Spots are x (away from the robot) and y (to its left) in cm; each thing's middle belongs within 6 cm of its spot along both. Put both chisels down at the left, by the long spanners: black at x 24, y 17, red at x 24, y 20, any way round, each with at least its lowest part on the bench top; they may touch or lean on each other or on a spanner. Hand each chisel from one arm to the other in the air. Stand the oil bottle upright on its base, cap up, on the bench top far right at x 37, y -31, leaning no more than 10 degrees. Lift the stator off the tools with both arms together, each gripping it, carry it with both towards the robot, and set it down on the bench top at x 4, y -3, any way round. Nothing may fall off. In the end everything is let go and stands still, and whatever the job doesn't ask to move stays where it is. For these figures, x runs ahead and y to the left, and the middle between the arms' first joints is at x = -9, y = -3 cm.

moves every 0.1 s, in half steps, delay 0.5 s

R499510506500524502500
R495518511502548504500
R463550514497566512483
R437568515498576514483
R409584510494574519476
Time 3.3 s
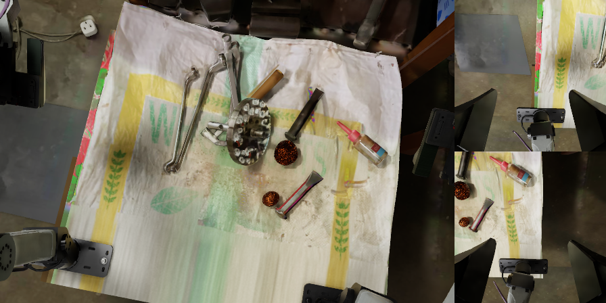C578 R587681289508588547598502480087 L413679321509588547598500483087

R396588509494570519486
R392592510492564521483
R389596512492558521491
R387598516492550521494
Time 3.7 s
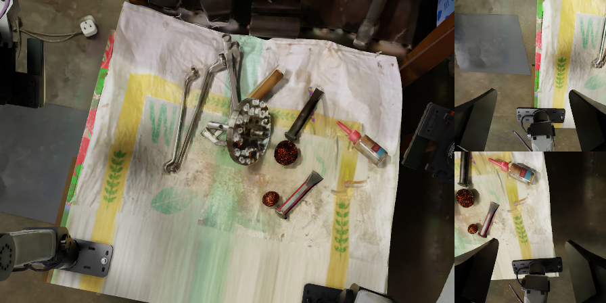C578 R582688291511591541593505464075 L413679321509588547598500483087

R385604519490542519500
R396612521490532515500
R404616521489522513500
R435612509491510509500
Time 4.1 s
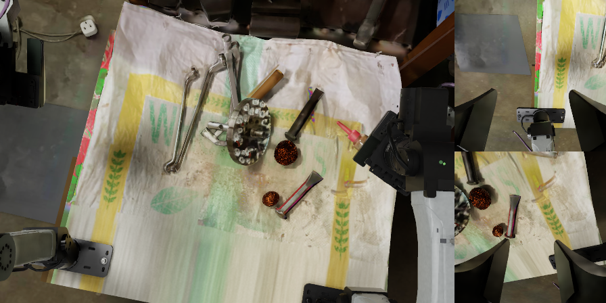C578 R563705291510596527580509441051 L413679321509588547598500483087

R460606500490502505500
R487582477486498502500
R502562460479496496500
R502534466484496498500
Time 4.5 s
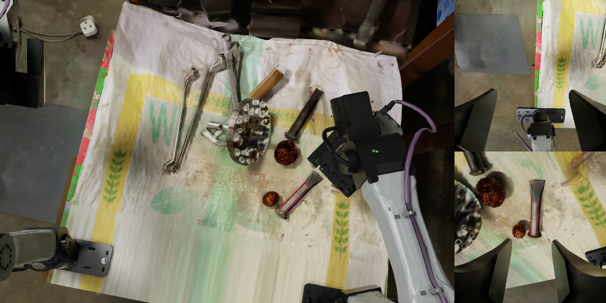C578 R546722291506598518570509429048 L413679321509588547598500483087

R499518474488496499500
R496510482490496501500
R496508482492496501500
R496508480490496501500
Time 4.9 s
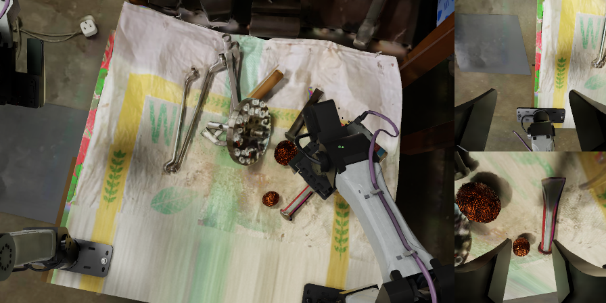C578 R541738290506599512569504428048 L413679321509588547598500483087

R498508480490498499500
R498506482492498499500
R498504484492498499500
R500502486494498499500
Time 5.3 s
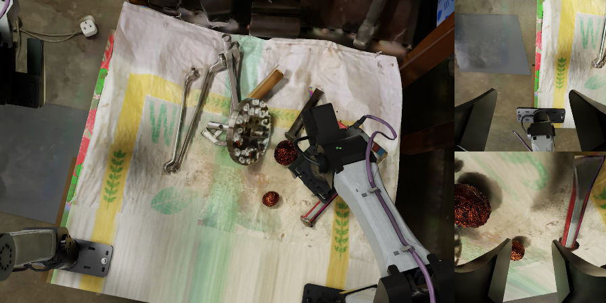C578 R541741289507599509569502428048 L413679321509588547598500483087

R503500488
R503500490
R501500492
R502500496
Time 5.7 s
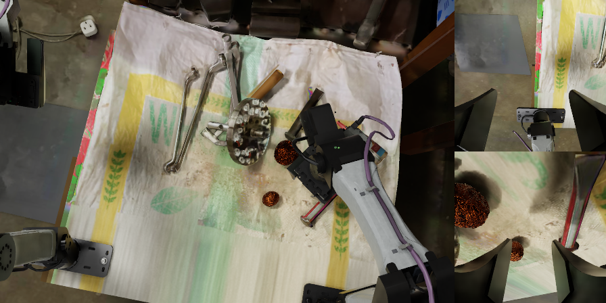C578 R541741288507599508570501428048 L413679321509588547598500483087

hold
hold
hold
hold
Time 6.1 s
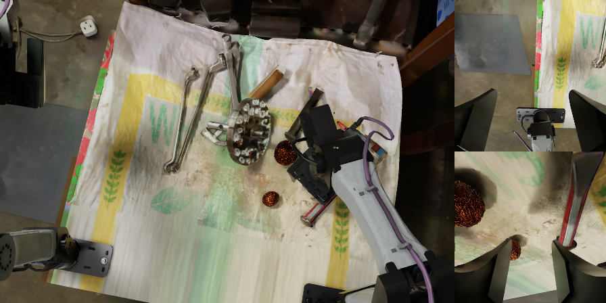C578 R541742287507600506570500429048 L413679321509588547598500483087

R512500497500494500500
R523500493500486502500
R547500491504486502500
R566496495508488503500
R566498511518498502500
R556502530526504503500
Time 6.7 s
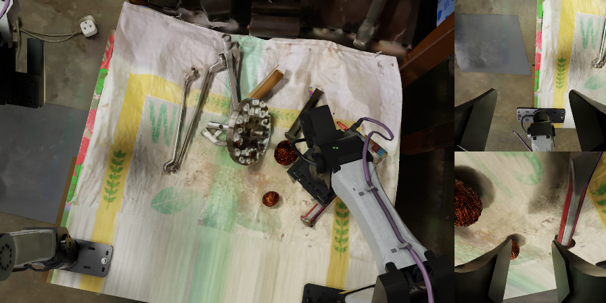C578 R541742286507600505571499429048 L413679321509588547598500483087

R532520539526506503500
R518534540525508503500
R507534531520506502500
R505534524514504500500
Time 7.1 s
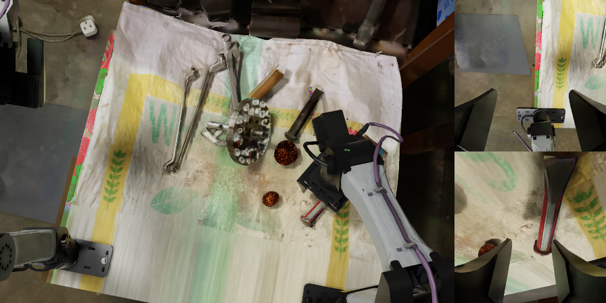C578 R548744282507600500574495433048 L413679321509588547598500483087

R504524518508504501500
R503518512504504500500
R503510512504504500500
R503504512506504499500
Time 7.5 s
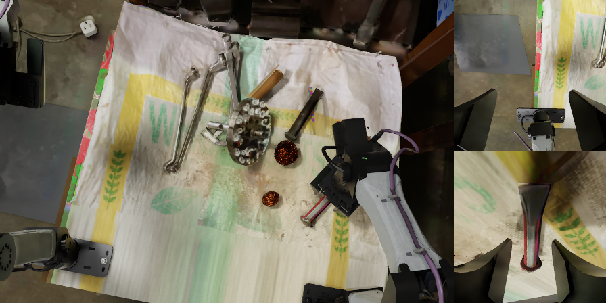C578 R554749281507600504572498431048 L413679321509588547598500483087

R503504512506504501500
R503504512504504502500
R503504512504504502500 L497496510504498502500
R503504512506504499500 L496492519508496501500
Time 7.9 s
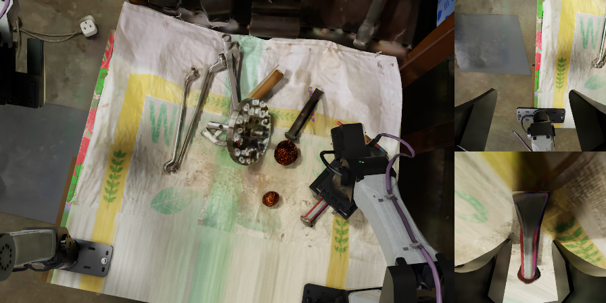C578 R554753280507600503572498431048 L413679321509588547598500483087

R503504512506504499500 L504486536525490503500
R503504512504504500500 L513480549539484506500
R501504512504504502460 L550480537555484506494
R503504510504502500460 L579470520571484504494
R506502497498502498469 L602474493577490504491
R506502485494502497474 L609476484576492500494
R508486467485502496474 L616490477568496497491
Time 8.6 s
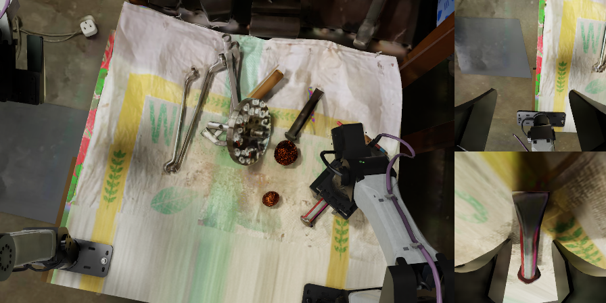C578 R554753280506600503572498431048 L413680324507586550599501484087

R508470449477502494474 L622500475562498495494
R504432445475502497490 L629510470551502492500
R500396444474504499490 L633514465545504489500
R475366491493500509490 L635512465539506488500
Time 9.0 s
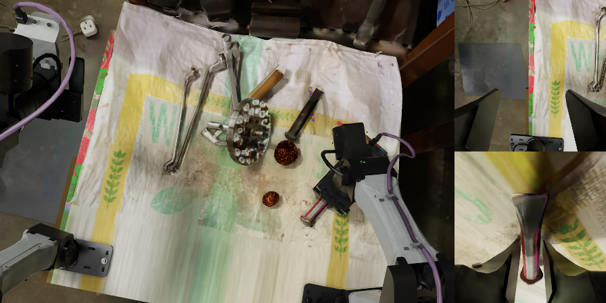C578 R554753281505600505572500430026 L429684321506572569597511480078

R451352530512498517490 L643520464535506490500
R419354555525492525490 L645528464531508493500
R394360564528486531490 L645530460530510495500
R381368569530482533490 L632532459526510497500
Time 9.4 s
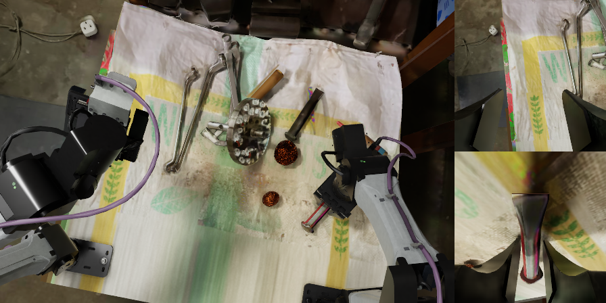C578 R554751277505600497571494430026 L453690311516555582593521468071

R377376576530484533490 L624536458524512501500
R372402582525484529490 L589532466517510506500
R367422587523486528490 L560526475511508509500
R368442583519486524490 L527506491507502505500
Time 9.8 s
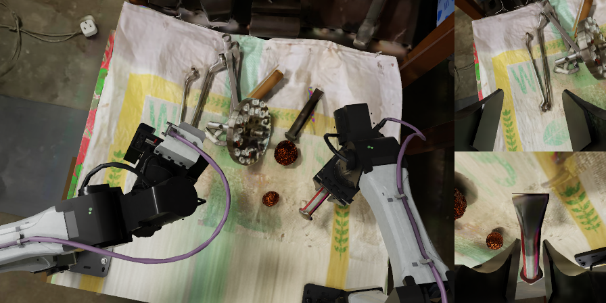C578 R548734285500600505573503432026 L478698302527544586587528459071

R370450579519486524490 L512492499504500502500
R396454564518488520490 L510480501
R419456547516490516490 L512478501506500497500
R449454528513494513490 L523476506506502495500
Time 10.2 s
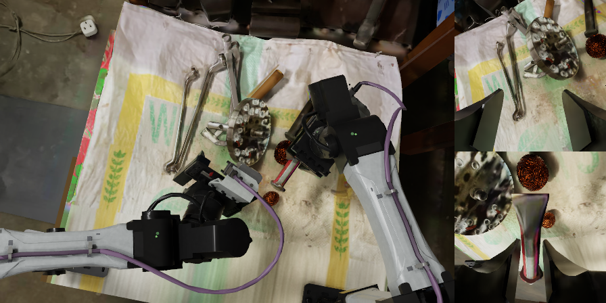C578 R530719299487597520578523441026 L496709294533540585580536452071

R466456518511496511490 L532476513505506493500
R475458511509496511490 L541480528505506491492
R477460509509498511490 L549484539505508491492
R477460509509498511490 L540494552504502496489
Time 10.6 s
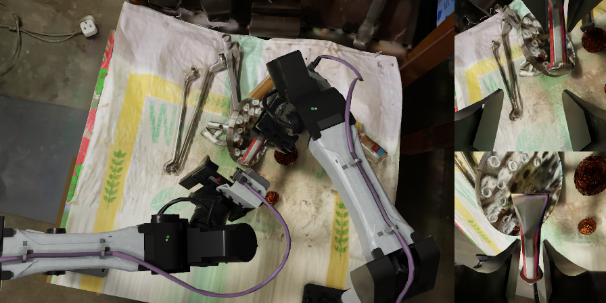C578 R515718309480595522581529448026 L498711293533541585578538451071

R477460509509498511490 L534500557502500498493
R479464506509498509490 L521500546502498498495
R484474502505498508490 L514496535502496498500
R490486497 L512488519
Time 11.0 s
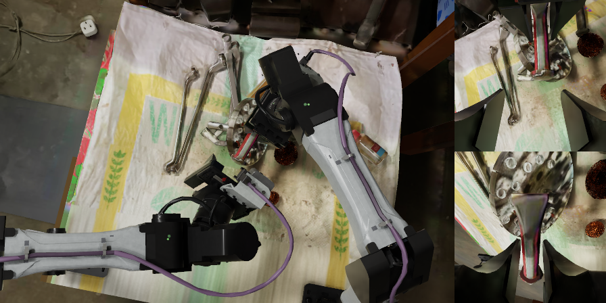C578 R512717311479595523581530450026 L501711294536540584577538449066

R496490498 L513488513
R500492500 L513486509
R500492500 L513486509
R502494500 L513486509
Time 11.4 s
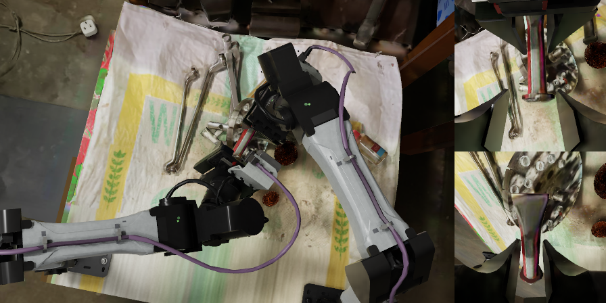C578 R510714312476594526580534451026 L502714301534540585577540451056

R502496498 L513486509
R502496498 L511486509
R502496498 L507490507
R502496498 L504494504
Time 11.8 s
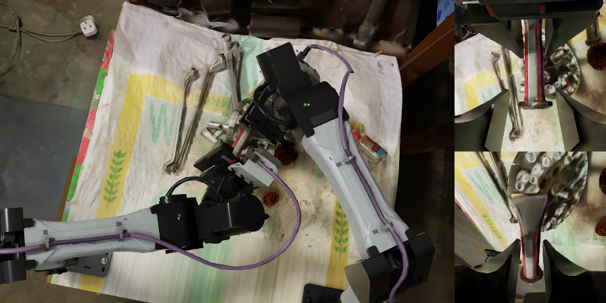C578 R509713312475593526580535451026 L502714302533540585577540451056

R502496498
R502496498
hold
hold
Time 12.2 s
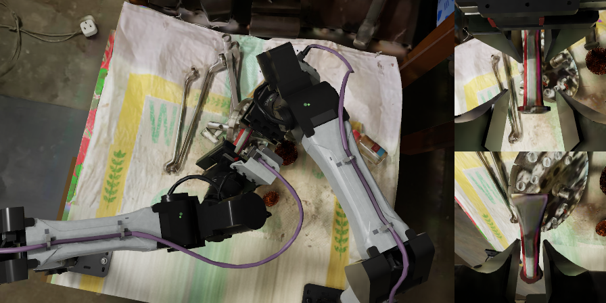C578 R509713312474593526580536452026 L504713303533539586578539452056

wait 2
L504498504
L509498509
L509498511500500500492
L505500511500500502492
L501500506500500500460
L500498504500500500460
R503504494498498498530 L500498502500500500466
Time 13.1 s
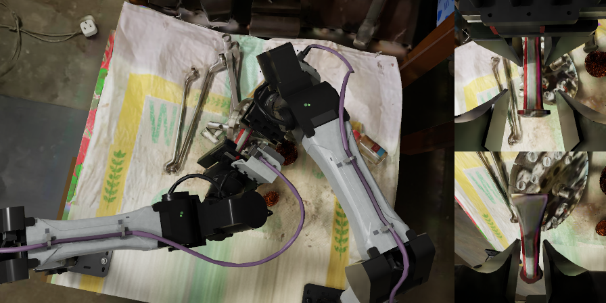C578 R509713312474593526580536452026 L504712304534539586578539452056

R505506487496496496530 L498498502500500500476
R519498476489494493527 L500498502500498498476
R535496466483490488500 L500492502499496494476
R560488481482490482500 L487490505496492486490
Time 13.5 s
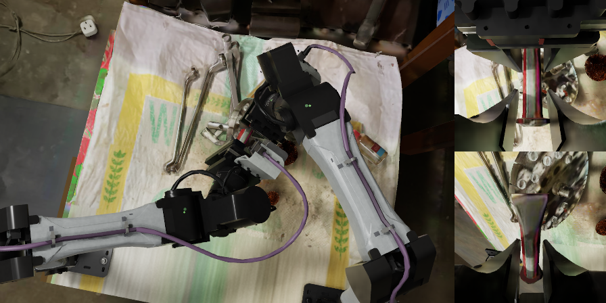C578 R509712312474593527580536452026 L505712305534539586578539452029

R582486499483490476500 L475492511494490479490
R611526536480494466495 L436498521489484469490
R625582561475496454495 L398502527486480461490
R631640576466500447494 L375494534487478453490
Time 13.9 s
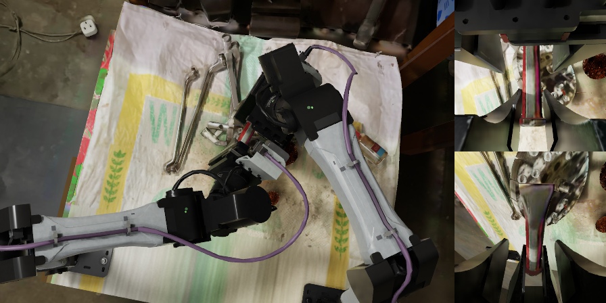C578 R510710311474593526580536452055 L506713305534540585577539450024

R635662580464502446500 L380482539492480447490
R626658589473504455500 L394490540496488446490
R617650598484506462500 L406504538501494450490
R587648581491506473500 L412520538503500455490
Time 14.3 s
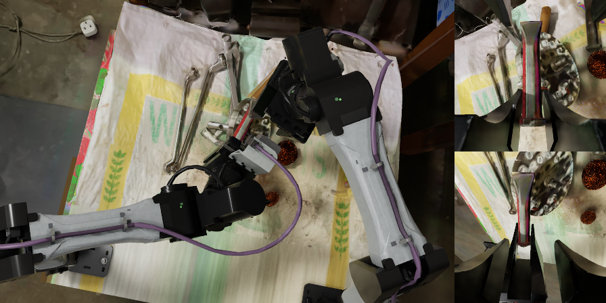C578 R519700313477593527582534454053 L501716307532543584581534452024

R561654564494504479500 L418526539506504459490
R539638526488502485500 L416518545512500460490
R530626497480500486500 L415508550520498462490
R526604481476500486500 L429506548524492465490
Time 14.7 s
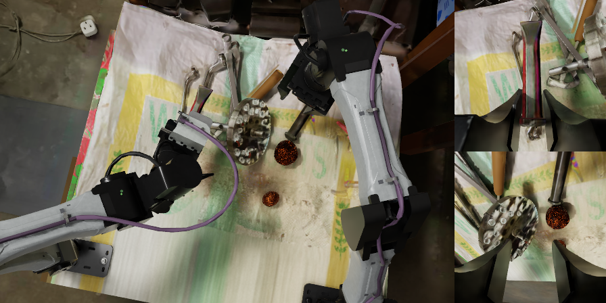C578 R535718328494598517584514448049 L477719314528544586591517462024

R525586475474498487500 L441506545529488471490
R526576481478498486500 L473514529524492479490
R526574483478498486500 L490526517519494486490
R525574485480498486500 L500530502511498493490
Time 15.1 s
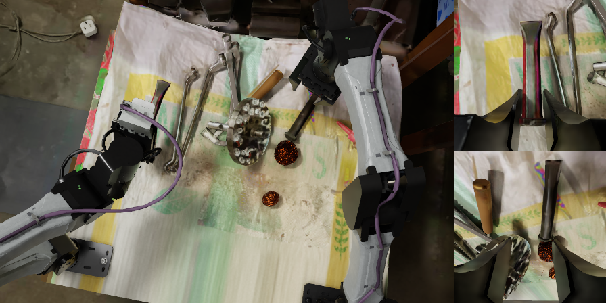C578 R541731335499599517583510445049 L456731321525544586595504470024

R525574485480498486500 L502528496506500495490
R527572485481500488500 L499518494504500496490
R527572485481500488500 L499514492502500498490
R523566485483498488500 L499502494
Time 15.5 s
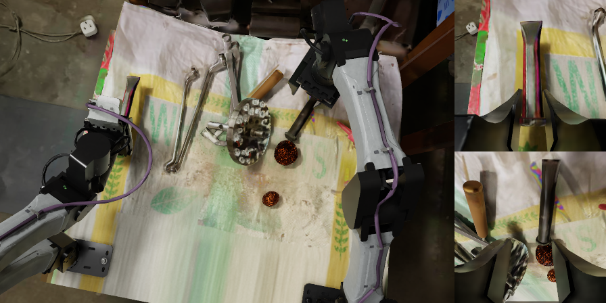C578 R541733335499599515583509445049 L442741326518542589598500481024

R519548490487498491500 L502494496508500495490
R514522496493500495500 L502494496508500495490
R508502501 L502494496508500495490
R504496504 L500494498506500495490
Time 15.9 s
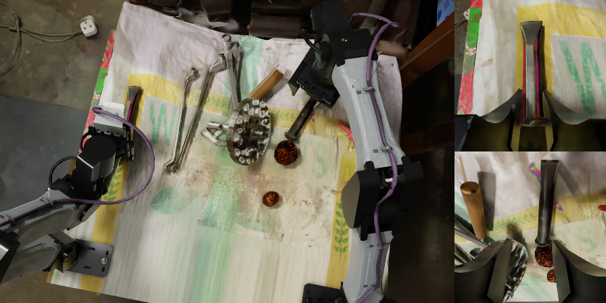C578 R542735334500599513583507445049 L441750324516547587598502481024

R500496502 L500494496506500495490
R498496502 L500494498506500495490
R498496502 L502494498
R498496502 L502494500
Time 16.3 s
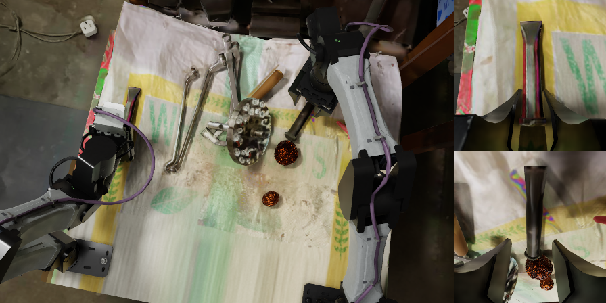C578 R544743332504600506584499446049 L441750324516547587598502481024

R498496502 L502494502
R498496502 L500494502
R498496500 L500494502
L502494502
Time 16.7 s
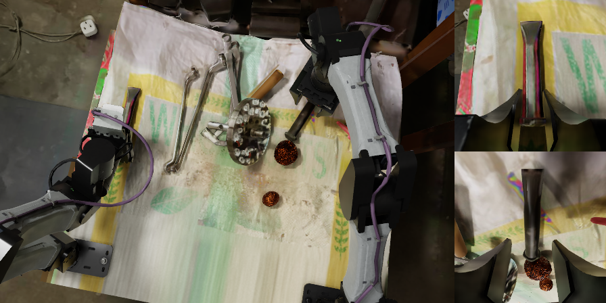C578 R545743332505600506584499445049 L441750324516545588598501481024

L502496502
L502496502
R497508512506500501500 L500496502
R495516527512500503500 L500496502
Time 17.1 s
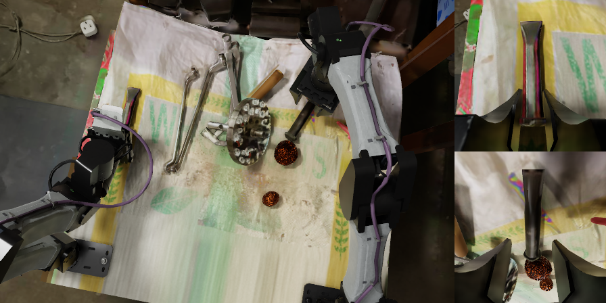C578 R545743333505600506584499445049 L441750324516545588598501481024

R495536529512500503500 L500496502
R496556523510500501500 L502496502
R500564504502500500500 L502496502
R501564492496500500500
R501548488494500501500
R502536486494500499500
R501526488
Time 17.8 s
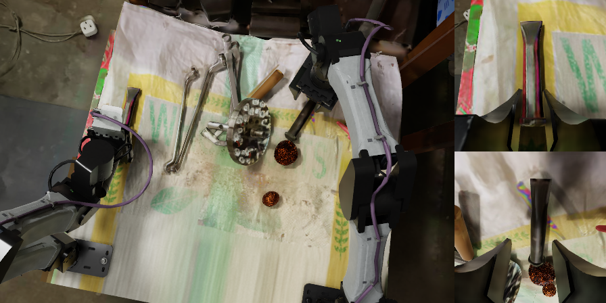C578 R544744335504599510584502445049 L441750324517545588598501481024

R501520488
R501518490 L495512494494500505518
R501514492 L490524485489500507518
R500510496 L478536466476500517517
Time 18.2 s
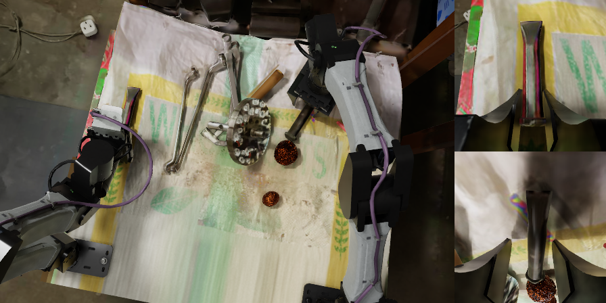C578 R544751334504600508584501445049 L441750324517544588598501481024

R500510496 L464552446461500526500
R500510496 L455528442457496531500
R501510494 L452500445459494533500
R501510492496500500460 L465454460475492533500
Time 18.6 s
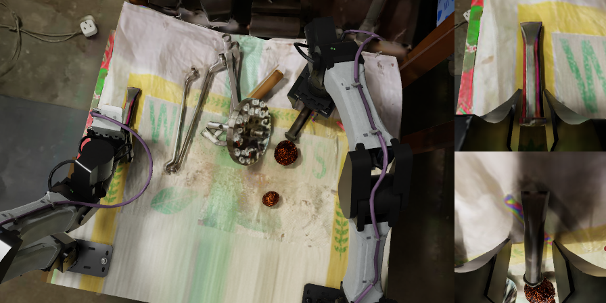C578 R545753333505600507584500445049 L441750324517544588598501481032

R501510492496500500460 L478430466488490536500
R500508484494500499467 L512428459495498543514
R502502478490500499478 L533426454501504548514
R505484457478500498478 L558430445503510546518
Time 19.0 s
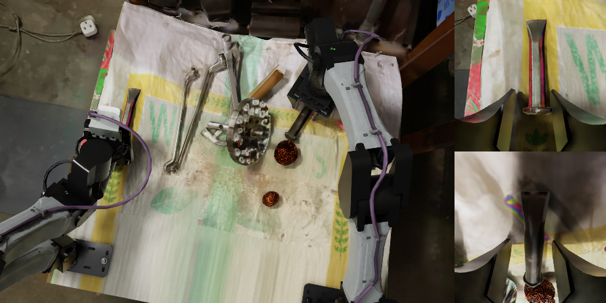C578 R545753333505600507584500445049 L439747322514548587598503482042

R509466439468500498478 L570428444505512544511
R505428455470500499490 L584446443502512540511
R500394484478502504490 L594464439502512538505
R468370520506504517490 L601492433500514540500
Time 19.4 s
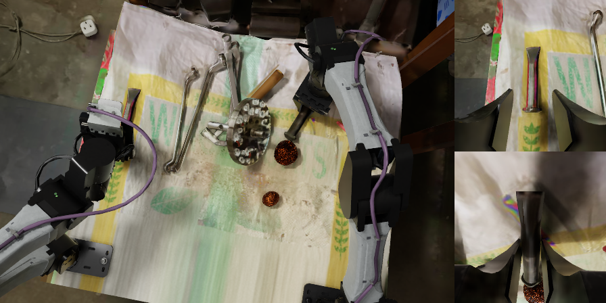C578 R545753333505600507584500446022 L444727320512542590598510482051

R441364531527506529490 L607510428500516540500
R408364490530506537490 L605522428501516542500
R383346464535506544490 L603526430501518542500
R361324445543506548490 L577526447502514538500
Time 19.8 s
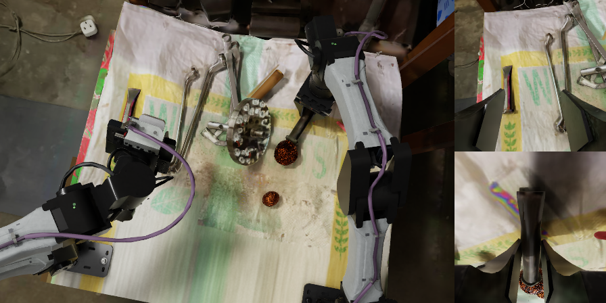C578 R545749331506600499584494446022 L464710312522534591593519470068

R347314442550506549490 L554526462501512532500
R344348437543502546490 L518528482501506530500
R348388430535500542490 L499530494499502528500
R380430433522496532490 L492530497499502528500
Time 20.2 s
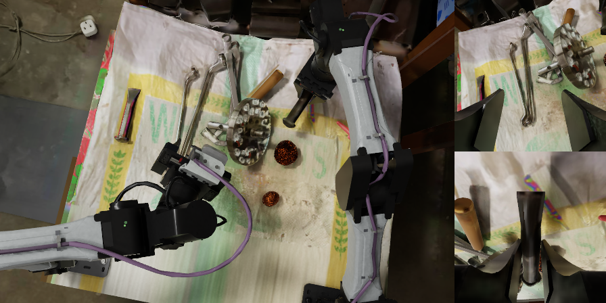C578 R541738335499600507582504443022 L488706299532534588587527458070

R411450437513492523490 L492532497501502528500
R450450463512494519490 L498532502501506526500
R472446479512494517490 L509532509501508526500
R483442492512496517490 L519536524501510524493
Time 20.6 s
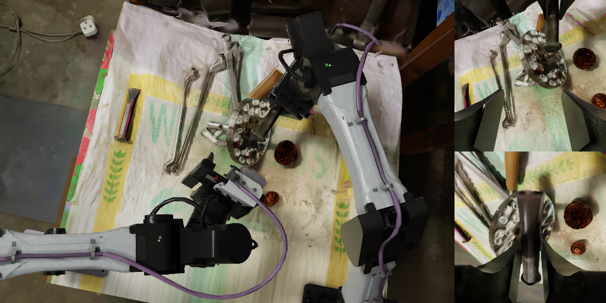C578 R522719323485596523580525446022 L500705293537535586583529452070

R481440496514498517490 L528540535501510524493
R481440496514498517490 L523548548499506524489
R481438496514498517490 L518552550499504526493
R481438496514498517490 L506552540497502526495
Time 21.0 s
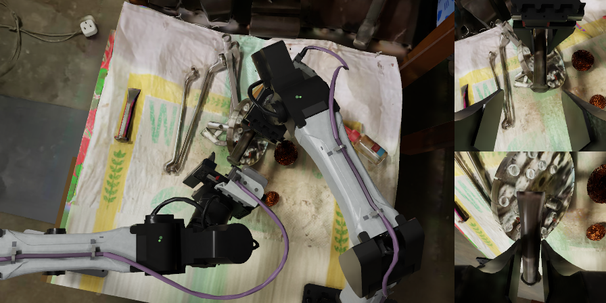C578 R511719313482596521582527450022 L501704293538534586583528452070

R481440496514498517490 L497552528495500529500
R481444496512498517490 L496546515495502527500
R484456500509498513490 L497542506495502525500
R488476503505498510490 L496540504495504525500
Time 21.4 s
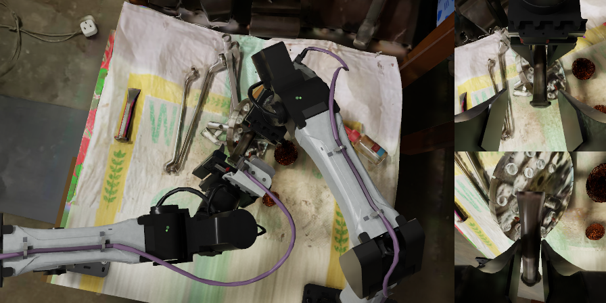C578 R511719312482596521582527450022 L504705299538533586583530452059

R491492507 L496538502495504525500
R495496509 L496538502495504525500
R495498509 L496538502495504525500
R497498508 L492538503495504525500
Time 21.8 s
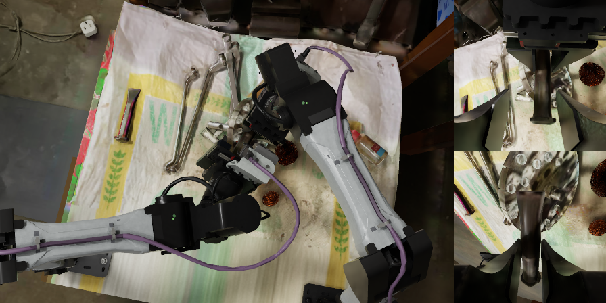C578 R511714311477594525581532451022 L504707303536534587583531454056

R499502506 L488532499496502521500
R500504504 L488520497498502516500
R500506502 L490510497499500510500
R500506500 L494504499
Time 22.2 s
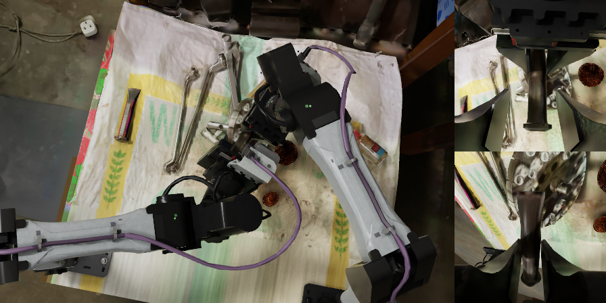C578 R509712311474593525581535452022 L505708303536534587583532453056

R500506500
R500506502
R500506502
R500506502
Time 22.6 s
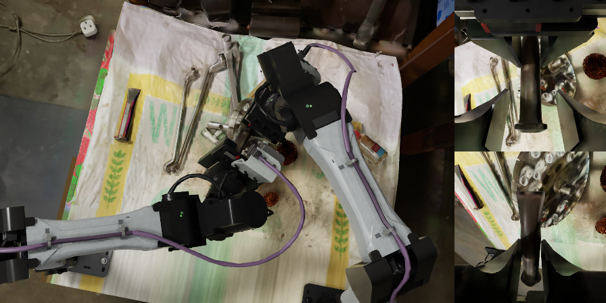C578 R509711312474593527580536453022 L504712303534539586579538452056

R500506500
R500508500
R500506500 L502494502500500500500
R500508500 L504488504500500502500
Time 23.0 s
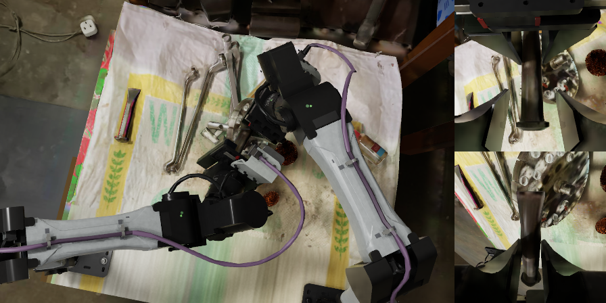C578 R509711312474593527580536453022 L504712303533540586578539452056

R500506500 L506484503500500502492
R500506500 L507484505500500500492
R502506500 L502492504500500500460
L498498504500500500460
R503504494498500498534 L498502502500500502466
R505506487496498496534 L498502502500500502478
R519498474489492493529 L498502502500498498478
R534492460483488490500 L500492504499496490478
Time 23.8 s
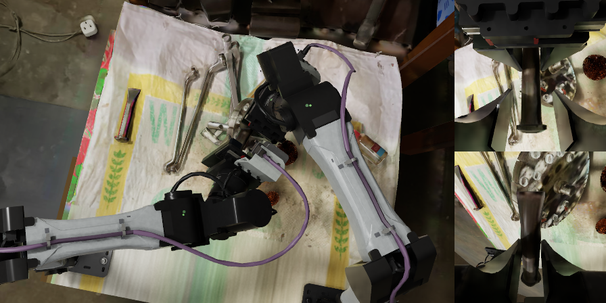C578 R509711312474593526580536453022 L506709304534539586579538452041

R555474452480472486500 L485488510497486476490
R577468447480458482500 L468492516494476466490
R597486449481436476500 L431498530491462453490
R609508444481420472500 L400496541490452441490
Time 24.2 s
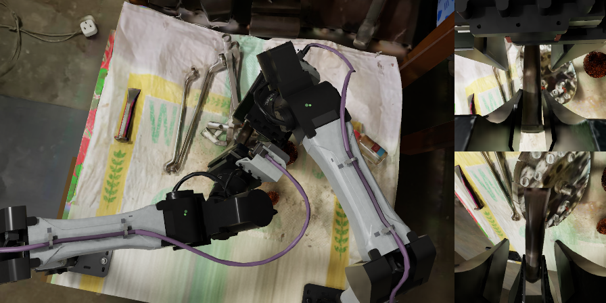C578 R509711312473593526580537453055 L505711303533541585577540451022

R612534439476410466506 L387490553493454434490
R616544439474408465506 L394486558496458430490
R616546441474408465507 L404512557501468437490
R619542445474410463500 L421528555504476441490
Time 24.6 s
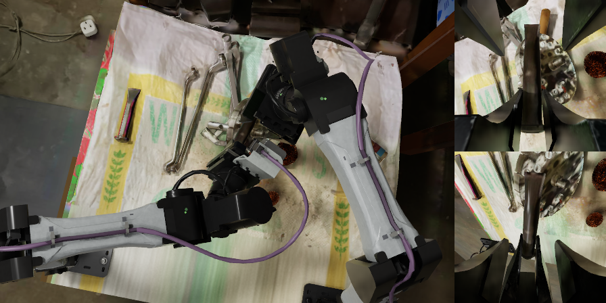C578 R514703311472593524585536461055 L503714305531542585581535453022

R624540456478410460500 L425540550508480447490
R629540466479410458500 L427540552510480449490
R642546478477410456500 L441536545513482456490
R653552485473410453500 L454534539516482462490
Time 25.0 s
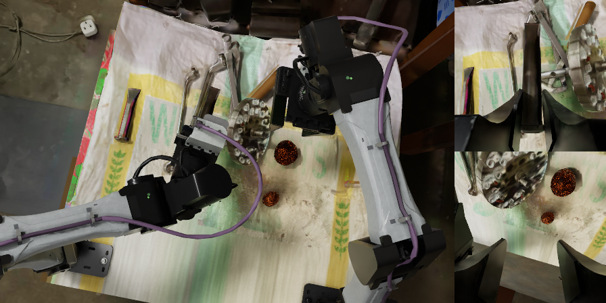C578 R528705309477596512597524494061 L484718313519542589595515473022

R663566500469412451500 L481532524515490472490
R667574514468416449500 L493542513510494483490
R654582525473428455500 L498540502505498489490
R638586533482442460500 L498532498503498494490
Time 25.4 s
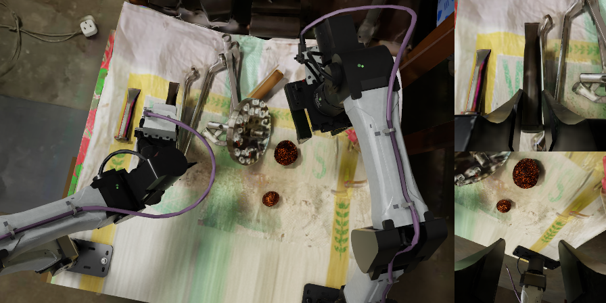C578 R542710308487599503594512531064 L465733320510543590599505487022

R596594516483462470500 L498518500503498492490
R562602497483478478500 L496512500503498494490
R532586462474490485500 L496504500503498492490
R519566438467496490500 L498500500503498492490
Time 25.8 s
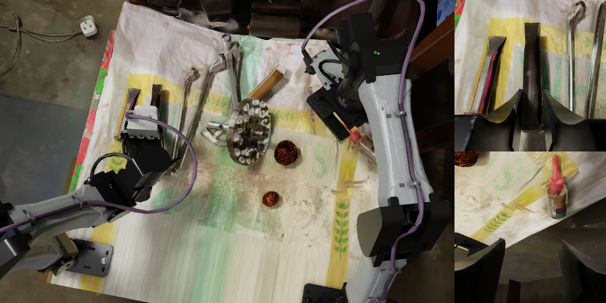C578 R562719313504600497578499562064 L457745322505543590600502493022

R516538442469496489500 L498498500505498491490
R517520452475496491500 L498498500505498491490
R518512460479496490500 L498498500505498491490
R518512460479496490500 L498496500503498494490
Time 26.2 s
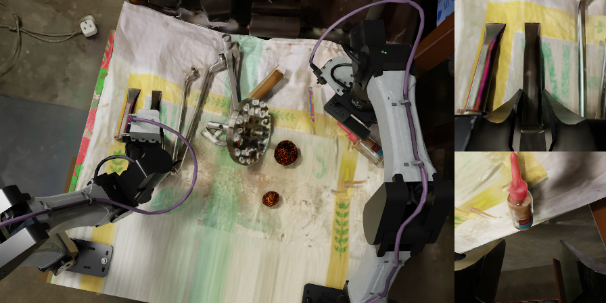C578 R574732317514599495568494573064 L456750321504546589600505493022

R516512458477496490500 L498496500503498494490
R516512458477496490500 L498496500503498494490
R516508462479496490500 L498496500503498494490
R512504466483496492500
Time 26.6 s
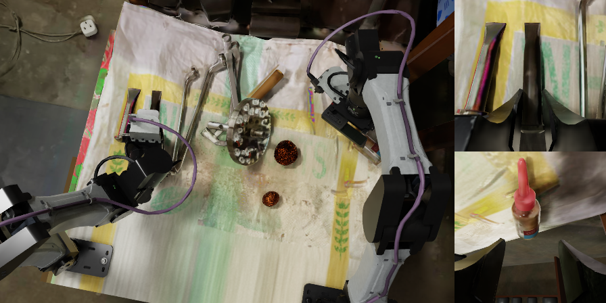C578 R574737315514599491568497573064 L456750321504545589600505493022

R510498477487496495500
R504496485492498497500
R503496494
hold
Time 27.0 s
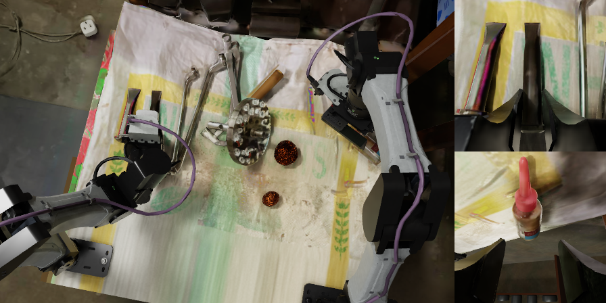C578 R575739313516598488568498573064 L456750321505544589600503493022

hold
R498498504
R499498506
R499498506
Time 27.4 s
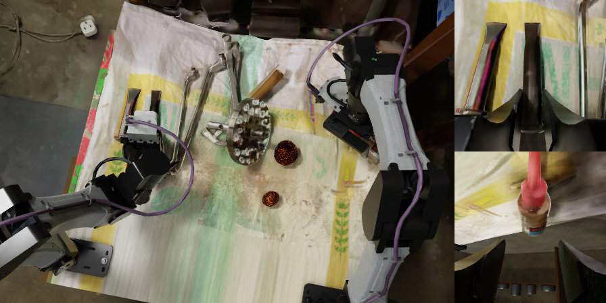C578 R576739309519596482567501574064 L456750321505544590600502494022

R499498506
R499498506
R498496504
R498498502
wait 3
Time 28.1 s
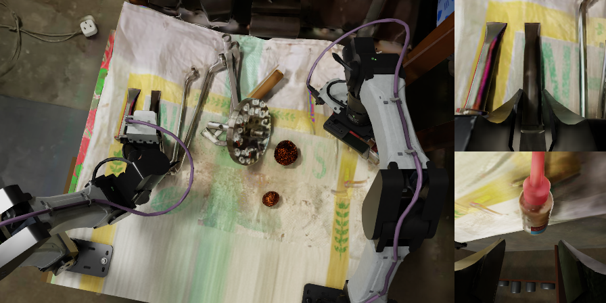C578 R577739309519596480567502574064 L456750321505544590600501494022

hold
R500512516508500501500 L496508496496500504520
R499526532516500500500 L489514491493500509520
R500550534516500502500 L476514481486500520518
R499574532514500500500 L461520470477500529500
R501582510504500502500 L459502460471502531500
R500578496498500500500 L465482456467504528500
R499556490496498500500 L500462442456510507505
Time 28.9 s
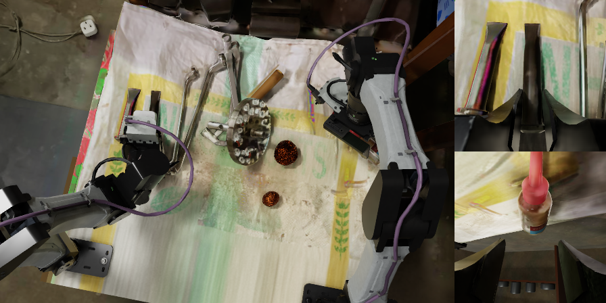C578 R577739310519596481567501574064 L456749321505544590600501494032

R499536490496500500500 L530460428447516490505
R499522494 L570460408436528469513
R499518494 L597462393429534455511
R499518494 L619454392432540447516
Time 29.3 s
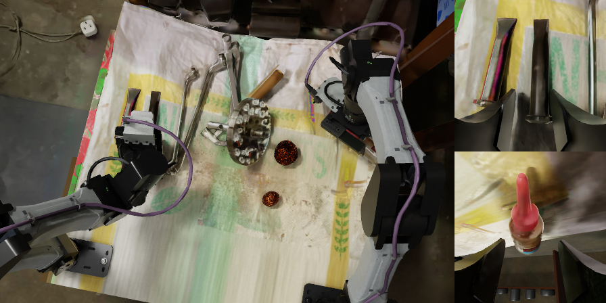C578 R577747312519597484567499574064 L453747319502548588600507494041

R499518494 L636442401439540442510
R499516494 L645448410450538443506
R500516496 L654456417460538446500
R500512498 L640496436468532463500
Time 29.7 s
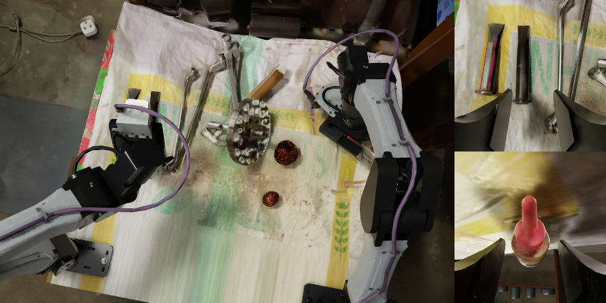C578 R577750311519597482567500574064 L459732314514558580599491489053

R500508502 L628522460477526476500
R500504502500500502460 L592536478485518492500
R500502500500500500460 L565536487490514501500
R500502500498500500460 L539522490492512503500
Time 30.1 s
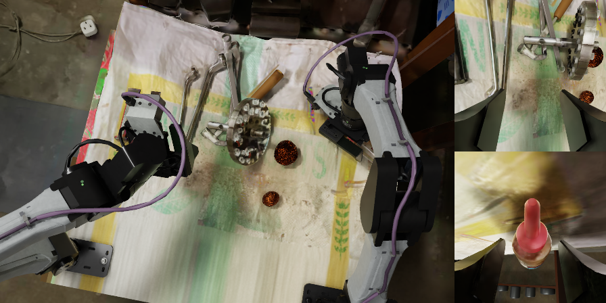C578 R577751310519596481567501574064 L479720304545563563588458478066

R500502498498500500465 L527514489492510503500
R499500494496500500465 L521510486494510503500
R499498488494500501465 L521510486494510503500
R498484482490500503490 L521510486492510503500
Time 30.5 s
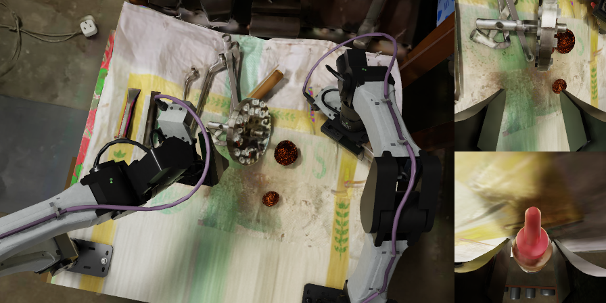C578 R577752310519597482567500574042 L492724299555565553583449475066

R495468474486500504490 L520512484492510503500
R487448495499502512490 L520512484492510503500
R478430520514504521490 L518514484492510503500
R473420565546508533490 L516512484494508503500
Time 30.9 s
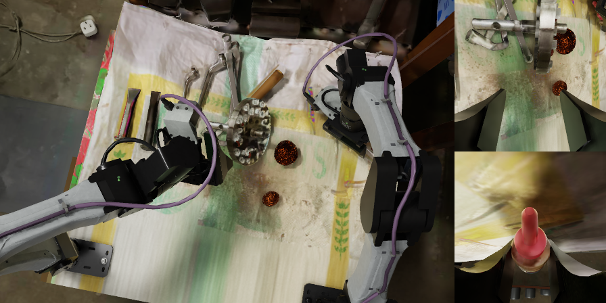C578 R577752310519597482567500574035 L494725300555565552583450475066

R470414596571514543490 L509510487494506503500
R475402607588518549490 L505504491
R480396613596518550490
R481396603592518550490 L496504498
R483396600590518551490 L494506499
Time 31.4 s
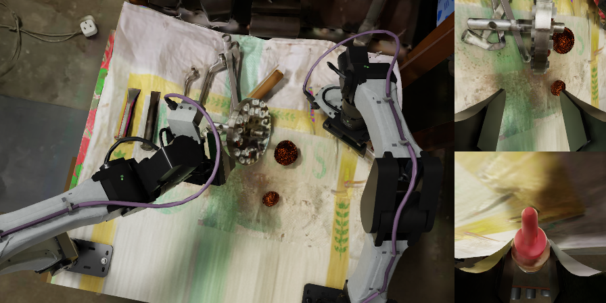C578 R575750310515597482568503574035 L495726299556566551583450474066

R485392598590518549490 L494506501
R489382598594518548490 L496506500
R491376598593518544490 L498504500
R495372597595516540490
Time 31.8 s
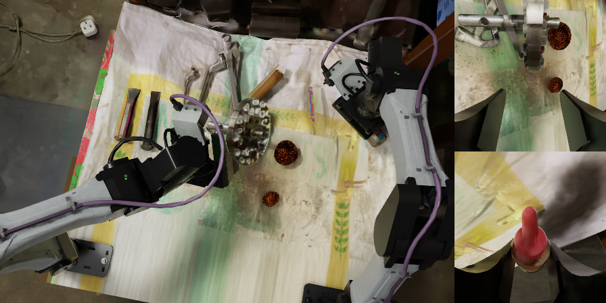C578 R574741321495599514575494566035 L497726298557566548582449473066

R496372597595514538490
R498372593594512536490
R500366589594512534490
R499356585598512534490
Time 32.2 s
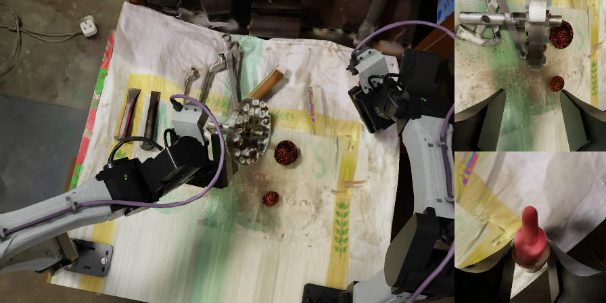C578 R575736328480587546584492554035 L497726298557567548582450473066

R500354576598510530490
R501352566596510528490
R502382552581506521490
R500418540566504517490
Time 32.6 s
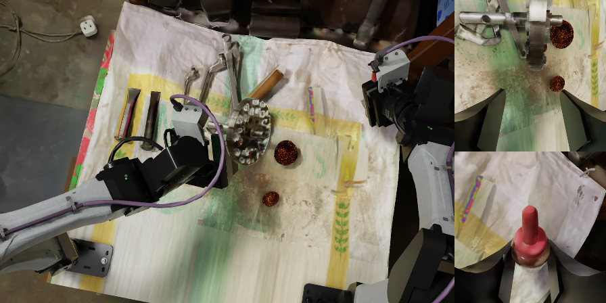C578 R576733335474566571591493540035 L497726298557567548582450473066

R499470524543500509490
R497510512523498504490
R497508508516496500490
R499494512516496496490
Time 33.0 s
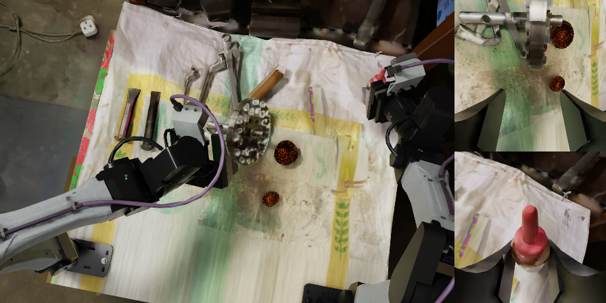C578 R577730341474539588596498529035 L497726298556567548582450473066

R500478516522496496490
R502474518524496495490
R502474518524496495490
R502478518522496496490
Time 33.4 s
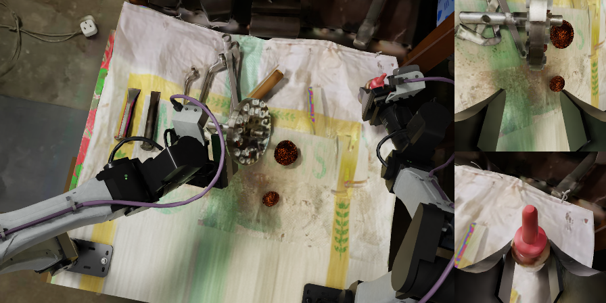C578 R577737342475531592597502525035 L497726298556567548582450473066

R499488512518496498490
R499498508512496499490
R498506502506496501490
R496514496
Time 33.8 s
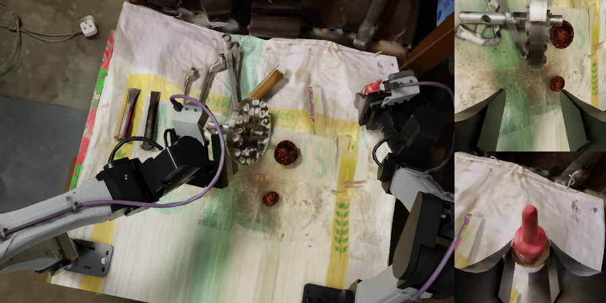C578 R576742341475532591597503525035 L497726298556567548582450473066

R495514494
R495512494
R495514494
R497512494
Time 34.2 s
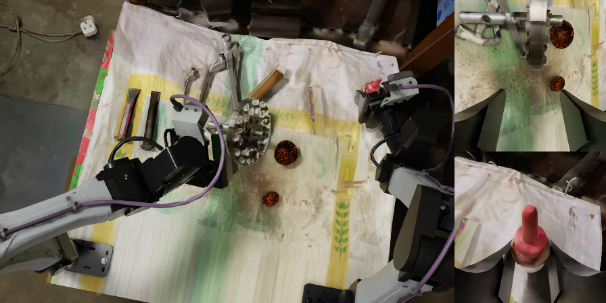C578 R577742343475528593597500526035 L497726298556567548582450473066

R497512494
R497514492
R497514492
R497514494494500503490
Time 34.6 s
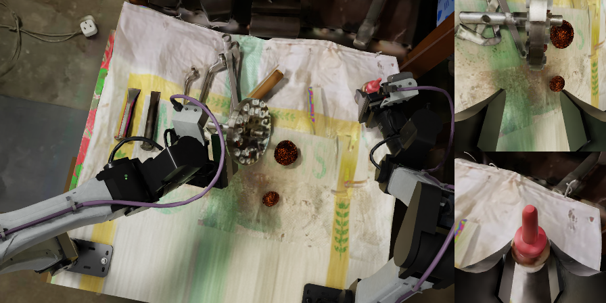C578 R577742343475526593596499527035 L497726298556567548582450473066

R497512494494500503490
R497512494492500503490
R497512494492500503490
R497512494494500503490
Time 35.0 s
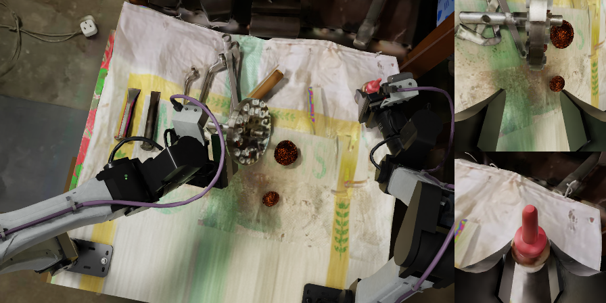C578 R577742343474525593596499527035 L497726298556567548582450473066

R498510496
R498510496
R498510496
R498510496
R498510496
R498510496
R498508496
R498510496
R498508496
R498508496
R498510496
R498512498
R498512496496500500507
R498514496
R500514496496500500514
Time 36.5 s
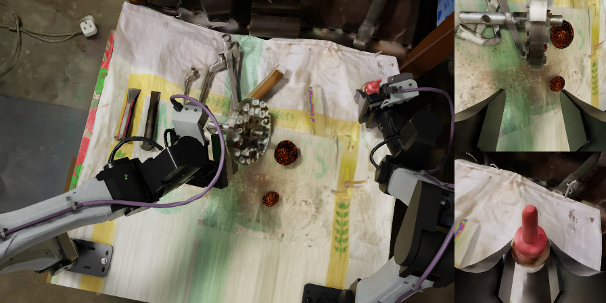C578 R577742343474525593596499527035 L497726298556567548582450473066

R500514496
R500496502502500498521
R506456519515500494513
R508456519515500492522
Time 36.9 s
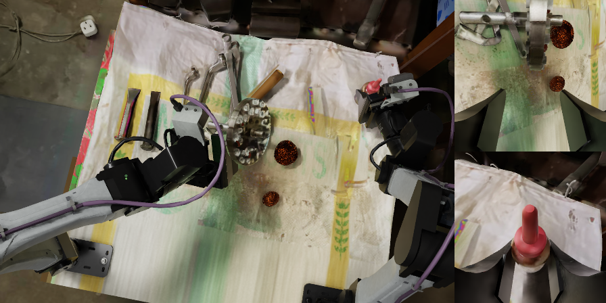C578 R577742343474525593596500527035 L497726298556567548582450473066

R510456521517502492515
R509456507515500492509
R510458495513498493500
R509464457504496498500
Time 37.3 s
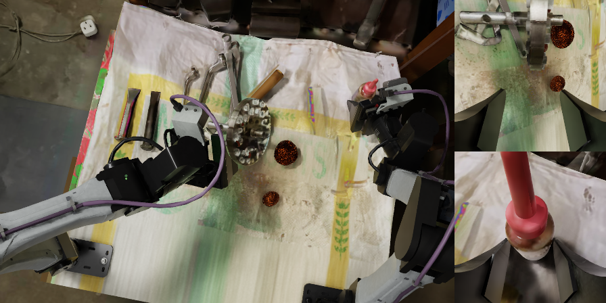C578 R575749340471532590596506529055 L497727298556567548582450473066

R511470420494494501500
R506462391479494510500
R497454378468494516500
R471440384458488521500
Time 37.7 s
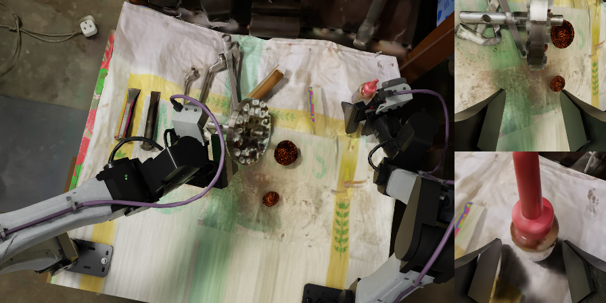C578 R574749340469532590595506530073 L497727298556567548582450473066

R450426395454482523500
R430410427458472523500
R423396456462466522500
R418386483470462521495
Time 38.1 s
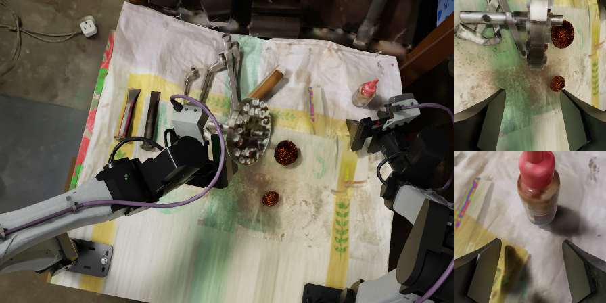C578 R576748326469540586595513528074 L497727298556567548582450473066

R411384494474458521495
R410392504475460525494
R412406508471462527500
R403418515471466529500
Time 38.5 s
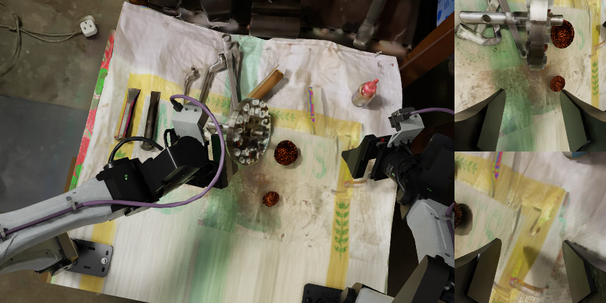C578 R570744308458562567590537522074 L497727298556567548582450473066

R394422520475468529500
R381434531481470528500
R374444542485472530500
R379466553497476526500
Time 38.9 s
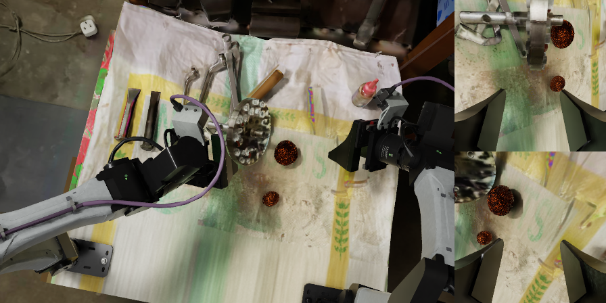C578 R557732305441570541581554525068 L497727298556567548582450473066

R386482561509480523500
R415488552518484518500
R439486551528488513500
R464474554534492512500
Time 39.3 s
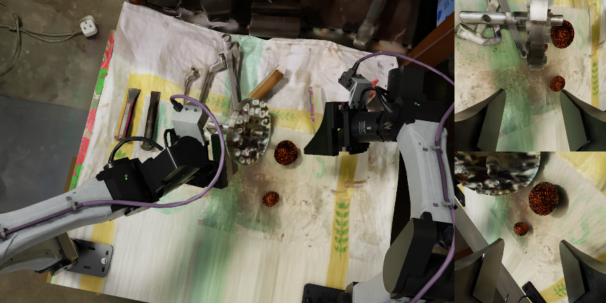C578 R542728306428569512570568522067 L497727298556567548582450473066

R476466559538496512500
R480464558538498512500
R482464556536498512500
R482462554536498512500
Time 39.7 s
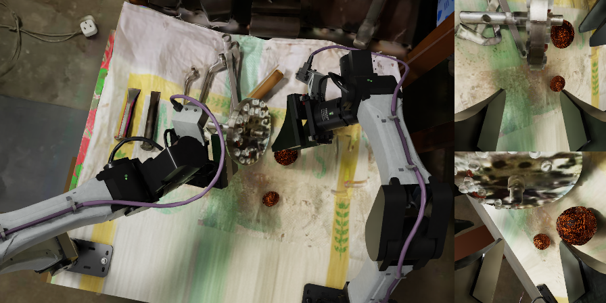C578 R526732307424565494563575519067 L497727298556567548582450473066

R482462552536496512500
R483466548533496510500
R486472538527498509500
R493482527521498506500
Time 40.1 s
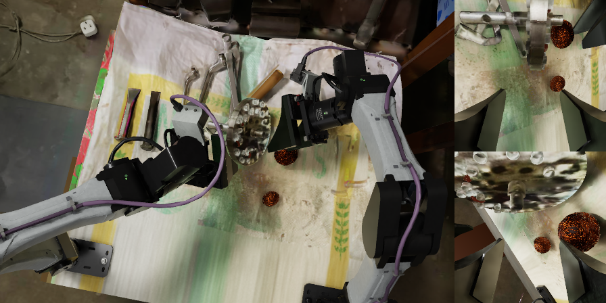C578 R525733307424565494563575520067 L497727298556567548582450473066

R496486517514498502500
R499488510510500501500
R501490506508500499500
R500490502
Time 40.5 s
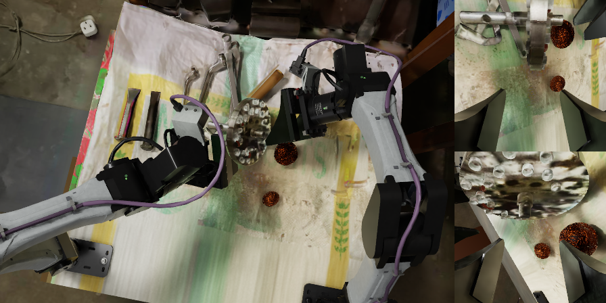C578 R523730311422563498560576526067 L497727298556567548582450473066

R502490500
R502494498
hold
hold
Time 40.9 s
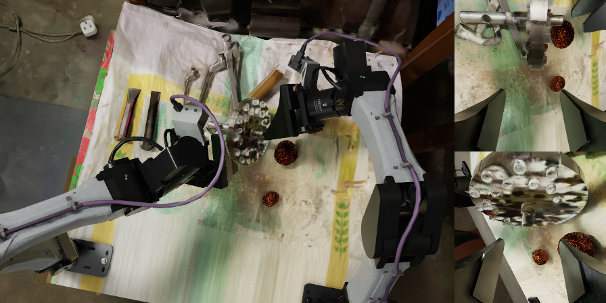C578 R523730314421561501559575530067 L497727298556567548582450473066

R502502498
R502502498
R502502498
R502502498
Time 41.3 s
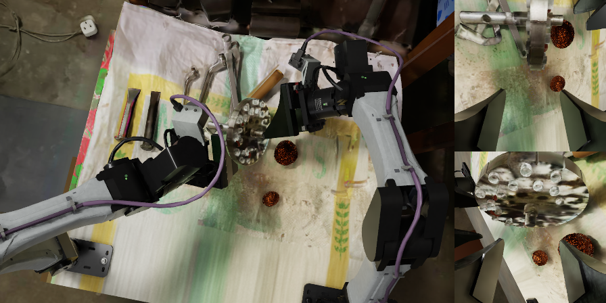C578 R523728314421561503558575532067 L497727298556567548582450473066

R502502498
R502502498
R502502498
R502502498
R491508513504504500500 L511496507502502496500
R481512528508508501500 L519494512503504494500
R463526528508508501491 L535498524505504491500
R450540522504506502491 L546500535505504491500
R456544503498502498493 L549506541505504493491
R467542492494500499500 L548502549505502493491
R487538489494500497500 L537492546505500493493
R501534488492502497500 L528488537504498496500
R503528494494502497500 L519482526504500496500
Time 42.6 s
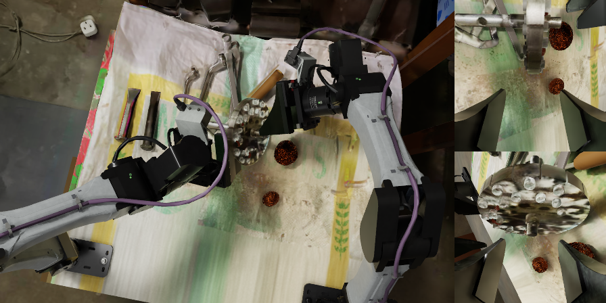C578 R519729316420560505558574534061 L499729299557567547582449473066

R504526498494502497500 L517478522504500496500
R504524500496502496500 L514474519505500493500
R504526498494504497500 L514474519505500493500
R504526500494504497500 L512474519505500493500
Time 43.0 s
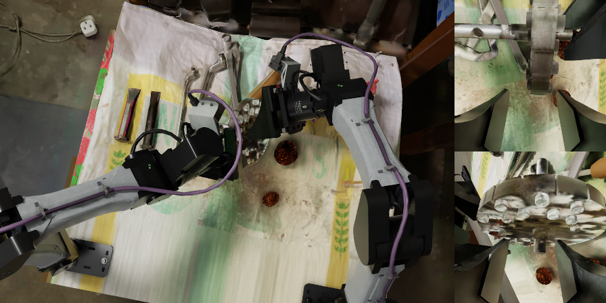C578 R513732314420560503557575534057 L503735303555569546583451474057

R504524500496504496500 L512474519506500495500
R504522500 L512478515504500496500
R502520500 L509484509
R502514502 L502498502
R500508504 L498504500
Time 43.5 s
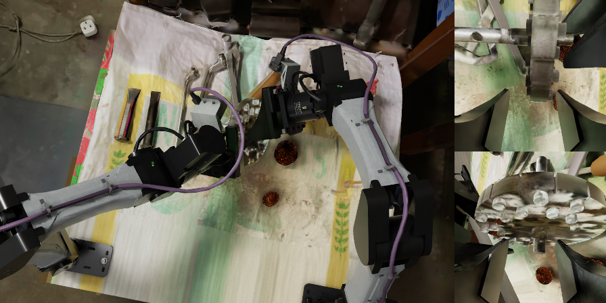C578 R513732314420560502557575534057 L503735304555569546583451474056

R500506502 L498504500
R500506500
R500506500
R500506498
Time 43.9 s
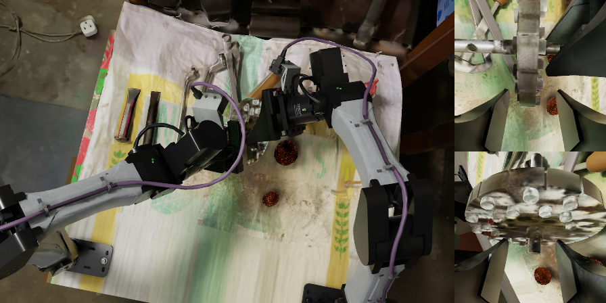C578 R514734314421561503559574532057 L505732306557567548582449473056

R500506498
R500506498
R500504498
hold
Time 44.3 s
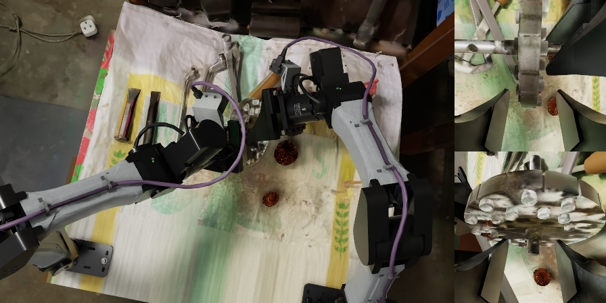C578 R514734314421561503559574533057 L505732306557567548582450473056

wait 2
R500500500498498500460 L500500498500500500460
R500500500498498500460 L500500498500500500460
R500498500500500500460 L500502498500500500460
R500494502502500500482 L500500498500500500482
R502496504502500500484 L502498498502502500485
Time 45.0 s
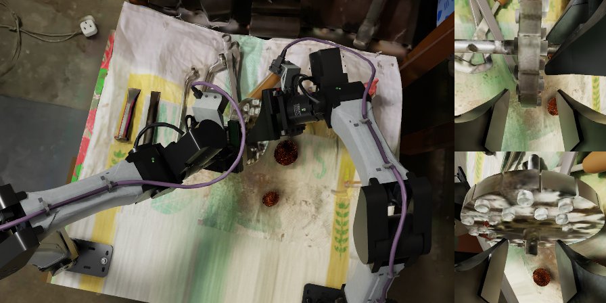C578 R514735314421561503559574532057 L505732306557567548582450473056

R502496502502500500484 L502498498502502500485
R502496502502500500484 L502500498500502500485
R502488504 L502490500
R502480504 L500482500
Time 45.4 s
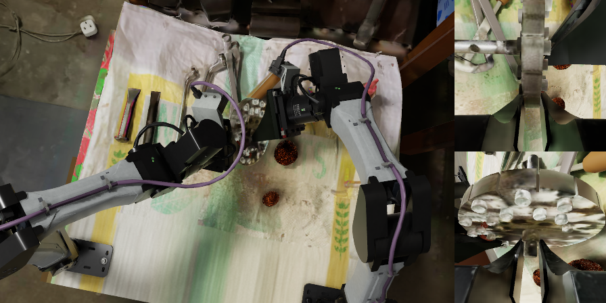C578 R513735314421561502558575531017 L505733306556568548582450474016

R502460502 L502462498
R500438502 L502442498
R498418496 L499424492
R491400495508498503490 L497406488506500495490
R483398476511500507490 L489406471509498493490
R477400454513500507490 L480408450511496493490
R473408433515502508490 L472418429513498493490
R471418421517504508490 L469430417513498491490
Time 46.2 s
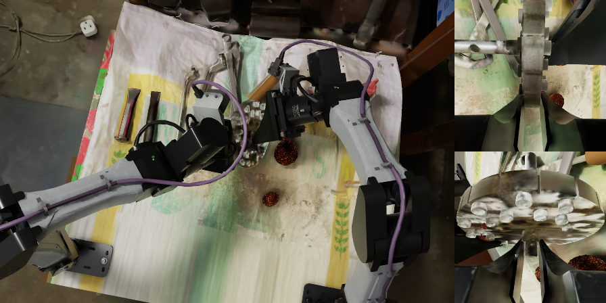C578 R514735312422563500560574529017 L505732305556570544583451474016

R474432443517504508490 L473444439513498489490
R470442449517502510490 L470452445513496491490
R467446451521504512490 L468458445515494490490
R471446459521504512490 L473458453515494490490
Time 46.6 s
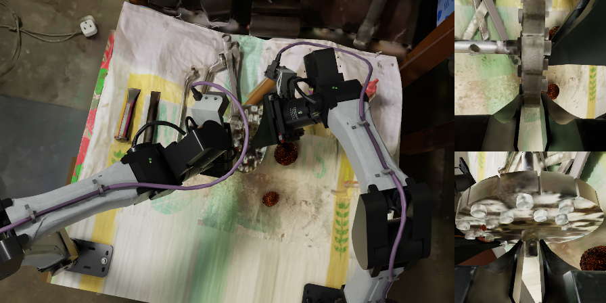C578 R512731307423564496561575527017 L503727299554573543584452476016

R470444451519504510490 L470456447515494488490
R467446453521504512490 L468456447515492488490
R470448463521504512490 L471460457515492488490
R469452455519506512490 L470462451511492489490
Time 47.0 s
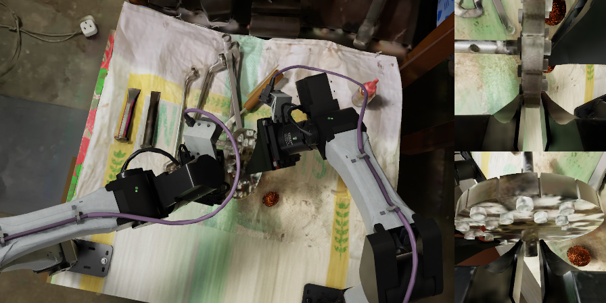C578 R509728293424565495562574526018 L500724286555573542584452474016

R467454453520506514490 L468466449513490489490
R470456469520506514490 L472466465513490489490
R474464479520506514490 L475476473511490489490
R473474489520506514490 L476484484511488489490
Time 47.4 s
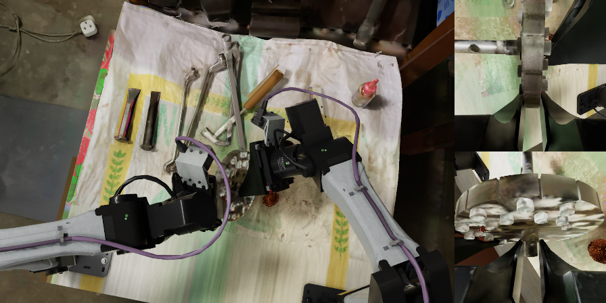C578 R506728282425566495562573527018 L496724275555572542584452473016

R476488499522506516490 L479498496513488489490
R481494510520506514490 L484504504511488489490
R484494522522506514490 L488504517513490489490
R487490530522506514490 L491502525513488489490
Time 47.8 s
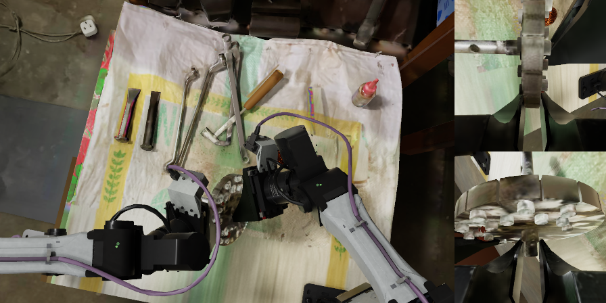C578 R503728270425566494563573527018 L493724263555572541583452471016

R487484530522504514490 L491496527513488489490
R487484530520504514490 L491494527513488491490
R487484530518504514490 L491494525513488491490
R487486530518504514490 L491496525513488493490
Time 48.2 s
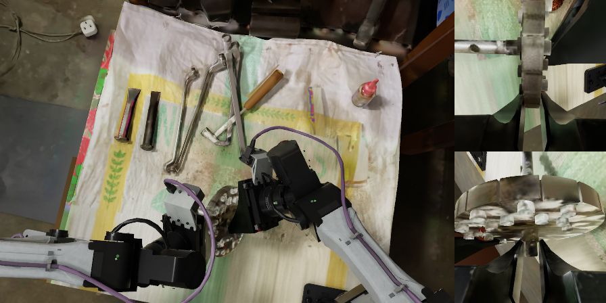C578 R501732265425566494563573527018 L492729259555572541583452471016

R487488528516504514490 L491498525513488493490
R489494527515504512490 L491504525513488493490
R489496527515504512490 L491504525513490495490
R489498527515504510490 L493506525513490495490
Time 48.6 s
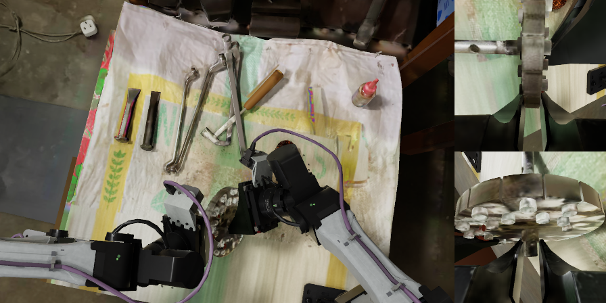C578 R501735266425566496563573528017 L492732259557571541582451472016

R491500527515504510490 L493508525514490496490
R491500527515504508490 L493508525514490496490
R491500527515504508490 L493508525512490497490
R491500527515504506490 L493508525512490499490
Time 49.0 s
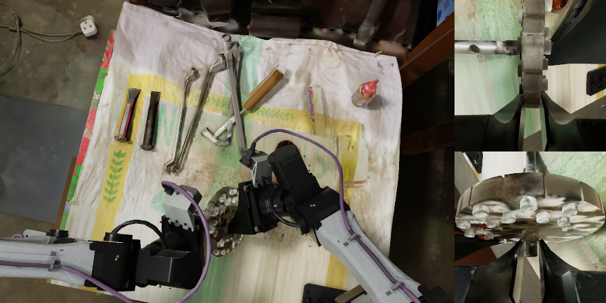C578 R501736266424565496561573529017 L491732259557570542582450472016

R491500527515504506490 L493508525512492499490
R491500527515504506490 L492508523512492499490
R491500527515504506490 L492508523512492499490
R491500527515504506490 L492508521512492499490
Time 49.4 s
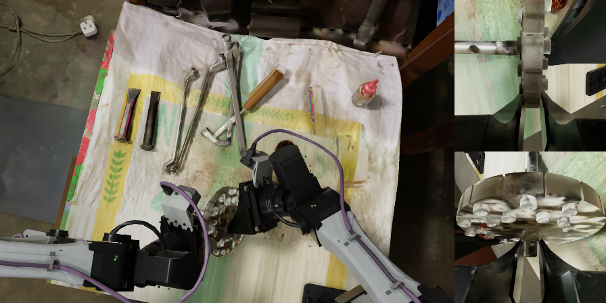C578 R501736266423564497560574529017 L491732259558570542581449472016

R491500525515504506490 L492508521512492499490
R491500527515504506490 L492508521510492501490
R491500527515504506490 L492508521510492501490
R491500527515504506490 L492508521510492501490
R491500527515504506490 L492508521510492501490
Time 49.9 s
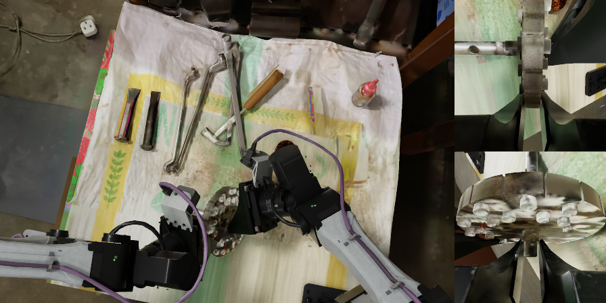C578 R501736266423564497560574529017 L491732259559569542581449472016

R491500527515504506490 L492508521510492501490
R491500527515504506490 L492508521510492501490
R498504504502502502490 L495506507502498502490
R508508483492498497490 L497506492496504502490
R503506494496500498505 L500502496498502500507
R500502502500500500500 L500500502500500500500
R502504498498500500540 L494504505500498502540
R505506491496498498540 L489508505500496504540
R519500476494492497530 L466510506501490512530
R532494462489488495505 L444512506504484518506
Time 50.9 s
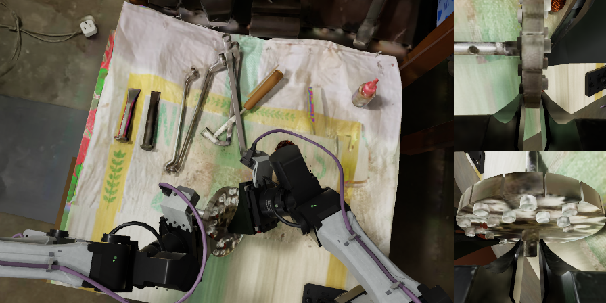C578 R501736266423564497560574529017 L491732259559569543581448472016

R553474454488484497500 L417498499506482521500
R567452448488482501500 L402476489508482521500
R575422452493482509500 L417438479507488511500
R577404451498482514500 L431416475505492506500
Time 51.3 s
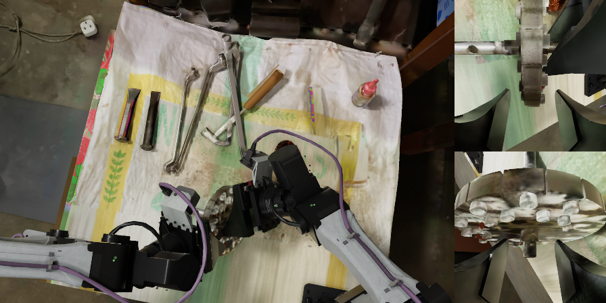C578 R501736265424564495561574528056 L492732259559568543581448472055

R573404466502488516500 L462416480502496496500
R568410476506494515500 L484426482499500492500
R547430503509504513500 L493454495499500494500
R527444527513512513500 L498470498499500494500
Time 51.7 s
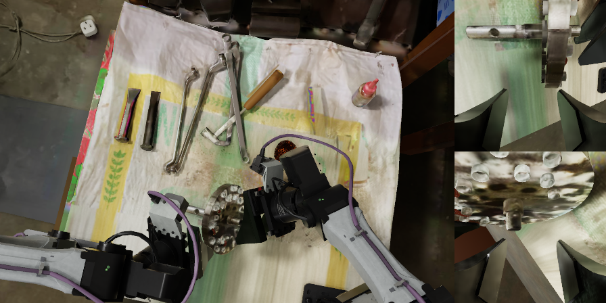C578 R510736261428568488564572525060 L484731255553572545585454473059

R508460519511508511500 L492484505
R499468508509504511500 L490486505
R494472497505500511500 L490486505
R491474495505500511500 L490486505
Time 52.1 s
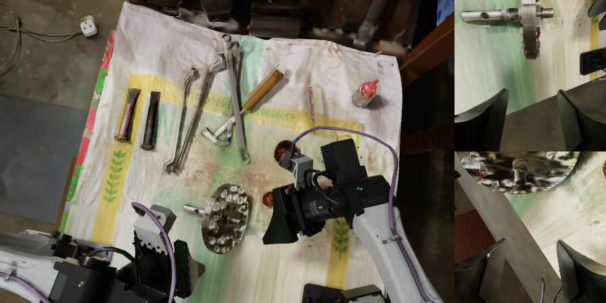C578 R522725262426567490563573528060 L482719249558569543582450471059

R491474495505500511500 L490486505
R491474495505500511500 L490486505
R493478495505500510500 L490488505
R496484496503500506500 L492492505
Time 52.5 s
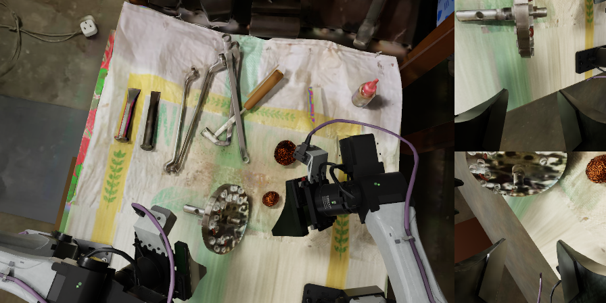C578 R525722265426567495563572527060 L483718249559569542581449471059

R498492498 L494496503
L494500503
L496500502
hold
hold
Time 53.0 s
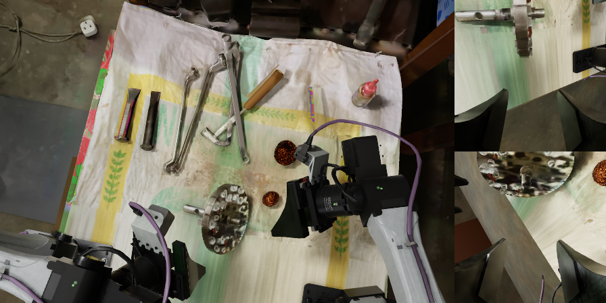C578 R524720265423564497561574529060 L482716249560568542580447471059

hold
hold
hold
hold
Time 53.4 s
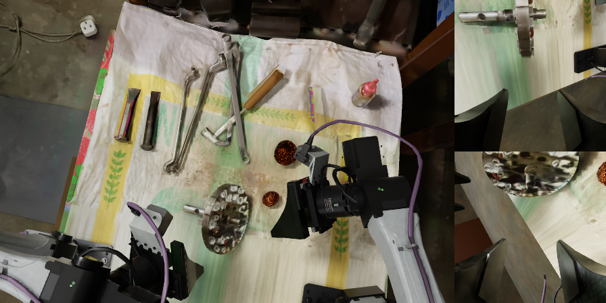C578 R524719265423563497560575529060 L481716249559568543581449471059

hold
hold
hold
hold
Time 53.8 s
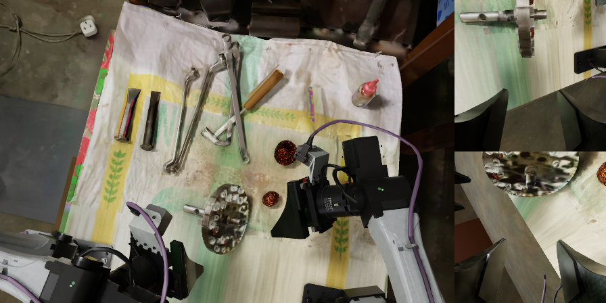C578 R524719265423563497560575529060 L481716249559568543581448471059

hold
hold
hold
hold
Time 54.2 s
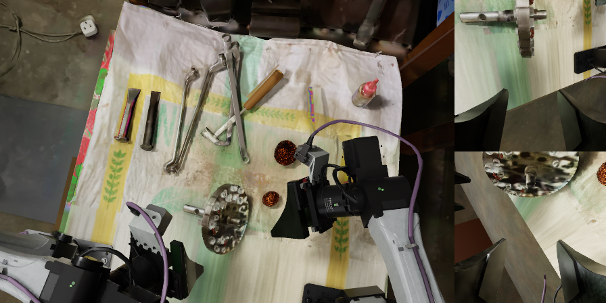C578 R524719265423563497560575529060 L481716249559568543581448472059

done
